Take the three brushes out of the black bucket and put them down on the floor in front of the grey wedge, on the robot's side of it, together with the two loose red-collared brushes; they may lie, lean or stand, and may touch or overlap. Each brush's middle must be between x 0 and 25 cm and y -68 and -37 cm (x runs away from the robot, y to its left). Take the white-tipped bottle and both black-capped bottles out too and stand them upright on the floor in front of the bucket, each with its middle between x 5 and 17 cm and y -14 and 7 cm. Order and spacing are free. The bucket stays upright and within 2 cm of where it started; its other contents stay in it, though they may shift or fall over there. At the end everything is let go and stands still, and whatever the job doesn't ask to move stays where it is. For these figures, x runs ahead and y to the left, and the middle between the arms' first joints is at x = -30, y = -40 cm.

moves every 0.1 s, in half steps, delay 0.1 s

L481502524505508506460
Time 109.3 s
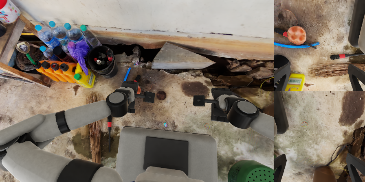C572 R567683283503600501514498599089e612595222 L474681294500600504488504401089e413595245

L461506547509516511460
L468504534507512509463
L473506527503512508484
L464508540505518510500e506482499
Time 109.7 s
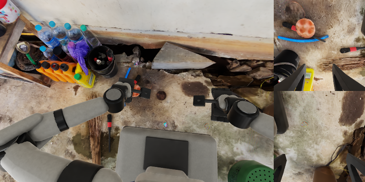C572 R567683283503600501514498599089e612595222 L469681302495599511480510403039e413594245

L452508556509520513500e508482501
L460502559513522513500
L468504558513522511500
L460512555511520511500
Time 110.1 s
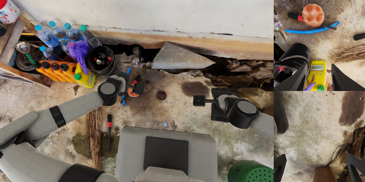C572 R567683283503600501514498599089e612595222 L460682313488598518466513407037e414591245

L458512555511522513500
L460508559511522513500
L462508558511522511500
L462510557509520511500
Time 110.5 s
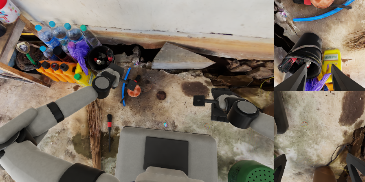C572 R567683283503600501514498599089e612595222 L451683325483594529451517414037e414592247

L460512553509520511500
L462512555509522511500
L460514555509522511500
L462514555509520511500
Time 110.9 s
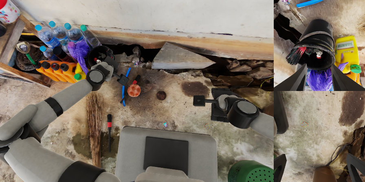C572 R567683283503600501514498599089e612595222 L442683338479590538438518424037e415594249

L481512528505512506500
L484514522504512504500
L483514528505514506500
L475514531505512508500
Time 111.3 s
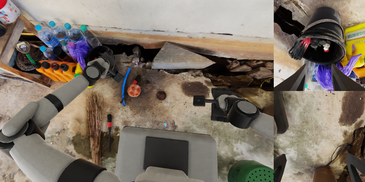C572 R567683283503600501514498599089e612595222 L437684346478586545430519431037e416596251

L488512517502508504500
L497516510502508502500
L495518511502508502500
L491518511
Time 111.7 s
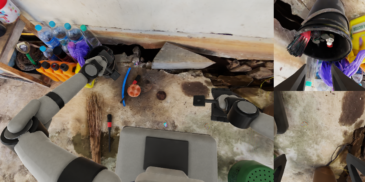C572 R567683283503600501514498599089e612595222 L433686350478584549426518435037e417599253

L495516509500504502500
L499514506
L500514504500504500500
L496514504500506500500
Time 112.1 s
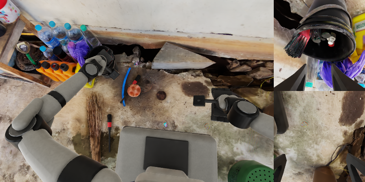C572 R567683283503600501514498599089e612595222 L432688353477583551425518437037e418600254

L496514504
L496514502
L500510500
L502508498
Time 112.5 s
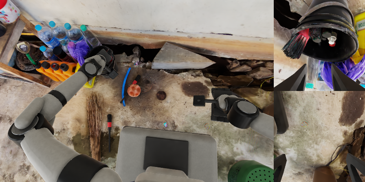C572 R567683283503600501514498599089e612595222 L431689354478583552424518438037e418602255

L502506496
L502508496
L502508496
L502506496
L500504496
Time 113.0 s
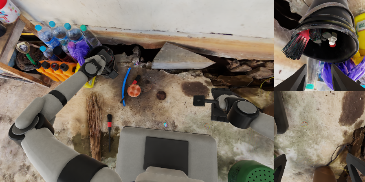C572 R567683283503600501514498599089e612595222 L431689354478583551423518438037e418602255

L500502498
hold
L503522506500500502500
L507542513
L515554512
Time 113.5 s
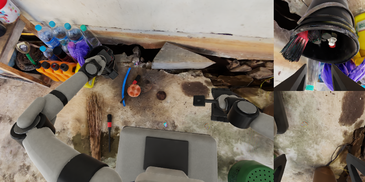C572 R567683283503600501514498599089e612595222 L431692355477583551423517439037e419603256

L517546510
L509532513
L503516510
L505514506
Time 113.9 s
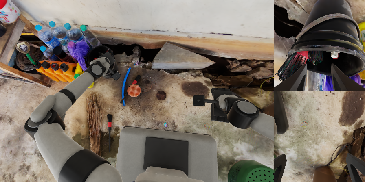C572 R567683283503600501514498599089e612595222 L433700357478583551423517439037e422610260

L503514508
L503516506
L504514504
L502512504
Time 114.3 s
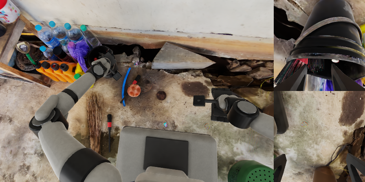C572 R567683283503600501514498599089e612595222 L433703357478583551423517439037e423612261

L501510506
L503510506
L505512506
L504506504
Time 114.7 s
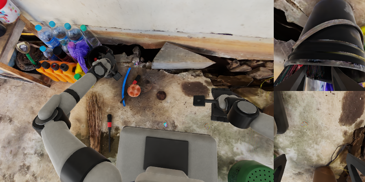C572 R567683283503600501514498599089e612595222 L433705358478583551423517439037e424613261

hold
hold
hold
L502498502500502500463
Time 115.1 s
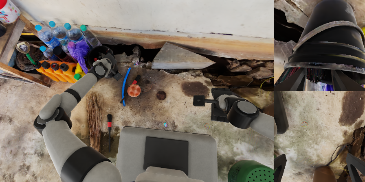C572 R567683283503600501514498599089e612595222 L433706358478583551423517439037e424614262

L502500500500502500463
L500500502500500502477
L500500502500500500480
L502500500500500500480
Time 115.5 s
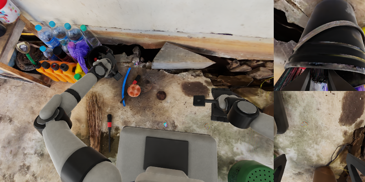C572 R567683283503600501514498599089e612595222 L433706359478583551423517439021e424614262

L500500500500500500480
L500498500
L498496500
L495466494
L491436489496500498490
L488398483
L488380479
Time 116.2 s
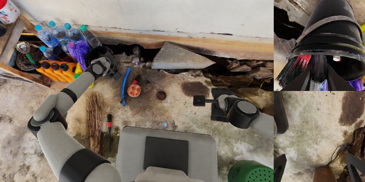C572 R567683283503600501514498599089e612595222 L433699357479584550423517439021e422609259

L485380471
L478382468
L481382470
L485382470
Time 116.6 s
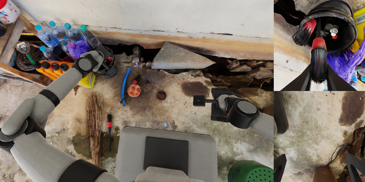C572 R567683283503600501514498599089e612595222 L432675352480584551422518440021e416594251

L487382469
L488382467498498500490
L512408462495494492490
L536430462492490485490
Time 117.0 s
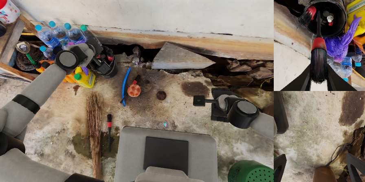C572 R567683283503600501514498599089e612595222 L432654346480585549423518438021e414582242

L555478466490490481490
L560510475490490481490
L538518484493494489490
L542530483491494489490
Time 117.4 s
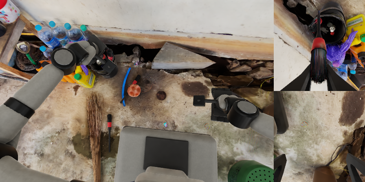C572 R567683283503600501514498599089e612595222 L441649341488589544430523433021e414579239

L550546478486490485490
L564556475484492482490
L566554475486492481490
L562550477488490481490
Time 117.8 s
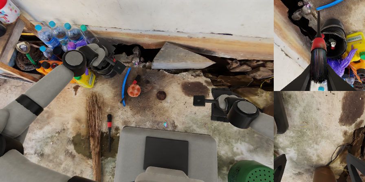C572 R567683283503600501514498599089e612595222 L451656339495593537437526427021e415582242

L562550475488492481490
L564552477488492481490
L564552477486492481490
L566550477488492479490
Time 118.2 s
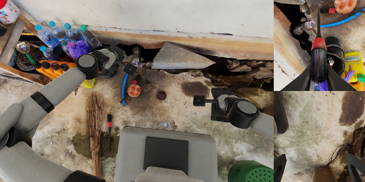C572 R567683283503600501514498599089e612595222 L462665335505595530446528421021e416586247

L566548477488490479490
L562546479488490481490
L564546479488492481490
L564546481490490479490
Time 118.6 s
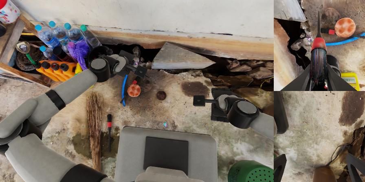C572 R567683283503600501514498599089e612595222 L474674332516596523455527415021e417592252

L563544483490490479490
L561544483488490481490
L563542483488490481490
L559542485490488481490
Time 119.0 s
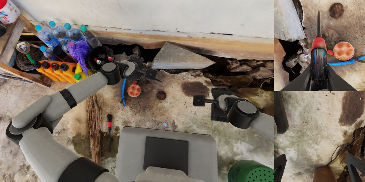C572 R567683283503600501514498599089e612595222 L487683328528595517464526410021e420600257

L559544483490490481490
L558546481488490481490
L559546483488488481490
L561544483488488481490
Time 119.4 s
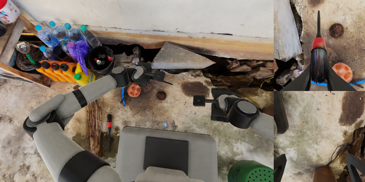C572 R567683283503600501514498599089e612595222 L498691325539591512474524406021e423609260

L561544483488490481490
L561544483490490479490
L561544483490490479490
L560546479488490481490
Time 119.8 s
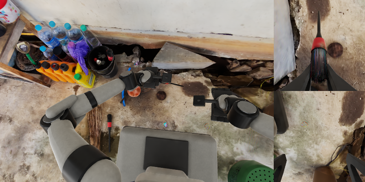C572 R567683283503600501514498599089e612595222 L510700322550586509484520403021e426619263

L562542481488490479490
L565540483488490479490
L563542483488490479490
L562542481488490479490
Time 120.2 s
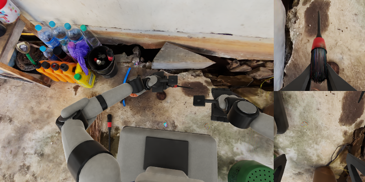C572 R567683283503600501514498599089e612595222 L521709319560580506493513401021e432631263

L562540481488488479490
L560544481490490481490
L560546481490490481490
L555550484490490483490
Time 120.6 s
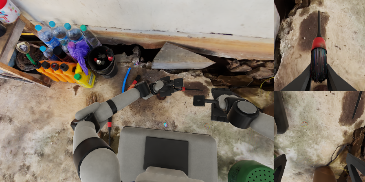C572 R567683283503600501514498599089e612595222 L533718316570571505501506400021e439642262

L551554484490492483490
L531562491495496489490
L513568493
L497564494
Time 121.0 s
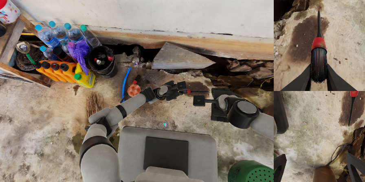C572 R567683283503600501514498599089e612595222 L540730315576565506507501400021e447652259

L493552493
L495542492
L497524494
L497524492
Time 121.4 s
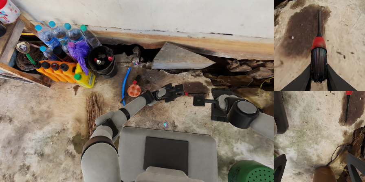C572 R567683283503600501514498599089e612595222 L539739315576565506507501400021e452656258

L497526492
L495530492
L495526490
L495524490
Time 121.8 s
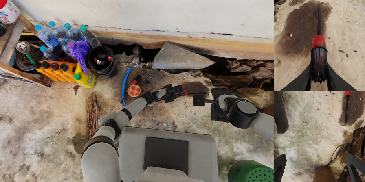C572 R567683283503600501514498599089e612595222 L539742315576564507507502400022e454657258

L495522490
L497520490
L497518490
L497518490
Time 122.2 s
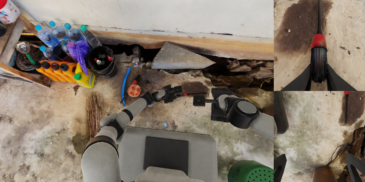C572 R567683283503600501514498599089e612595222 L539745315576564506507502400021e456658258

L497514490
L497510490
L497508490
L497508490
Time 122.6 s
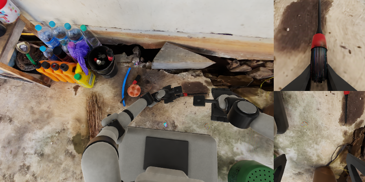C572 R567683283503600501514498599089e612595222 L539746315576564506507501400021e457659258

L497508492
L497506494
L498504496
hold
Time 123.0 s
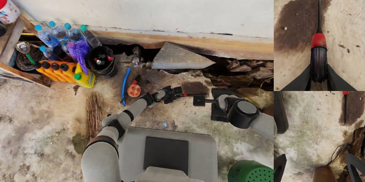C572 R567683283503600501514498599089e612595222 L539747314576565506507501400021e458659257

hold
hold
hold
hold
L498498504500500500536
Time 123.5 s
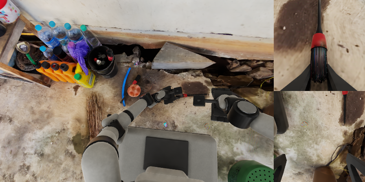C572 R567683283503600501514498599089e612595222 L539747314576565505506500400021e457659257

L497496506500500500536
L489452511503502510530
L484406518508506519510
L460388541513512527500
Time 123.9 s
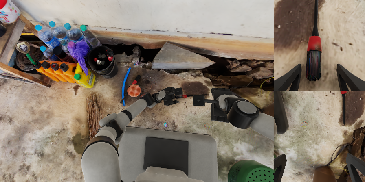C572 R567683283503600501514498599089e612595222 L538744311573568502504499400055e454656258

L436400561516512532500
L424418555514514537500
L430424542512514535500
L436422543512514535500
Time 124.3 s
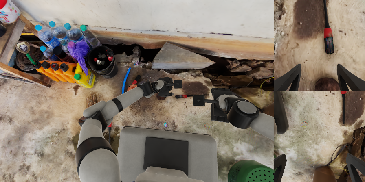C572 R567683283503600501514498599089e612595222 L527726320556583502494507400055e443641265

L435418547512514535500
L435420549512516535500
L435424547512516535500
L433428546512516535500
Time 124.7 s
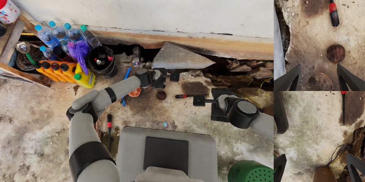C572 R567683283503600501514498599089e612595222 L513713327534594503482510402055e440626270

L433430546514516535500
L435434545514514533500
L436438543512514533500
L444446538509512531500
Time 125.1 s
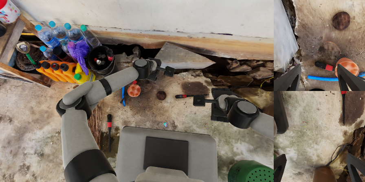C572 R567683283503600501514498599089e612595222 L499700336508599508467510406055e440612272

L448452538509512529500
L450456536509514527500
L450458536509514527500
L450462538509514527500
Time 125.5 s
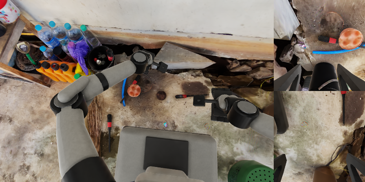C572 R567683283503600501514498599089e612595222 L487693342490599512459507409055e441605273

L450464538509514527500
L448470536509514529500
L448472538509514529500
L448478538509514529500
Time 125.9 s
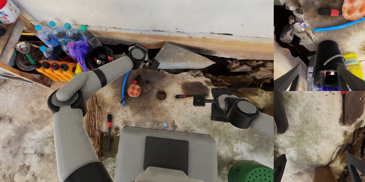C572 R567683283503600501514498599089e612595222 L475687349471594520451503413055e443600273

L448480538509514529500
L448486538507514529500
L448488540507514527500
L448492538507516527500
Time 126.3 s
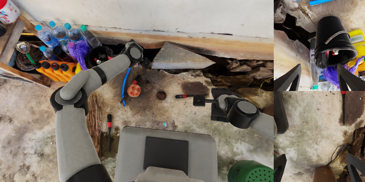C572 R567683283503600501514498599089e612595222 L462685357454585527444496418055e445599273

L448496536507516527500
L474496523506510515500
L482498520505508511500
L479500524506512515500
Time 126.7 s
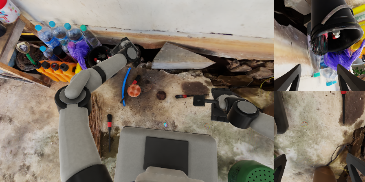C572 R567683283503600501514498599089e612595222 L452684362443575534440490421055e447600274

L472502523506510515500
L485506512501506508500
L495510509501508506500
L497508512503508506500
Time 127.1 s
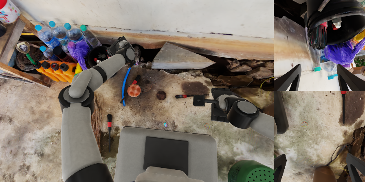C572 R567683283503600501514498599089e612595222 L446683366437568538438486423055e448601275

L493512511500506504500
L495512509500504502500
L501508508500506502500
L503506508502506502500
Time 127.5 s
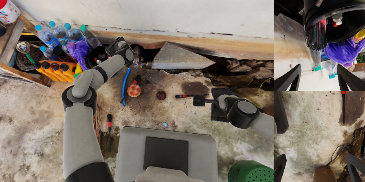C572 R567683283503600501514498599089e612595222 L443685368435565540437484424055e449603275

L503504508
L501508506500504502500
L499508506
L507506505
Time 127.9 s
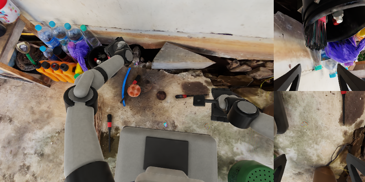C572 R567683283503600501514498599089e612595222 L441686369434563541437483425055e450604275

L511504505
L513500505
L512500503
L512500503
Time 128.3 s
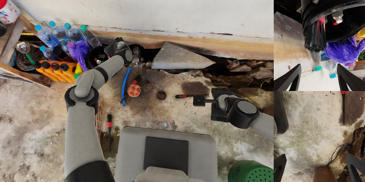C572 R567683283503600501514498599089e612595222 L441686369434563541437482425055e450604276

L510500503
L508500503
L508500501
L506500501
L504500502
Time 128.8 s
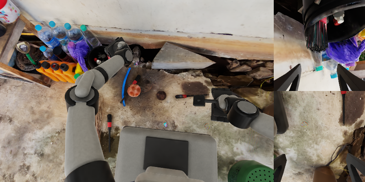C572 R567683283503600501514498599089e612595222 L441686369435563541436482425055e450604276

hold
hold
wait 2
L492518503
L485534506
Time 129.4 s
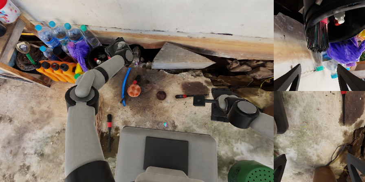C572 R567683283503600501514498599089e612595222 L442686369435564542435483426055e451605276

L480542502
L485530496
L492520499
L490516505
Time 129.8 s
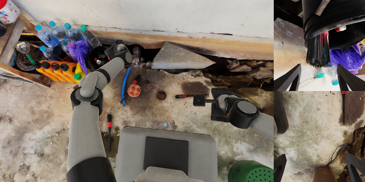C572 R567683283503600501514498599089e612595222 L440692370435564542435483426055e452609276

L486520502
L488520497500500502500
L492516499
L492512501
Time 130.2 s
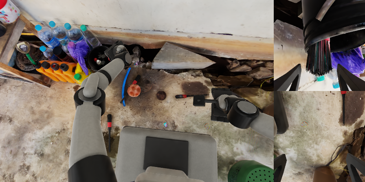C572 R567683283503600501514498599089e612595222 L438696370435563542435483426055e453611277

L490512501
L490512501
L490512501
L494508499
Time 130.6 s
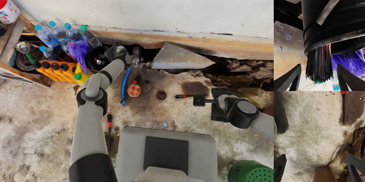C572 R567683283503600501514498599089e612595222 L437697371435563543435483426055e454613277

L496504498
L496502498
L496502498
L496502498
L496502498
L496502498
L496500500
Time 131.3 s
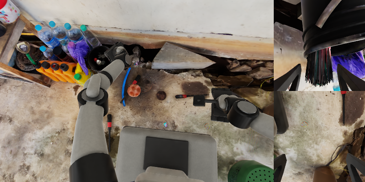C572 R567683283503600501514498599089e612595222 L437698371435563542435483426055e455614277

L496500500
hold
hold
hold
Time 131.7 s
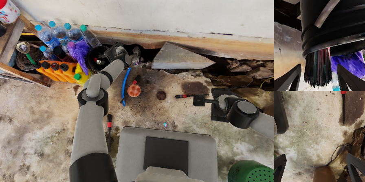C572 R567683283503600501514498599089e612595222 L437698371435563542435483426055e455614277

L500500500502500500460
L500500500502500500460
L498500500500500500460
L500500500500500500472
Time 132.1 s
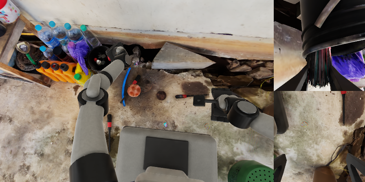C572 R567683283503600501514498599089e612595222 L437698371435563542435483426029e455614277

L500500500500500500472
L500500500500500500472
L500498500
L500496502
L498494504
L497492506498500498490
L499490508
L501492508
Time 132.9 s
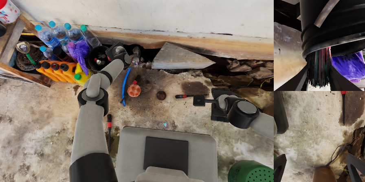C572 R567683283503600501514498599089e612595222 L436698371435564542435482426029e454613277

L499464506502498496490
L495436507501498494490
L496394515
L496372521
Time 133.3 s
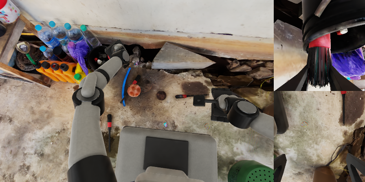C572 R567683283503600501514498599089e612595222 L437692371438566541435484426029e452609276

L506370521
L506376517
L502378514
L504376516
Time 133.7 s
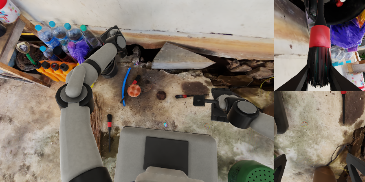C572 R567683283503600501514498599089e612595222 L438669375437566542434484426029e449596275

L523380506501496494490
L540392494501492490490
L550444476500490486490
L555492466500488484490
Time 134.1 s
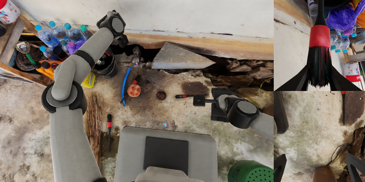C572 R567683283503600501514498599089e612595222 L444649375439569540436488424029e449586272

L550518460496488484490
L542528457494488487490
L542532459496486486490
L544538457494486487490
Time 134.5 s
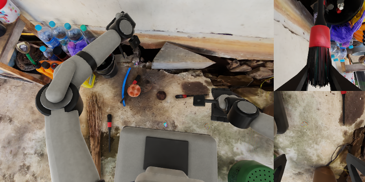C572 R567683283503600501514498599089e612595222 L456651368446576535441495420029e447584271

L548540457494488485490
L551538456494488485490
L550536458494488485490
L550538458496486484490
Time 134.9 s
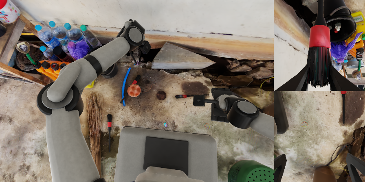C572 R567683283503600501514498599089e612595222 L466658361452583530447500415029e447586271

L554540458496486482490
L554538460494488483490
L556538462494490481490
L560536463496488480490
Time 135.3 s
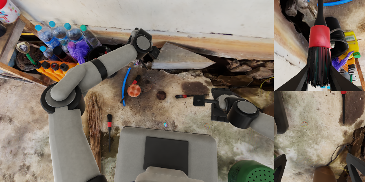C572 R567683283503600501514498599089e612595222 L475666353460589523456503410029e447589272

L561536467498488480490
L563538467498488478490
L565540467496488478490
L561538467496488478490
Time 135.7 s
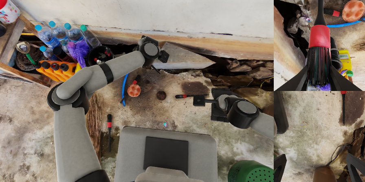C572 R567683283503600501514498599089e612595222 L486673347471594518465508407029e447594274

L561538467496486478490
L561540467495486476490
L559540469496486478490
L559542469496486478490
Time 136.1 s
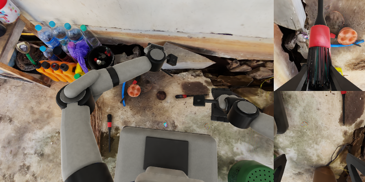C572 R567683283503600501514498599089e612595222 L497681341484598514476510403029e448601275

L563542469495486476490
L557538472496488478490
L555542472495486476490
L558544476495484474490
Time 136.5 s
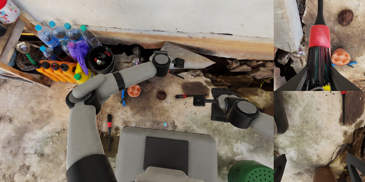C572 R567683283503600501514498599089e612595222 L508689336498599511488511401029e449611276

L551540474496486478490
L553540472496486478490
L560540475495484474490
L550536476494488479490
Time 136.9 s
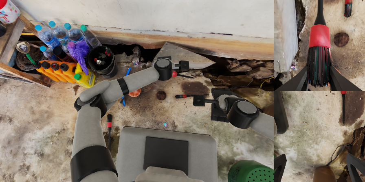C572 R567683283503600501514498599089e612595222 L517697333512599511500511401029e450622275

L549542472494488479490
L556540478495484476490
L552538476496486478490
L549546472494488479490
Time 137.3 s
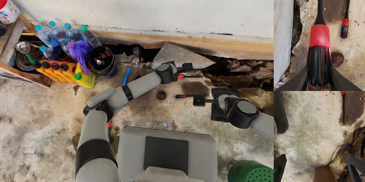C572 R567683283503600501514498599089e612595222 L526705329526596511512508401029e452635272

L550548478496486478490
L550550478496488478490
L540562478496492482490
L527568489497492488490
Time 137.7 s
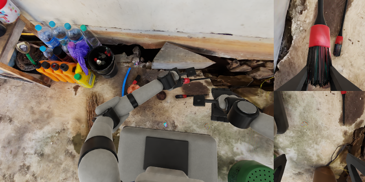C572 R567683283503600501514498599089e612595222 L535715325538592511521503402029e455647267

L521568492497494490490
L515564494499498494490
L508564497
L500562500
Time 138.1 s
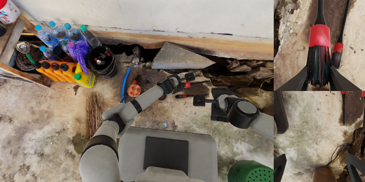C572 R567683283503600501514498599089e612595222 L538729324542590511524501403029e460653263

L502538502
L504528502
L504526504
L500530500
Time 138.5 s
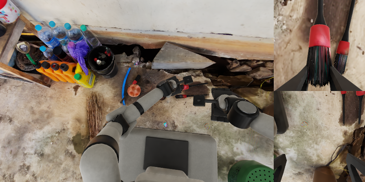C572 R567683283503600501514498599089e612595222 L537738324542590511524501403029e463656262

L498530496
L498524498
L496520500
L496516500
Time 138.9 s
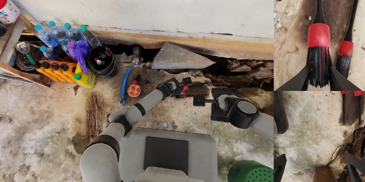C572 R567683283503600501514498599089e612595222 L538743323543590511523501403029e465657261

L494516499
L494518499
L492520497
L494518497
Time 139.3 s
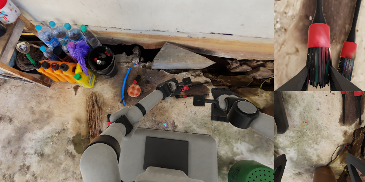C572 R567683283503600501514498599089e612595222 L538744324543589511523501403029e466657261

L494514497
L494510497
L494508497
L494508497
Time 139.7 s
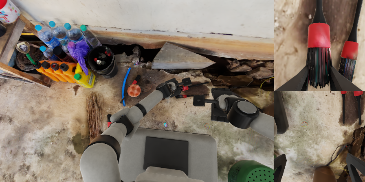C572 R567683283503600501514498599089e612595222 L538745324543589511523501403029e467657261

L494506497
L498504498
hold
hold
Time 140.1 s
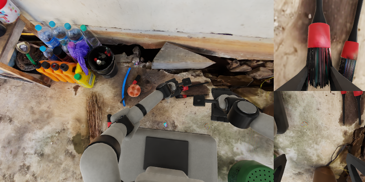C572 R567683283503600501514498599089e612595222 L538746324543590511524501403029e467657261

hold
hold
L498500500500500500517
L496498502500500500517
L487454506502494498516
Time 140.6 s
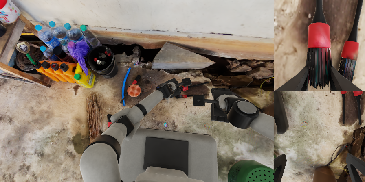C572 R567683283503600501514498599089e612595222 L538746324543590511524501403035e466657261

L479408510503490494500
L456398523509486491500
L429412534511484491500
L407426536509480491500
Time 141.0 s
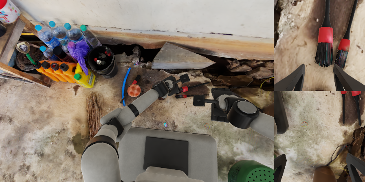C572 R567683283503600501514498599089e612595222 L532731325546587517531502405044e455657259

L403428535507478491500
L413430528507480489500
L417428529509482489500
L417434529509482491500
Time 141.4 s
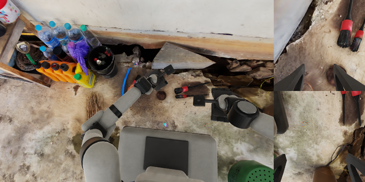C572 R567683283503600501514498599089e612595222 L514717333549582529545504411044e439654254

L420438527507482491500
L432448522507484491500
L440454521507488491500
L448462518505490491500
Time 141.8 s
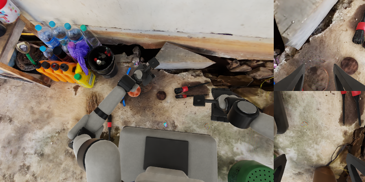C572 R567683283503600501514498599089e612595222 L498706338550578539557505418044e429652249

L448460520505488491500
L448458522507488491500
L446460522509488491500
L446464520507488491500
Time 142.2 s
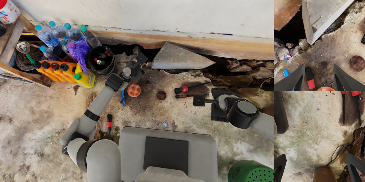C572 R567683283503600501514498599089e612595222 L485700343549574546565504424044e424651244

L446466520507490491500
L446468522507490491500
L444472522507488491500
L444478522507488491500
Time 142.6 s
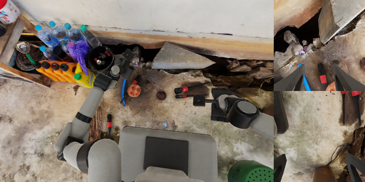C572 R567683283503600501514498599089e612595222 L472694347548569554572504431044e421650241

L440482523505488491500
L440488523505488489500
L440486525507488489500
L442494524507488489500
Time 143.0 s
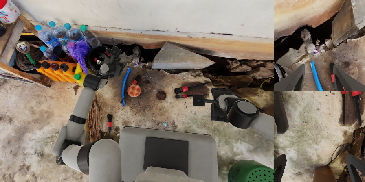C572 R567683283503600501514498599089e612595222 L459692352546564562579502439044e419650238

L444498524507490489500
L443496526507490489500
L445494526507488489500
L445492528507488489500
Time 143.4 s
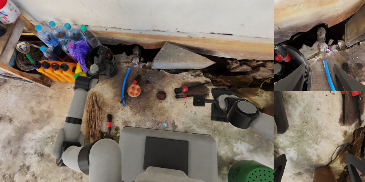C572 R567683283503600501514498599089e612595222 L444693356543559568585500447044e419651237

L447492530509490489500
L472488523507494493500
L479482524507496493500
L477478529507494493500
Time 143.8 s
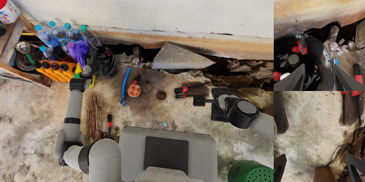C572 R567683283503600501514498599089e612595222 L434696359540556572588497453044e420652238

L469484528508492495500
L486482522508498495500
L495484525508500495500
L493484527506498497500
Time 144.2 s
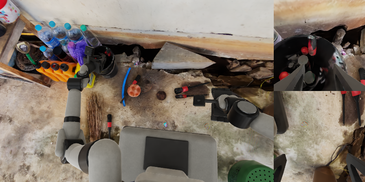C572 R567683283503600501514498599089e612595222 L428697362538554575590495457044e421652240

L499484524506498497500
L506486521506500497500
L506490519
L508490517
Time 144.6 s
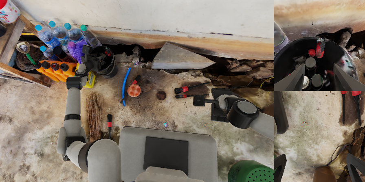C572 R567683283503600501514498599089e612595222 L425697365536552577592495460044e423652242

L508486517506502495500
L508486519506502495500
L508488515
L511484513
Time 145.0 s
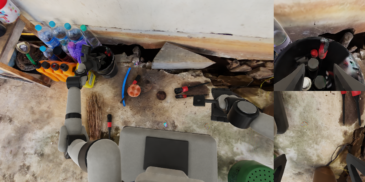C572 R567683283503600501514498599089e612595222 L424698366536551578592494461044e424652244

L513482513
L515484510
L515486508
L515484508
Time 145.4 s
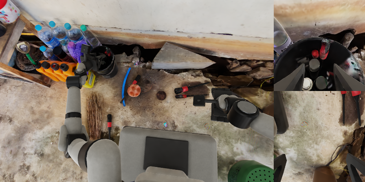C572 R567683283503600501514498599089e612595222 L423698367536551578592494461044e424652244

L515484508
L511488509
L509490507
L504494504
hold
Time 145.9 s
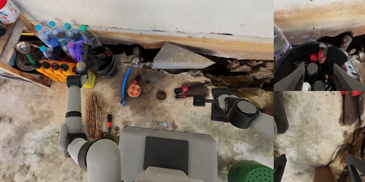C572 R567683283503600501514498599089e612595222 L425696368538550578591494460044e424651245

hold
L512504517493504507489
L526506535485510514489
L520494532491508509494
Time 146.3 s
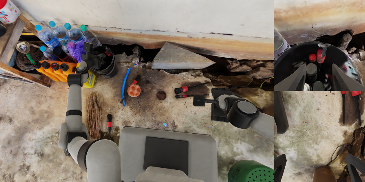C572 R567683283503600501514498599089e612595222 L427698369538554575590495457036e425650248

L514486535495506509500
L513502529491506511500
L521510526489508509500
L519496522494504503500
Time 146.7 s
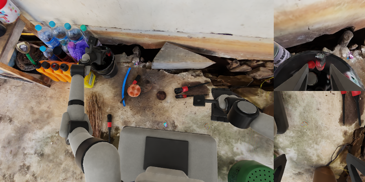C572 R567683283503600501514498599089e612595222 L431698375538562569588499452033e428644257

L506500517498500502500
L503514510
L507520505498502500500
L509514505
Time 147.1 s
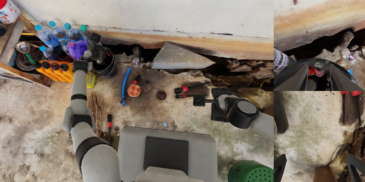C572 R567683283503600501514498599089e612595222 L432700378538564567587499452033e432641262

L505506510498500502500
L505506510
L505508508
L505510506498502500500
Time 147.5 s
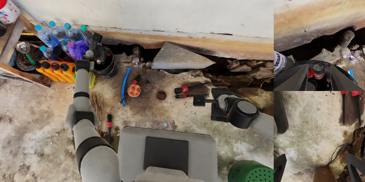C572 R567683283503600501514498599089e612595222 L433702379538565566587499451033e435640264

L500506504
L501496506
L500494504
L500496502
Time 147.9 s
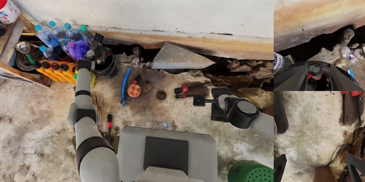C572 R567683283503600501514498599089e612595222 L434703379538566565587499450033e437639266

hold
hold
L498498502
hold
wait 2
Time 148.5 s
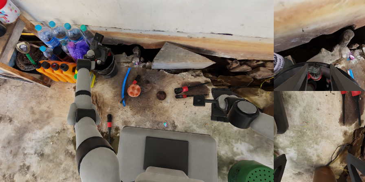C572 R567683283503600501514498599089e612595222 L434703380538565565587499450033e437639266

hold
L498500500500500500467
L498500500500500500467
L500498500502500500481
L500498500502500502482
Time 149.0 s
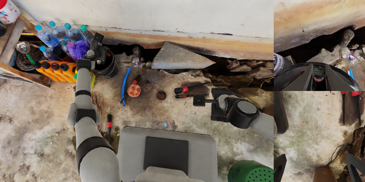C572 R567683283503600501514498599089e612595222 L434703380538565565587499450019e437639266

L498500500500500502482
hold
L498506496
L496504496
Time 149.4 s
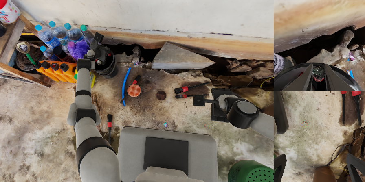C572 R567683283503600501514498599089e612595222 L434703380538565566587499450019e436639266

L491474495504500498490
L487442493505500493490
L483410496
L490396501
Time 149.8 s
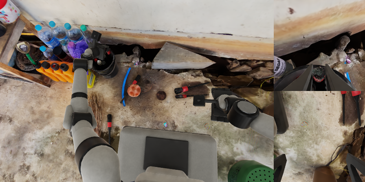C572 R567683283503600501514498599089e612595222 L434695379541562567586497450019e432640263

L499384506
L499384506
L497382506
L497380508
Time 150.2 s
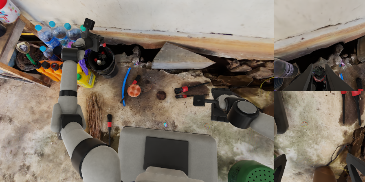C572 R567683283503600501514498599089e612595222 L434673380541562566586497450019e425633261

L501376508
L503374506
L522394483500506502490
L542416463498512504490
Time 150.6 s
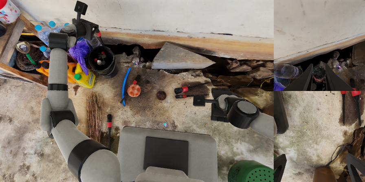C572 R567683283503600501514498599089e612595222 L435651381540563567587498450019e422625262

L551468450497514506490
L545510449495512509490
L537540450493510509490
L536548448491510507490
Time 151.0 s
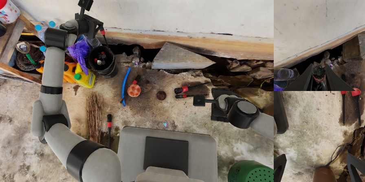C572 R567683283503600501514498599089e612595222 L446643372544564562581501441019e418622258

L541540449493510507490
L539534451495510507490
L537536452495510507490
L537540452495510507490
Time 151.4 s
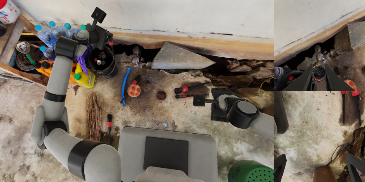C572 R567683283503600501514498599089e612595222 L455650363547568556576502435019e416626254

L539538451495510507490
L541538451495510507490
L541538451495510509490
L541540451495510509490
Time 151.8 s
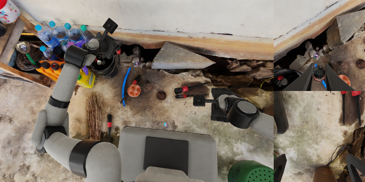C572 R567683283503600501514498599089e612595222 L463656354548571551570504429019e414629250

L542542447493512507490
L542544447493512507490
L541540449493512507490
L543540449493512507490
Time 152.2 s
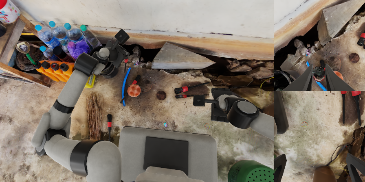C572 R567683283503600501514498599089e612595222 L473663345549575545564504423019e413631248

L543538451495510509490
L543538451495510509490
L545538451495512507490
L545536451497512506490
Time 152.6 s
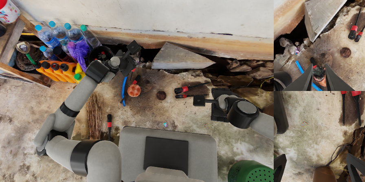C572 R567683283503600501514498599089e612595222 L481670335549579538557504418019e414632247

L543536451497512506490
L547534451495512507490e505498506
L547534453495512507490e507496509
L544522459499512506490
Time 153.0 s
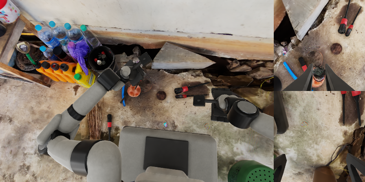C572 R567683283503600501514498599089e612595222 L491678325548582530550503413019e415634247

L544518463501510506490
L547526455499512506490
L547528455497512506490e514498515
L546526457497512506490e516496518
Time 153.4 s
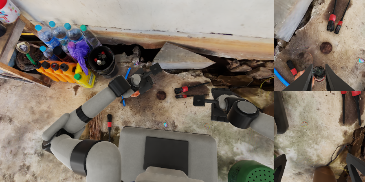C572 R567683283503600501514498599089e612595222 L500684316547585524542503409019e417635249

L542524463499510508490
L542526463499510506490
L544530459497512506490
L542532461499512508490e526504519
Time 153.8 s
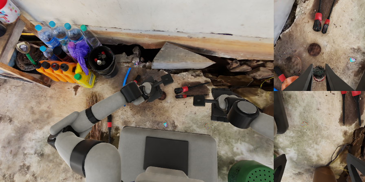C572 R567683283503600501514498599089e612595222 L509690307546587518534502406018e421637252

L542532461499510506490e526504521
L537536470498508504490
L537546470498508504490
L535552470498508504490
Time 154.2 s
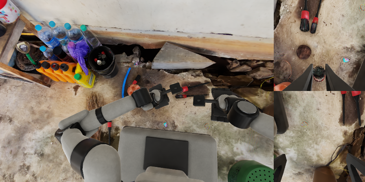C572 R567683283503600501514498599089e612595222 L516698299542590513528501404018e426639255

L537554486
L539558504
L539558504
L549550503
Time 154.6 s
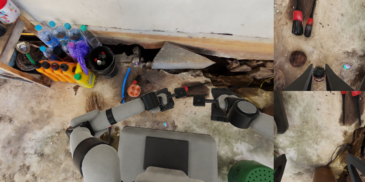C572 R567683283503600501514498599089e612595222 L523709298541590512525501403018e433645256

L557548506
L557550504
L549556503
L546562501
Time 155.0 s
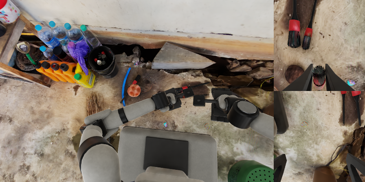C572 R567683283503600501514498599089e612595222 L533718301542590513525502403019e443651258

L542564499
L536568496
L532570495
L525568493
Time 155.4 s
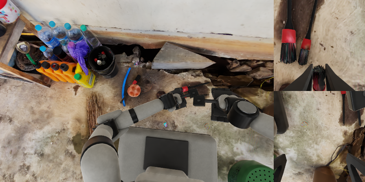C572 R567683283503600501514498599089e612595222 L541730303542590513526502403019e453655259

L515544490
L509538489
L507538491
L503542492
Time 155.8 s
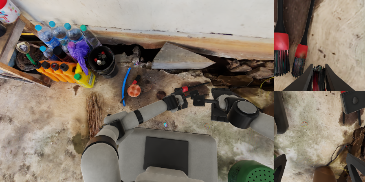C572 R567683283503600501514498599089e612595222 L544738303542590513525502403018e459658258

L505534489
L503528492
L501522494
L501518494
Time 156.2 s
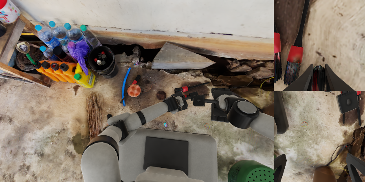C572 R567683283503600501514498599089e612595222 L545744303541590513525502403018e462659257

L501516494
L501516494
L504516496
L503516494
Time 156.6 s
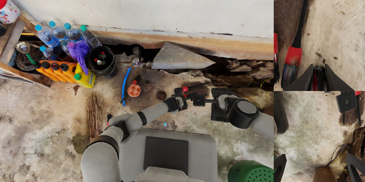C572 R567683283503600501514498599089e612595222 L545746303541590513525502403018e463659257

L503512494
L501508494
L501506492
L501506492
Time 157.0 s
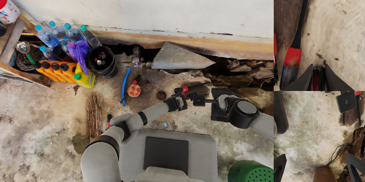C572 R567683283503600501514498599089e612595222 L545747303541590512525502403018e464660257

L501506492
L501506492
L501506492
L501506492
L499506494498502498529
L499506494498502500529
L496460496498500500525
L494412499500500502505
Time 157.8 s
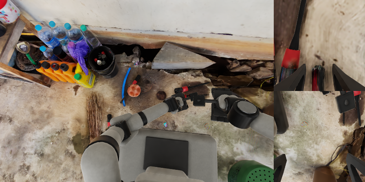C572 R567683283503600501514498599089e612595222 L545747302542590511524501403042e463659257

L486384500502508500500
L468388502504514504500
L435410493505524508500
L422420484503532508500
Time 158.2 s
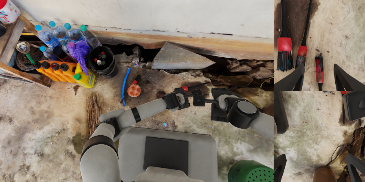C572 R567683283503600501514498599089e612595222 L543725301543590509518502402045e453652261

L416442489505532508500
L423458494507528507500
L426474486505530508500
L426478484505532508500
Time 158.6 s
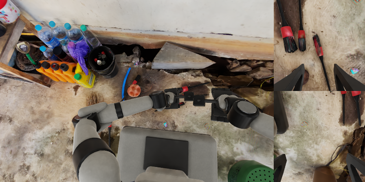C572 R567683283503600501514498599089e612595222 L529714298541591502496504400045e438637264

L422480488505530508500
L422482488505530508500
L424486486505532508500
L422486484505532508500
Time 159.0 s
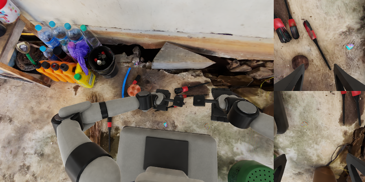C572 R567683283503600501514498599089e612595222 L516711294538593496473506404045e428624262

L424488484505530506500
L424490484505530506500
L422494482503530508500
L422494482503530508500
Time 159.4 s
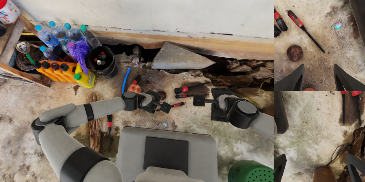C572 R567683283503600501514498599089e612595222 L502709291533594490452508413045e421614257

L420498485503528508500
L418502485503528508500
L418506485505528508500
L420506485505528508500
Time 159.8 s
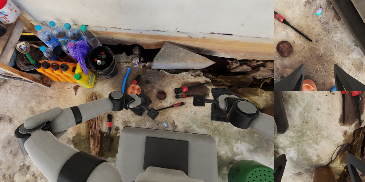C572 R567683283503600501514498599089e612595222 L488709287528595486434508425045e417606252

L420508485503526508500
L420510485503526508500
L422514482503526508500
L426516482503526506500
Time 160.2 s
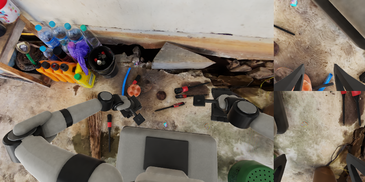C572 R567683283503600501514498599089e612595222 L474711284520596483420507441045e414602248

L428518482502524504500
L427522480502524504500
L427524478502524504500
L431526475500524504500
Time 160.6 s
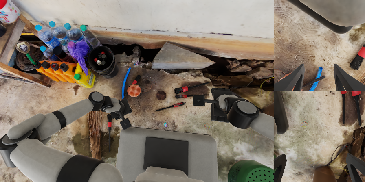C572 R567683283503600501514498599089e612595222 L460714281514597483410506457045e413601246

L431526475500522504500
L431526477502522504500
L431528475502522504500
L433530475500522504500
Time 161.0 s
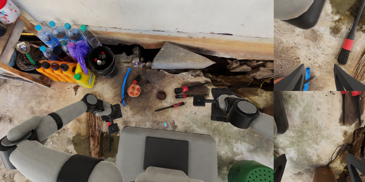C572 R567683283503600501514498599089e612595222 L446719278508598483403503474045e412602245

L441538476500522504500
L447544480500522502500
L462548482500516500500
L480546486500510500500
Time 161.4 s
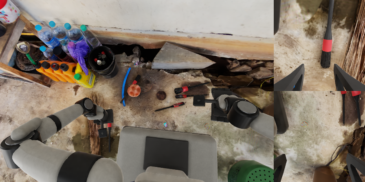C572 R567683283503600501514498599089e612595222 L433727273502598483401500489045e412604245

L489538495502508500500
L496522502
L500520504
L503522506
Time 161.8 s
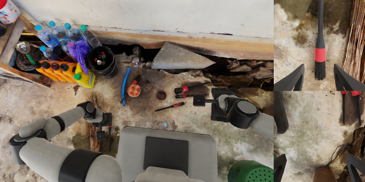C572 R567683283503600501514498599089e612595222 L430733271501598482400499494045e413609246

L502524502
L502518500
L502514504
L503514506
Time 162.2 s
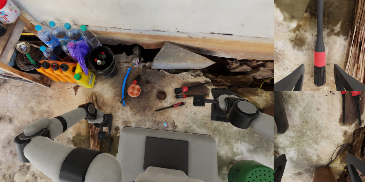C572 R567683283503600501514498599089e612595222 L430737270501598482400499494045e413612247

L503514506
L502512504
L503512506502502500500
L503508506
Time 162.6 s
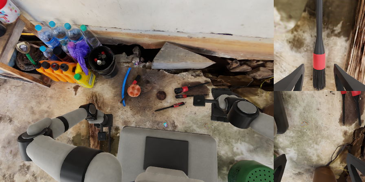C572 R567683283503600501514498599089e612595222 L429739270500598482400499494045e414614248

L505504506
L505502506
L503502506
L503502506
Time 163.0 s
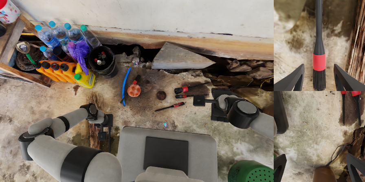C572 R567683283503600501514498599089e612595222 L429740270500598482400499495045e414614248

L502500504
hold
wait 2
L500514502
L500526502
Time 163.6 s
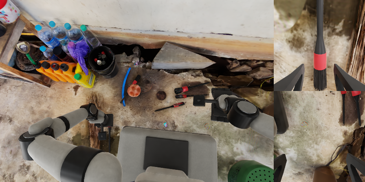C572 R567683283503600501514498599089e612595222 L430740271500599483400500495045e414615248

L500532500
L504520496
L500514500
L498514502
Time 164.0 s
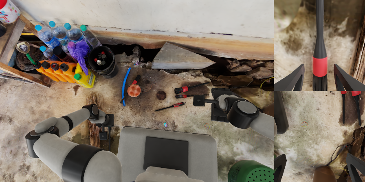C572 R567683283503600501514498599089e612595222 L430745271501599483400500495045e415619249

L498516500500498500500
L502514496
L502512498
L500512500
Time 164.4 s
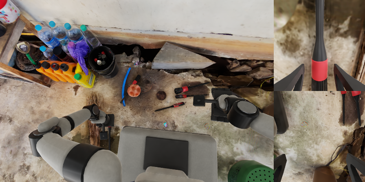C572 R567683283503600501514498599089e612595222 L429747271501599483400500494045e416621250

L500512502
L500510500
L500504498
L500506498
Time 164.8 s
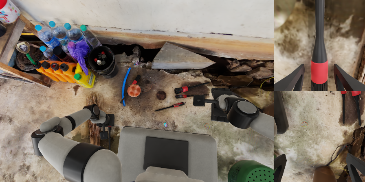C572 R567683283503600501514498599089e612595222 L429749272501599483400500494045e417622250

L500506498
L500504498
L500506498
L500506498
L500504498
L500504498
L498502498502500500460
L498498498502500500460
L504498498500500500470
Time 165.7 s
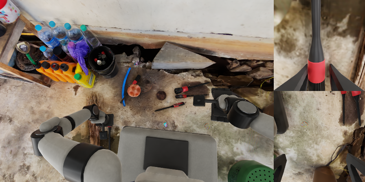C572 R567683283503600501514498599089e612595222 L428749272501599484400500494027e416622250

L504498496498500500478
L501462510498498500478
L500426522498496500478
L500432552500492502490
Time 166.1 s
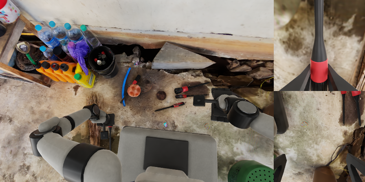C572 R567683283503600501514498599089e612595222 L431745273503599483400502493023e416621250

L492460569502488504490
L494486541500492504490
L508490539498492500490
L508484553498488500490
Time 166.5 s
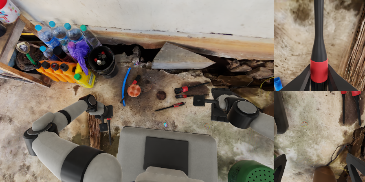C572 R567683283503600501514498599089e612595222 L431738283503599484401501486023e416616252

L507480578500486502490
L512480575500488500490
L514482571500488500490
L511482567498488500490
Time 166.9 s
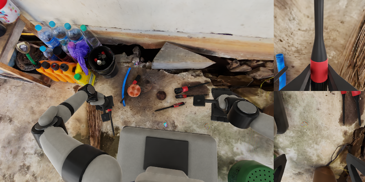C572 R567683283503600501514498599089e612595222 L432735296505599485403501476023e420619257

L516480569498484500490
L526480568500480500490
L546482555500476500490
L559484546498472500490
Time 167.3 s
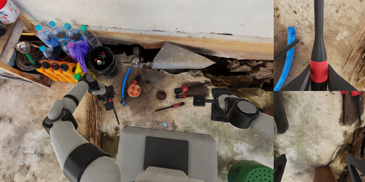C572 R567683283503600501514498599089e612595222 L435732309507599485407501463023e426621262

L565488527500466500490
L565490509500466502490
L565494487496468502490
L557494486498466502490
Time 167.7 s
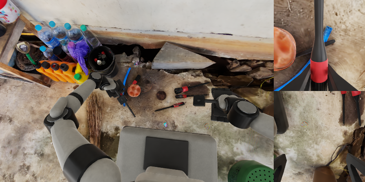C572 R567683283503600501514498599089e612595222 L451730314511599488419502442023e427620263

L561492483498468500490
L562494481498468500490
L564494481498468502490
L566494481498470500490
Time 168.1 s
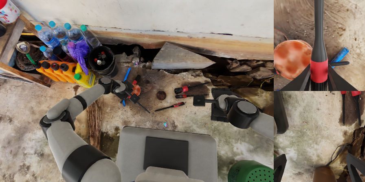C572 R567683283503600501514498599089e612595222 L464730313514599491436503424023e425619261

L543496485496482500490
L543500485496482500490
L558502478496472500490
L585500470496470496490
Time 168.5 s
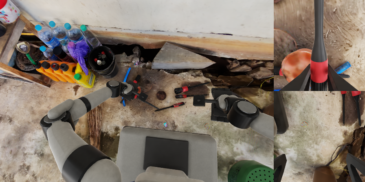C572 R567683283503600501514498599089e612595222 L472729312514599494451502413023e425619261

L590500474498470496490
L578502475498468498490
L578502473498470498490
L582504475498470496490
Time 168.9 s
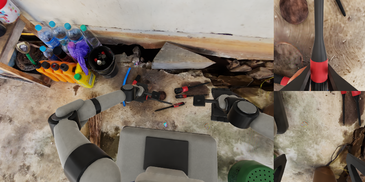C572 R567683283503600501514498599089e612595222 L487729309516599498474502404023e429624263

L584506477498468496490
L578520481498470496490
L574532480498474496490
L556546480496480498490
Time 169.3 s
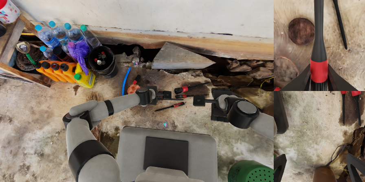C572 R567683283503600501514498599089e612595222 L502731306517599502496503400023e436633264

L534550484496486498490
L523542489498490498490
L511522495
L508520495
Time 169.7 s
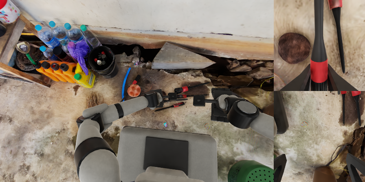C572 R567683283503600501514498599089e612595222 L508740303518598502505501400023e442642263

L504522502
L504524500
L508518497
L508512499
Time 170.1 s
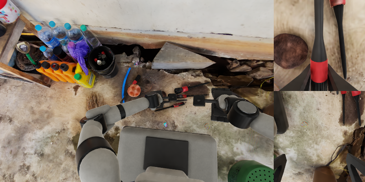C572 R567683283503600501514498599089e612595222 L508744303517599502506501400023e444645263

L506512499
L506512499
L506512499
L504510500
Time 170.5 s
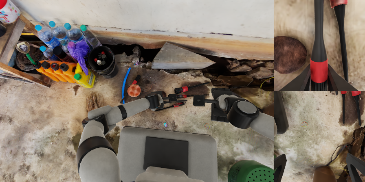C572 R567683283503600501514498599089e612595222 L508747303517599502506501400023e445646262

L504506500
L506504499
L506502501
L506500499
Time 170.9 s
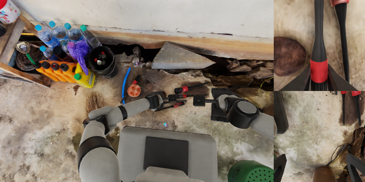C572 R567683283503600501514498599089e612595222 L508747303517599502506501400023e446647262

L504500500
hold
L502498502500500500517
L498496502500500500517
L487456506502490500515
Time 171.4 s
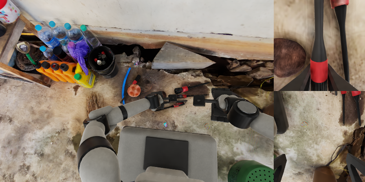C572 R567683283503600501514498599089e612595222 L509747303517599502506501400036e444646262

L473416507504480502500
L447424512508474501500
L425454514508470503500
L414478505505466506500
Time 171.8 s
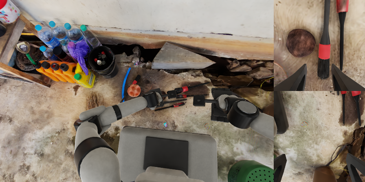C572 R567683283503600501514498599089e612595222 L505734306518598510519506402038e438643260

L420490491502468504500
L429488496504468502500
L425490498504468504500
L425494498504468504500
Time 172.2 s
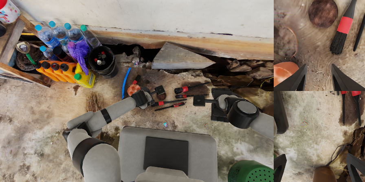C572 R567683283503600501514498599089e612595222 L490730308513597519542511410038e429644253

L427498496504470502500
L425504496504470502500
L427508496504470502500
L431514496504470500500
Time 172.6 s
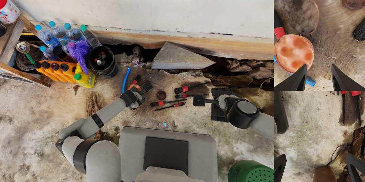C572 R567683283503600501514498599089e612595222 L473729311506596527563517425038e422646245

L433518493502472500500
L461514492500484500500e494524464
L469514493502488500500e500530466
L473516493500486498500
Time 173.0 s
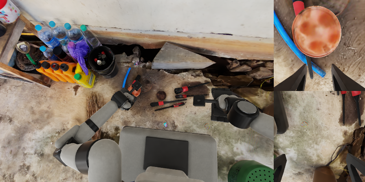C572 R567683283503600501514498599089e612595222 L462730312501595531573520435038e420649239

L471520491500486500500
L480512498500490500500
L486516500500492498500e510524479
L490516501502494498500e513528476
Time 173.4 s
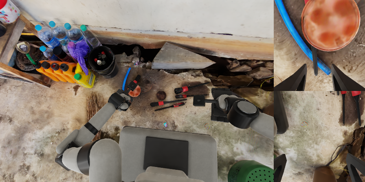C572 R567683283503600501514498599089e612595222 L456733312498595532578522441038e420652235

L495520492498496498500
L503516490498496496500
L498510500
L494512499500496498500
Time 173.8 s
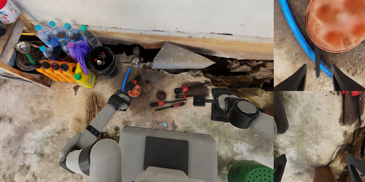C572 R567683283503600501514498599089e612595222 L455735312497594533580522445038e422656232

L494510501e513518487
L496510500500496498500e514522484
L503510494
L509506493
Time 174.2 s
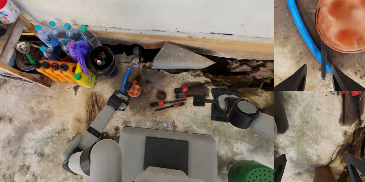C572 R567683283503600501514498599089e612595222 L452737313496594534582523447038e423658230

L504502498
L504500498
L504502498
hold
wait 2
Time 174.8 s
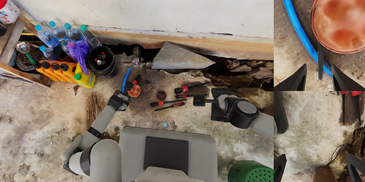C572 R567683283503600501514498599089e612595222 L453737313497594534582522447038e424659230

hold
L498512498500498500492
L496520500500498502492
L498522502500498500495
L502516502
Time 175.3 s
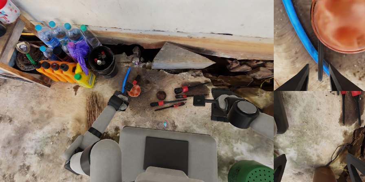C572 R567683283503600501514498599089e612595222 L452740312496595532583521448030e425660230

L504512502
L502512502e513514494
L502514502500500500500e515516492
L502512502
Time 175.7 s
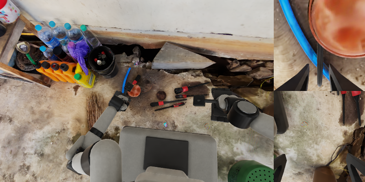C572 R567683283503600501514498599089e612595222 L452742313496594533583521448030e426661230

L500514498500498500500
L498508500
hold
hold
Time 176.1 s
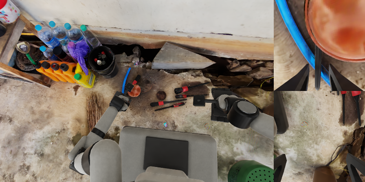C572 R567683283503600501514498599089e612595222 L452744312496595532583521449030e428662230

hold
hold
hold
hold
hold
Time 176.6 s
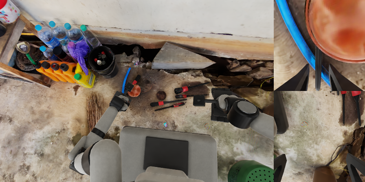C572 R567683283503600501514498599089e612595222 L452744313496594533583521449030e428662230

L500500498500500500470
L500500500500500500470
L500500500500500500485
L500498502500500500492
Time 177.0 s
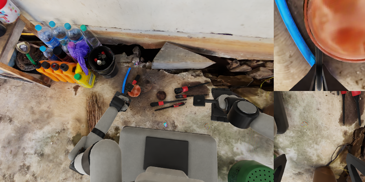C572 R567683283503600501514498599089e612595222 L452745312496595532583521449009e428662229

L500498502500500500492
L500498502500500500492
L498496502
L498496502
L487458509
L476422517
L471398527
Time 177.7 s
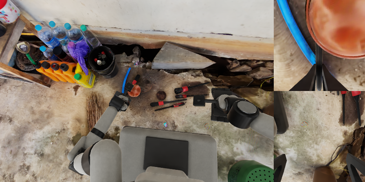C572 R567683283503600501514498599089e612595222 L451741313497595532584520449009e426661229

L472400523502504502492
L514416515500516500492
L545432509496526498492
L571458504496530496492
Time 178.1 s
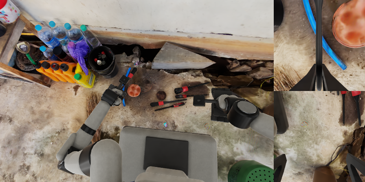C572 R567683283503600501514498599089e612595222 L450723317498594533580521444009e420654232

L573474504498528498492
L570484500498526498492
L570486500498526496492
L571488502498524498492
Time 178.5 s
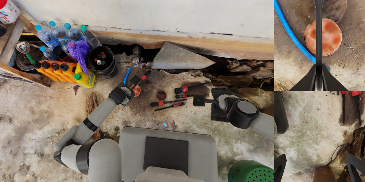C572 R567683283503600501514498599089e612595222 L465719315506596528568517429009e420649239

L572490500498524498492
L574492494498524496492e516480538
L572494492498522496492e516482536
L569498490500520498492
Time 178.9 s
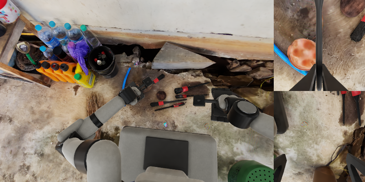C572 R567683283503600501514498599089e612595222 L479719313512596524555514418009e423646246

L573500490500520496492
L572506482498520496492
L568508480498518498492
L568510476500516498492
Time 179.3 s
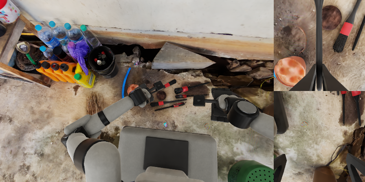C572 R567683283503600501514498599089e612595222 L493721309516597520544511411009e428647251

L567512472500514498492
L563518467498512498492
L560522463498512498492
L536514480500506498492
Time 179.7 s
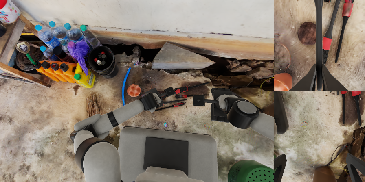C572 R567683283503600501514498599089e612595222 L506724303520597517535509407009e434650253

L536514478500506500492
L545520473500508500492
L562530457498510498492
L560532459500510498492
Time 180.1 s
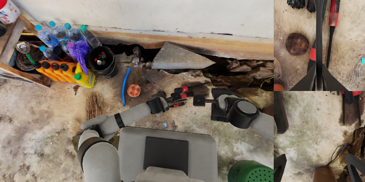C572 R567683283503600501514498599089e612595222 L514728298521597516530509405009e439653253

L536520476
L530522481500504498492
L525530487500504500492
L528534479e524510501
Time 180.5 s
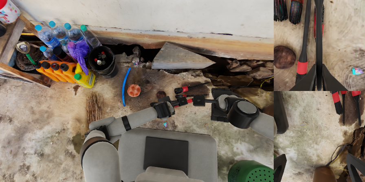C572 R567683283503600501514498599089e612595222 L521733294522596515527509404009e444656253

L520520482
L511516493500502498492
L508520497
L503524494
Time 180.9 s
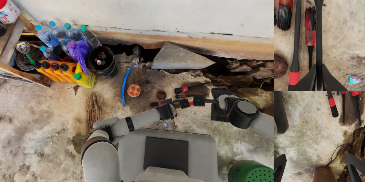C572 R567683283503600501514498599089e612595222 L524738292522596514525508404009e447658253

L507520491
L507516491
L507512493
L505512493
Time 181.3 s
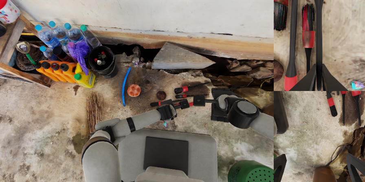C572 R567683283503600501514498599089e612595222 L525741292522596514525508404009e449659252

L505512493
L505514491
L505510491
L505504493
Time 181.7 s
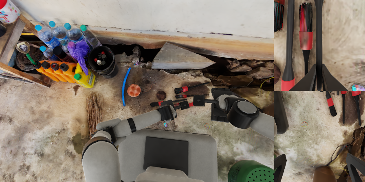C572 R567683283503600501514498599089e612595222 L525743291522596514525508404009e449659252

L504502496
L502502496
L502502496
hold
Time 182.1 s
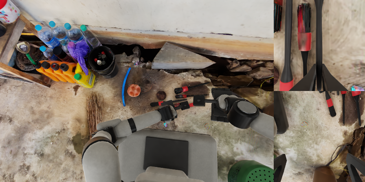C572 R567683283503600501514498599089e612595222 L525744291523596514525508403009e450660252

hold
hold
hold
L498500500500502500521
L496498502500502500521
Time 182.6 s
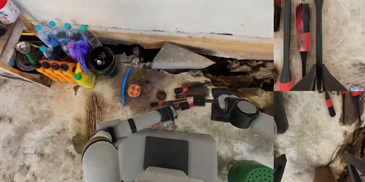C572 R567683283503600501514498599089e612595222 L526744291523596514525508403010e449659252

L491452507500502502517
L489408507
L469406530503506506500
L442436543501510512500
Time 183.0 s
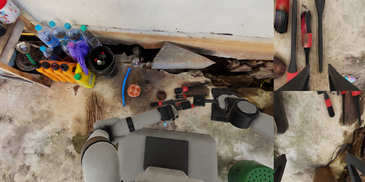C572 R567683283503600501514498599089e612595222 L526733291524596513522508403027e447656254

L423466547502510516500
L427472548504510514500
L459482529501506508500
L459482531501506508500
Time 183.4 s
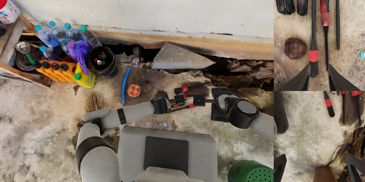C572 R567683283503600501514498599089e612595222 L514726299516598513515511402027e440645260

L450480536501508510500
L433474550504510514500
L426474554506510515500
L431474548504510514500
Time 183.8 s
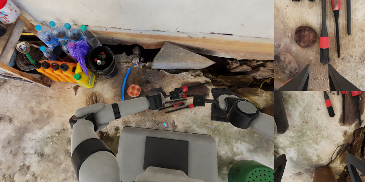C572 R567683283503600501514498599089e612595222 L506723305511599512508512401027e437636264

L433474548503510512500
L431472550504510514500
L431472550504508514500
L433472550504508514500
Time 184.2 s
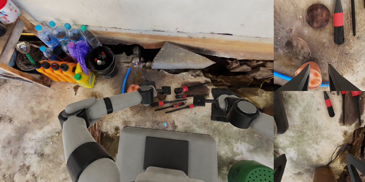C572 R567683283503600501514498599089e612595222 L494719313504599513499513401027e434626266

L433472548504510514500
L433474546502510514500
L433472548501510512500
L433470548503510512500
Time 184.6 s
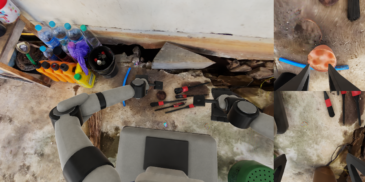C572 R567683283503600501514498599089e612595222 L482714321497599514490514401027e432617266

L433470546504508514500
L432472544502508514500
L434472543501510512500
L432472544503510512500
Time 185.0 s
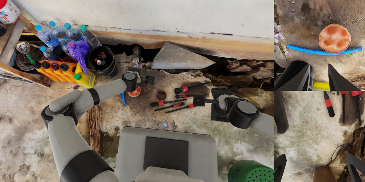C572 R567683283503600501514498599089e612595222 L471710329490598516481514403027e430611266

L430472544504508514500
L432472544502508514500
L436470543501510512500
L437468545503510512500
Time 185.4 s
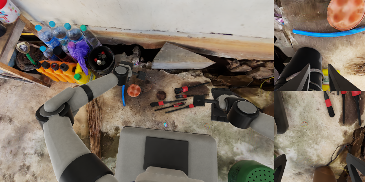C572 R567683283503600501514498599089e612595222 L459706337483597518472513405027e430607266

L435468545504508514500
L437466547503508512500
L443464549505510510500
L443464549505510511500
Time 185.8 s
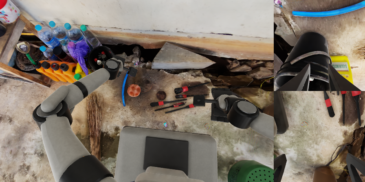C572 R567683283503600501514498599089e612595222 L447702345477595520463511408027e430605266

L439466547503508512500
L439468549503508512500
L445468550503510510500
L451480548503510510500
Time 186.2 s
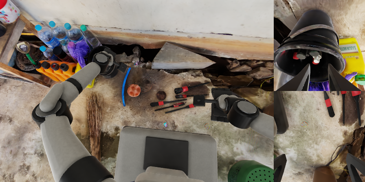C572 R567683283503600501514498599089e612595222 L433698353470592523456508411027e431604266

L447490544503510510500
L456508539503508508500
L469526528502506504500
L484530520500504502500
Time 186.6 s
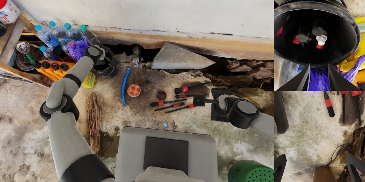C572 R567683283503600501514498599089e612595222 L422696361464589527450506414027e434606269

L495518513
L501514512
L501516512
L499520508
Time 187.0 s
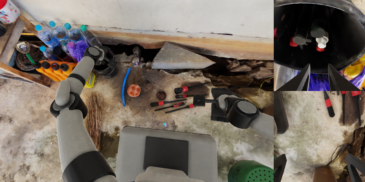C572 R567683283503600501514498599089e612595222 L419700364464589527449505414027e438611272

L501518506
L503512506
L503510506
L501508506502502500500
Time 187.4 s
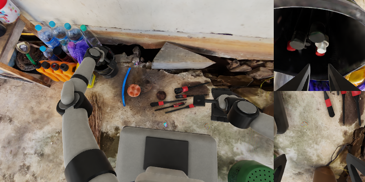C572 R567683283503600501514498599089e612595222 L419704364464589527449505414027e441614273

L501510506
L501510508
L503506506
L506502503
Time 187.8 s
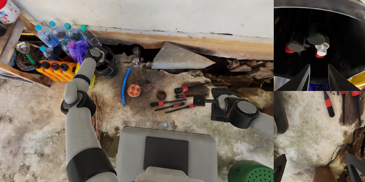C572 R567683283503600501514498599089e612595222 L418706365463589527448505415027e442615274

L504498504
L502496504
L502496504
L502496504
L504496504
L502498504
hold
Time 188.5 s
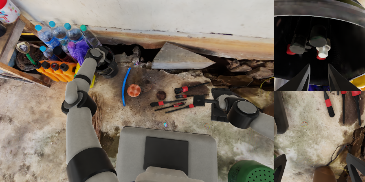C572 R567683283503600501514498599089e612595222 L419706365464589528448505415027e443616274

hold
L496498500
L496498500
hold
Le475512489
Le453528477
L493506493e448542469
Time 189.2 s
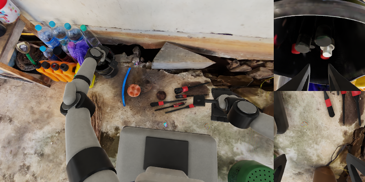C572 R567683283503600501514498599089e612595222 L421705366465589529447507415027e440617273

L485510488e452556467
L485504490e458564462
L485496496
L482492498
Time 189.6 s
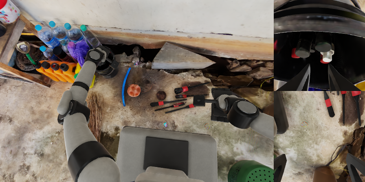C572 R567683283503600501514498599089e612595222 L422708365467590528448507415027e434625269

L480484502
L485484506
L492488505
L496492504
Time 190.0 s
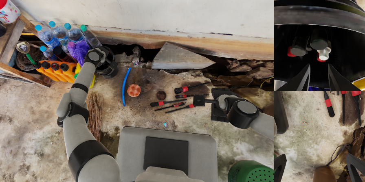C572 R567683283503600501514498599089e612595222 L419707365464589527448505415027e432627268

L496494502
L498494502
L500496502
hold
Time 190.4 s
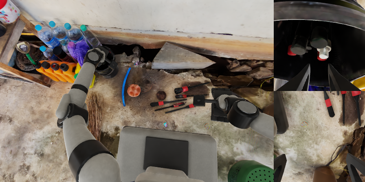C572 R567683283503600501514498599089e612595222 L419707365464589528448506415027e432628267

hold
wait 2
L496512498500502500500
L494522497498504500500
L495530494
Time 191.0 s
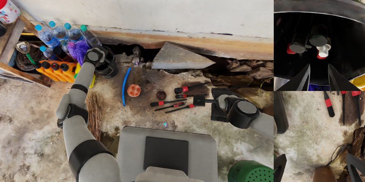C572 R567683283503600501514498599089e612595222 L417707365463589528448505415027e432628267

L506524497500504498500
L510518503
L503514506
L500514504500502498500
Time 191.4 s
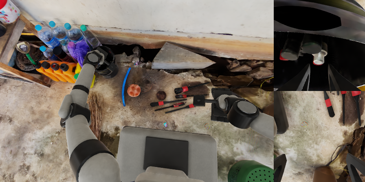C572 R567683283503600501514498599089e612595222 L416711364463589528446504416027e434629268

L505512508
L505510510
L507510507
L509502509
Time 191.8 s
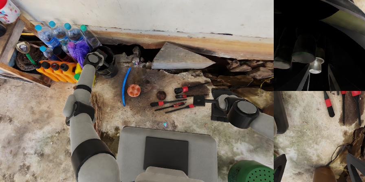C572 R567683283503600501514498599089e612595222 L415715364463589526446503416027e437630270

L509498509
L507496509
L507496507
L509494507
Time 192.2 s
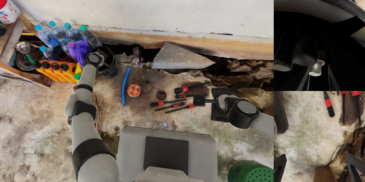C572 R567683283503600501514498599089e612595222 L415715364464589527446503416027e438631270

L507494507
L505496506
L504498504
L504502500
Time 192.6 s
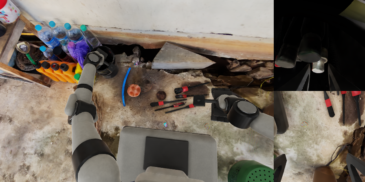C572 R567683283503600501514498599089e612595222 L415714365464589528446504416027e438630271

hold
hold
L500502498500502500472
L500502500500502500472
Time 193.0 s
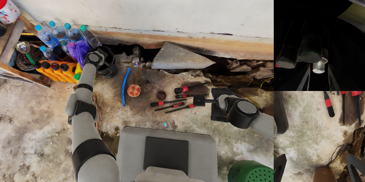C572 R567683283503600501514498599089e612595222 L416714365464589528446504416022e438630271

L500502498500502500485
L500502498500500500486
L500502498500500500486
L502500500500500500486
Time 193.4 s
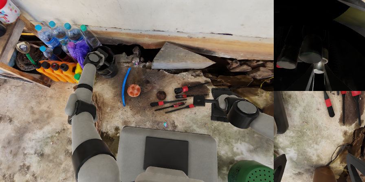C572 R567683283503600501514498599089e612595222 L416714365465589528445504417015e438630271

L500498500
hold
L496466502
L494436503
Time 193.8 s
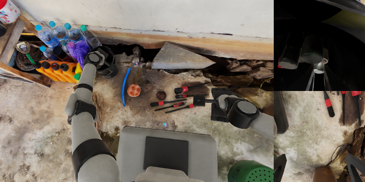C572 R567683283503600501514498599089e612595222 L417714365466590528444505417014e437629270

L482400502
L470374501502496504490
L468366498503496506490
L469372495503496506490
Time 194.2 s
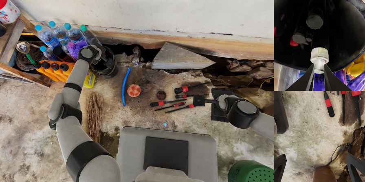C572 R567683283503600501514498599089e612595222 L417696364467590528444505417014e428621266

L475376493
L477376490
L481382476
L486392461
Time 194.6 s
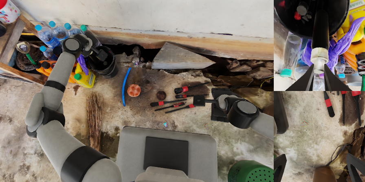C572 R567683283503600501514498599089e612595222 L415673362466590528444505417014e420609260

L492440443
L493476432498498504490
L500504426
L502510427
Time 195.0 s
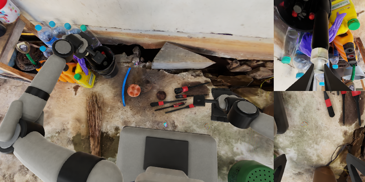C572 R567683283503600501514498599089e612595222 L417663351465589528443504418014e413599251

L503518433
L501526436
L500540444
L501548452
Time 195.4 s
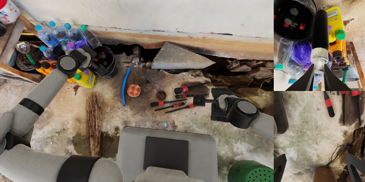C572 R567683283503600501514498599089e612595222 L419667338465589528444504418014e409593242

L500558466
L501566476
L499570488
L499572494
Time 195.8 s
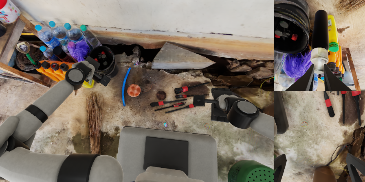C572 R567683283503600501514498599089e612595222 L419679332464589528444503417014e408595241

L500574500
L496576498
L498576500
L500576502
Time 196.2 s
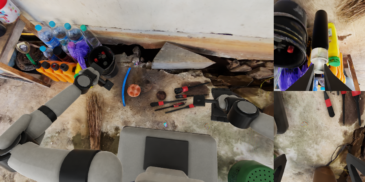C572 R567683283503600501514498599089e612595222 L419693331464589528444503417014e409603244

L500570502
L500558500
L498546502
L496524504
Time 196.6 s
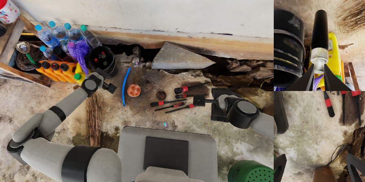C572 R567683283503600501514498599089e612595222 L420707331465590527444503417014e411611246

L494520505
L495518509
L495518509
L497516506
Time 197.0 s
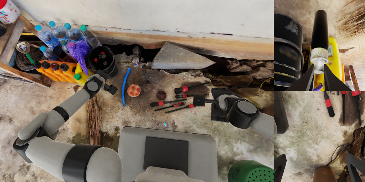C572 R567683283503600501514498599089e612595222 L420712330465590526444502417014e411615247

L497510508
L493506509
L493506509
L493508509
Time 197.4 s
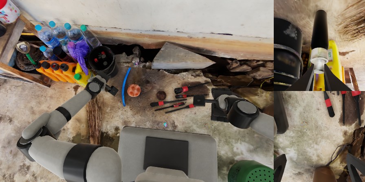C572 R567683283503600501514498599089e612595222 L420715330465590526444502417014e412617248

L495508509
L495504509
L495502507
L496502504
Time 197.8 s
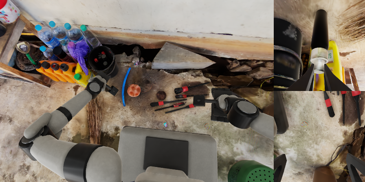C572 R567683283503600501514498599089e612595222 L420716331465590527444503417014e412618248

L496502504
L496502504
L496502504
L496502504
L496500504
L496502504
L496498504502498502526
L496496504502498502526
L499456510501490494521
L502416514501482488500
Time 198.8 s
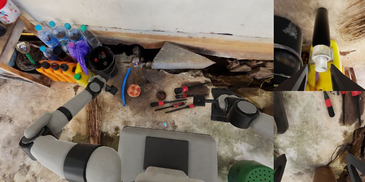C572 R567683283503600501514498599089e612595222 L420715331465590527445503416036e412617248

L500402532502474486500
L493410547504468483500
L504442538500468480500
L504458534500468480500
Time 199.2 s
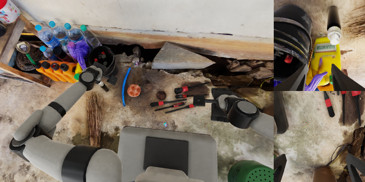C572 R567683283503600501514498599089e612595222 L422700336473594522462510408038e411612248

L508466535500468480500
L513466541500468480500
L511474541502468478500
L512480539502468478500
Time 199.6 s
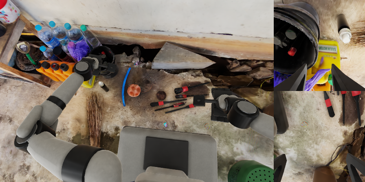C572 R567683283503600501514498599089e612595222 L423694343483597517485514402038e413613252

L512496535500468478500
L514506537498468478500
L516520538498470478500
L518532536497470476500
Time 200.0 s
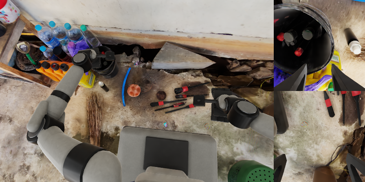C572 R567683283503600501514498599089e612595222 L424694351494599515510515402038e418618257

L520536534500472478500
L519540526498476482500
L517536522498480484500
L509520513499488490500
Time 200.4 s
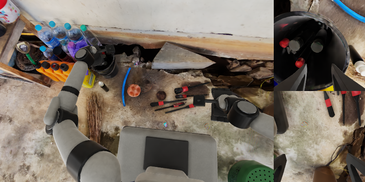C572 R567683283503600501514498599089e612595222 L427701358505599514530512405038e425625263

L503514512502494496500
L501514512502494496500
L501516510502494496500
L505514508500496496500
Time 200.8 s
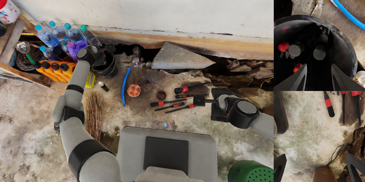C572 R567683283503600501514498599089e612595222 L428704360508599515536511407038e429628266

L503512508500496496500
L503510508
L503506510502496498500
L503506510
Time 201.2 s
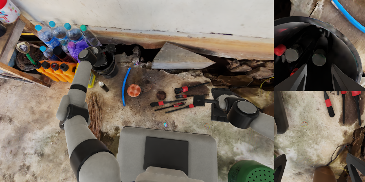C572 R567683283503600501514498599089e612595222 L428708360510598514539509408038e432630267

L501502508502496498500
L499500506
L499494506
L498494504
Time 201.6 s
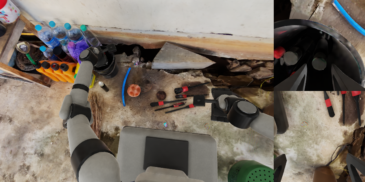C572 R567683283503600501514498599089e612595222 L429709361511598514541509409038e434630268

L499492506
L498494504
L498494504
L496494502
L498496502
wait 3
L500510502
L498522502500502502500
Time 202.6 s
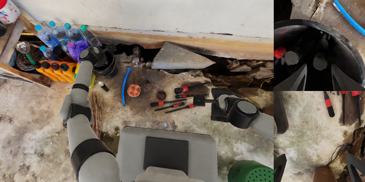C572 R567683283503600501514498599089e612595222 L429709361511598515541509409038e434630268

L500530498498500504500
L506524495
L506516497
L498516496
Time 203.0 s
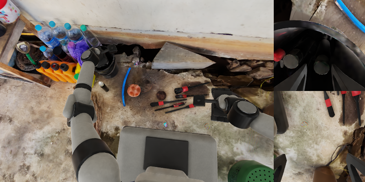C572 R567683283503600501514498599089e612595222 L429712362509598516541510409038e437631270

L496520496498500502500
L502520496
L506518497
L502516500500502502500
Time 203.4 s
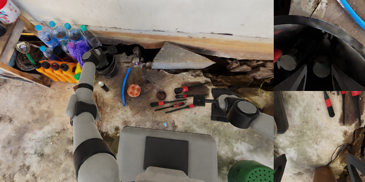C572 R567683283503600501514498599089e612595222 L428715362508598516541511409038e439632271

L500514496
L504508496
L504508496
L502508496
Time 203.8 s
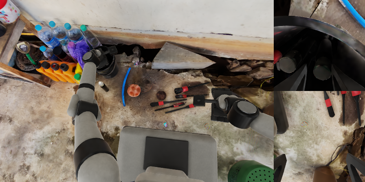C572 R567683283503600501514498599089e612595222 L428716362508598516540512409038e440632271

L501508494
L501508494
L500506496
L500504496
L502504498
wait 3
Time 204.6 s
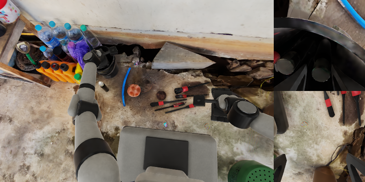C572 R567683283503600501514498599089e612595222 L428716362508598516540511409038e440632271

hold
L500500500500500500462
L500500500500500500462
L500500500500500500475
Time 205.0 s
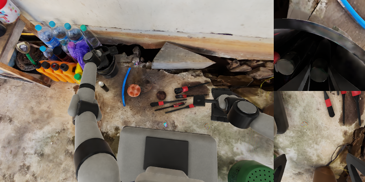C572 R567683283503600501514498599089e612595222 L428716362508598516540511409026e440632271

L500500500500500500475
L500500500500500500475
L498500498
L498498498
L496466498
L500434500
L488402499
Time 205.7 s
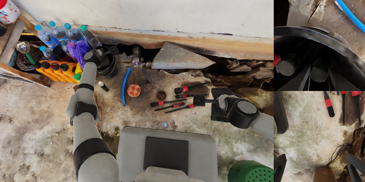C572 R567683283503600501514498599089e612595222 L430714362509598516539511409026e437631270

L480382500
L486372504
L492374501
L494378499
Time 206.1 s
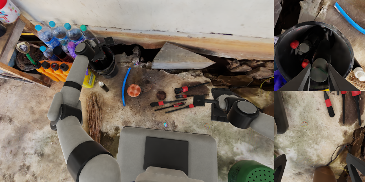C572 R567683283503600501514498599089e612595222 L429692362508598516540512409026e428622266

L492380499
L498392482498498500490
L506406463
L508454441
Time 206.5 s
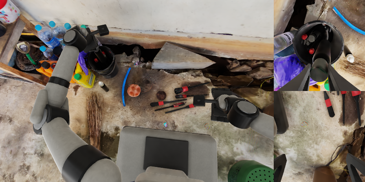C572 R567683283503600501514498599089e612595222 L429670361508598516540512409026e422612263

L502492427496498500490
L501514421494498501490
L501524415492498501490
L503524421
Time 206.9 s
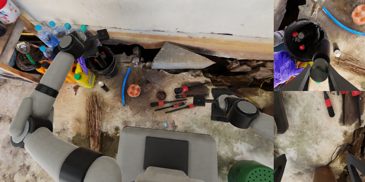C572 R567683283503600501514498599089e612595222 L432665348509598515540510409026e414605254

L504526427496498500490
L503544433494498501490
L503556437494498501490
L503568451
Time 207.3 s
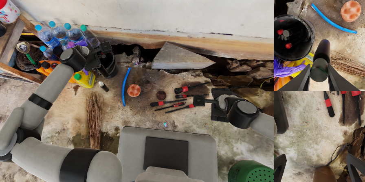C572 R567683283503600501514498599089e612595222 L435671336509598515539510409026e409602247

L504574463
L501578476
L504580483
L503578492
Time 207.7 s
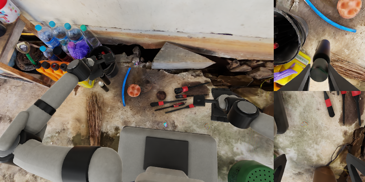C572 R567683283503600501514498599089e612595222 L434684331508599514541509409026e408606245

L503580492
L503580492
L505580493
L505552491
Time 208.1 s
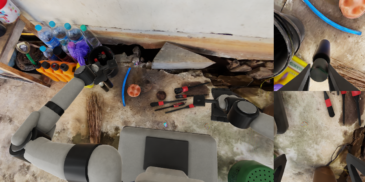C572 R567683283503600501514498599089e612595222 L434699331508599513541509409026e410614246

L505546491
L502544498
L502546500
L505532493
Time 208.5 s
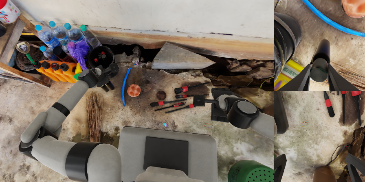C572 R567683283503600501514498599089e612595222 L434708330508599513541508409026e411620247

L504524496
L500524498
L500526498
L504524496
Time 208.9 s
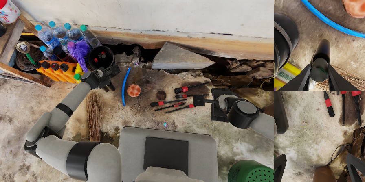C572 R567683283503600501514498599089e612595222 L434712330509599513541508409026e412623248

L504518496
L502514498
L500516496
L500518496
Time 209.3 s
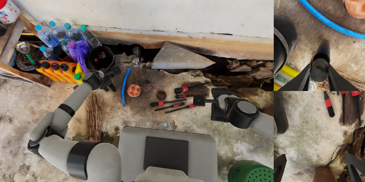C572 R567683283503600501514498599089e612595222 L434715330509599513541508409026e413625248

L502516496
L502512496
L502506498
L500504498
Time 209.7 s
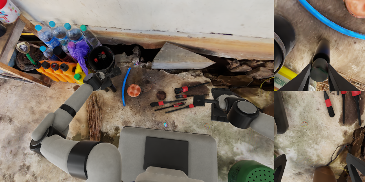C572 R567683283503600501514498599089e612595222 L434717330509599512541508409026e413627248

L500504498
L502502498
L502502498
hold
L500500498500500500514
L500496500500500500514
L498454500500500500513
L498410500
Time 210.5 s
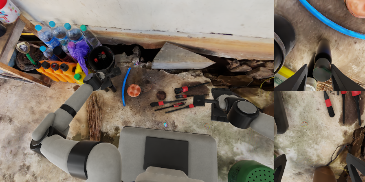C572 R567683283503600501514498599089e612595222 L435717330509599512540508409036e413626248

L490386517504490498500
L481386532510482495500
L482420540513474491500
L485450544513470491500
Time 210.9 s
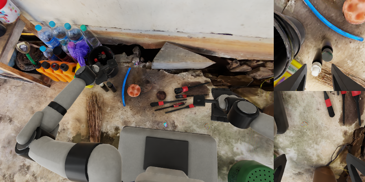C572 R567683283503600501514498599089e612595222 L434698334512598517548510413037e410617247

L485478544513468489500
L487492546513468487500
L489504544512468485500
L490512541512468485500
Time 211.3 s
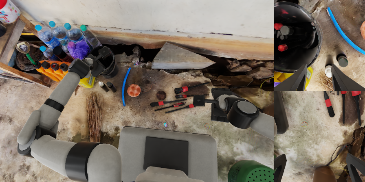C572 R567683283503600501514498599089e612595222 L431692344514594531566514427037e411619248

L490518541513468487500
L492522541512468485500
L493522543512468485500
L491522543512468485500
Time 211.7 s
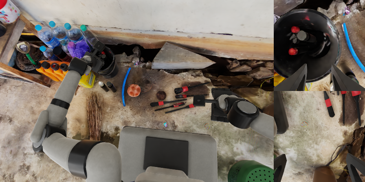C572 R567683283503600501514498599089e612595222 L428694354514588545582514445037e415629250

L495524545512468485500
L495526547514470484500
L499528546512472485500
L499524542511476487500
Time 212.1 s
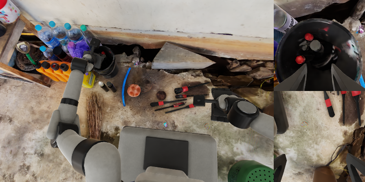C572 R567683283503600501514498599089e612595222 L424698363511582556594511466037e421638254

L502518536511482491500
L501498528510492495500
L500498520506496497500
L498504518504496498500
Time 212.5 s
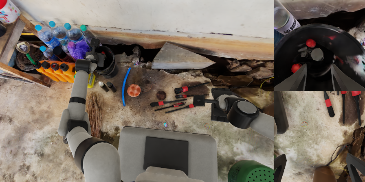C572 R567683283503600501514498599089e612595222 L424704368509579561597507477037e428643257

L502510516
L504506514502498498500
L502502514
L504500514502498498500
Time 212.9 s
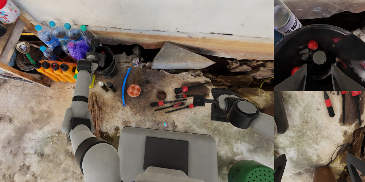C572 R567683283503600501514498599089e612595222 L424707370508578562598507479037e430643259

L503500512
L503502512504498496500
L501500510
L503498508
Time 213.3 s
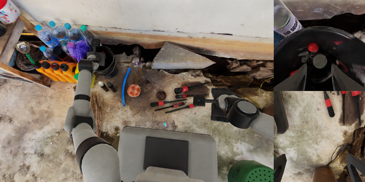C572 R567683283503600501514498599089e612595222 L424708371508578562598506481037e432643261

L503494506
L503490506
L503490506
L501492506
L500492504
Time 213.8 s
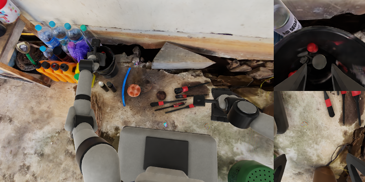C572 R567683283503600501514498599089e612595222 L424709371508578563598505481037e433643261

L500496502
hold
hold
L500514504500498498500
L503524508500496498500
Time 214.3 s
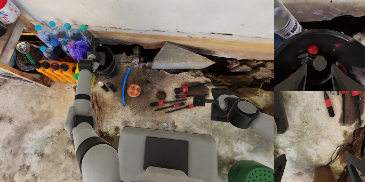C572 R567683283503600501514498599089e612595222 L424708372508577563598505481037e433643261

L507524507498496498500
L511516509
L506508513
L501508510
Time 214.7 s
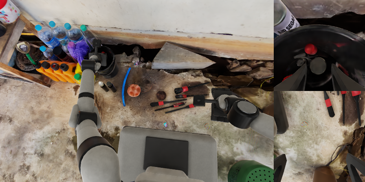C572 R567683283503600501514498599089e612595222 L424713373508578562598504483037e437643264

L505508508
L505508508
L505508508
L505508506
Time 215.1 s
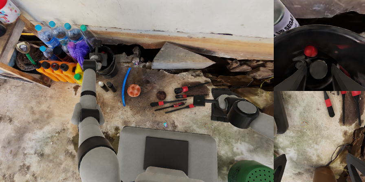C572 R567683283503600501514498599089e612595222 L424715374508578562599504483037e440641267

L505504506
L504500504
L502496504
hold
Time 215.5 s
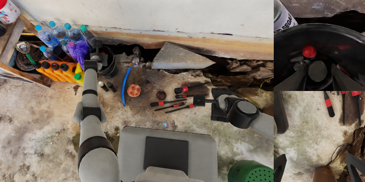C572 R567683283503600501514498599089e612595222 L425717374508578562599504483037e442641268

hold
L500498502502500500462
L500498502502500500462
L500498502500500500476
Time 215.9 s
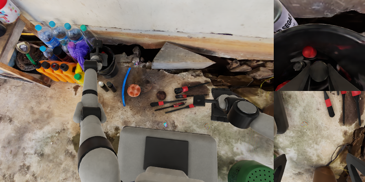C572 R567683283503600501514498599089e612595222 L425716375508578563598504483025e442641268

L500500500500500500476
L500500500500500500476
L498504496
L496506496
L498470498
L500438498
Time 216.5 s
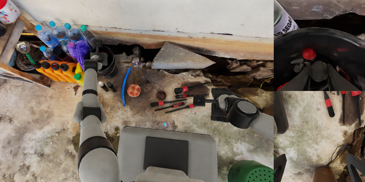C572 R567683283503600501514498599089e612595222 L426715375509577563598503483025e440640268

L491408495
L486392498
L488384499
L490384499
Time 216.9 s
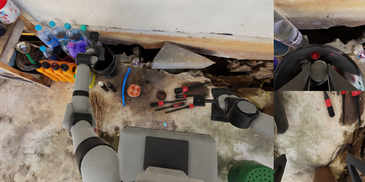C572 R567683283503600501514498599089e612595222 L427695374510577563598502482025e431639263

L486378502
L490372505
L495384489
L501392472
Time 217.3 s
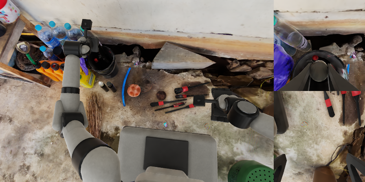C572 R567683283503600501514498599089e612595222 L426674374509577563598502482025e427634262

L505434451
L509478437
L516528424492498501490
L518540424494500499490
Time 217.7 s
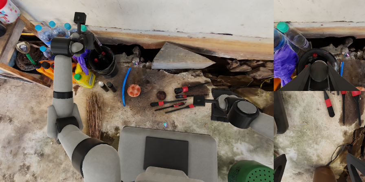C572 R567683283503600501514498599089e612595222 L428660363508576564598504483025e423638256

L516532430
L518534430
L520536427e502550449
L520534427e504548449
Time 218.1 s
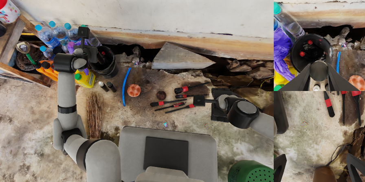C572 R567683283503600501514498599089e612595222 L431664352509576564598503483025e423647247

L516532428
L518530430
L520532429
L519534432
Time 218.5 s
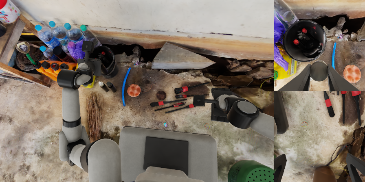C572 R567683283503600501514498599089e612595222 L435668338509576564598504483025e424657237

L517540434
L517546436
L514556444
L511562453
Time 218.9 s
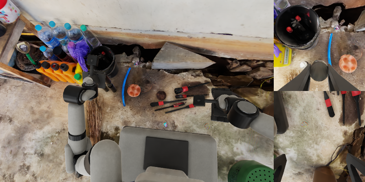C572 R567683283503600501514498599089e612595222 L438675326509577564598503482025e427664225

L506570463
L501572472498498500490
L502578482
L505582489
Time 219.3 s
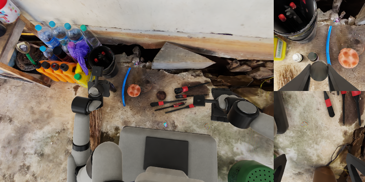C572 R567683283503600501514498599089e612595222 L440687320509576564599503484025e428666214

L499582492
L499580492
L499550494
L499546494
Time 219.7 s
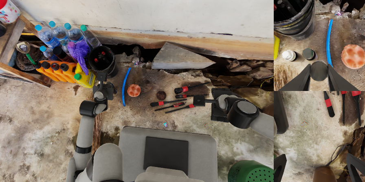C572 R567683283503600501514498599089e612595222 L440702320509577564599503484025e427666210

L500546498
L501550494
L501534494e511508495
L502530496e512508497
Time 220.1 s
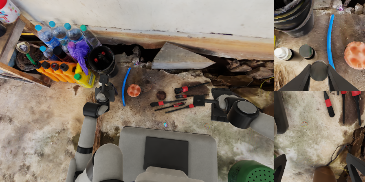C572 R567683283503600501514498599089e612595222 L440709320508577564599503483025e427666209

L504528498
L504528498
L502522498
L502520498
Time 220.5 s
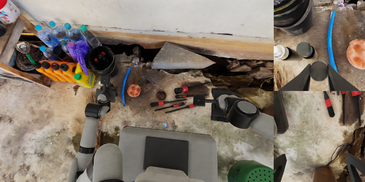C572 R567683283503600501514498599089e612595222 L439713320508577564599504483025e428667209

L504518498
L504518498
L504518498
L504518498
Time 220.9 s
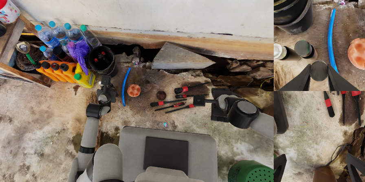C572 R567683283503600501514498599089e612595222 L439715320508577563599503483025e428667209

L504514498
L504508498
L502506498
L504506498
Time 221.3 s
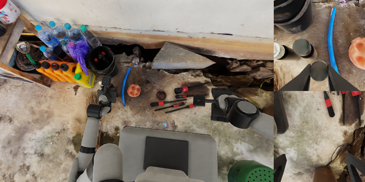C572 R567683283503600501514498599089e612595222 L439717320508577563599503483025e429667209

L502506498
L502506498
L502504498
L502502498
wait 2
L502500500500500500522
L502498500500500500522
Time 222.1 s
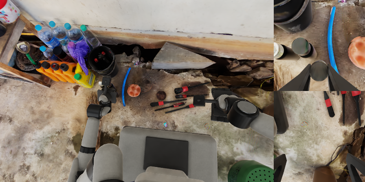C572 R567683283503600501514498599089e612595222 L440717319508577563599503483025e429667209

L502462502500500500519
L500426504
L501410530
L502420552
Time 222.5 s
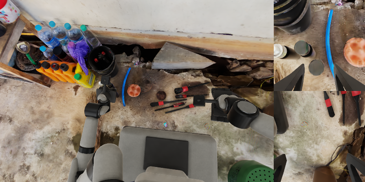C572 R567683283503600501514498599089e612595222 L440710320509578562598502482044e429667210

L500450540
L500480516e510506517
L498506496e510508499
L501506494
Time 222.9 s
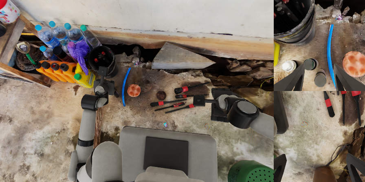C572 R567683283503600501514498599089e612595222 L440700326508576564598503483044e429667217

L502502496
L500502496
L498502496
hold
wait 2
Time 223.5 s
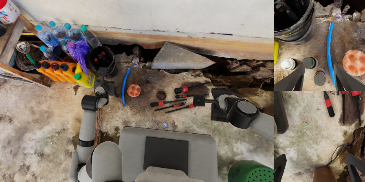C572 R567683283503600501514498599089e612595222 L440701326508577563599503483044e429667216

hold
hold
hold
hold
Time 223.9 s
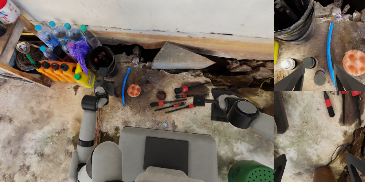C572 R567683283503600501514498599089e612595222 L440701326509577563599503483045e429667216

hold
hold
hold
hold
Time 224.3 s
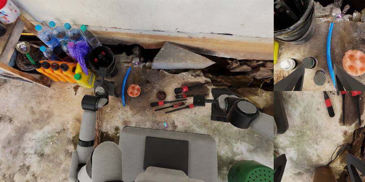C572 R567683283503600501514498599089e612595222 L441701326509577563598503483045e429667216

hold
hold
hold
hold
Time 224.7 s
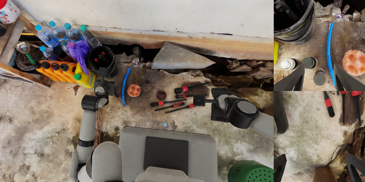C572 R567683283503600501514498599089e612595222 L441701326509577563598503483045e429667216

done
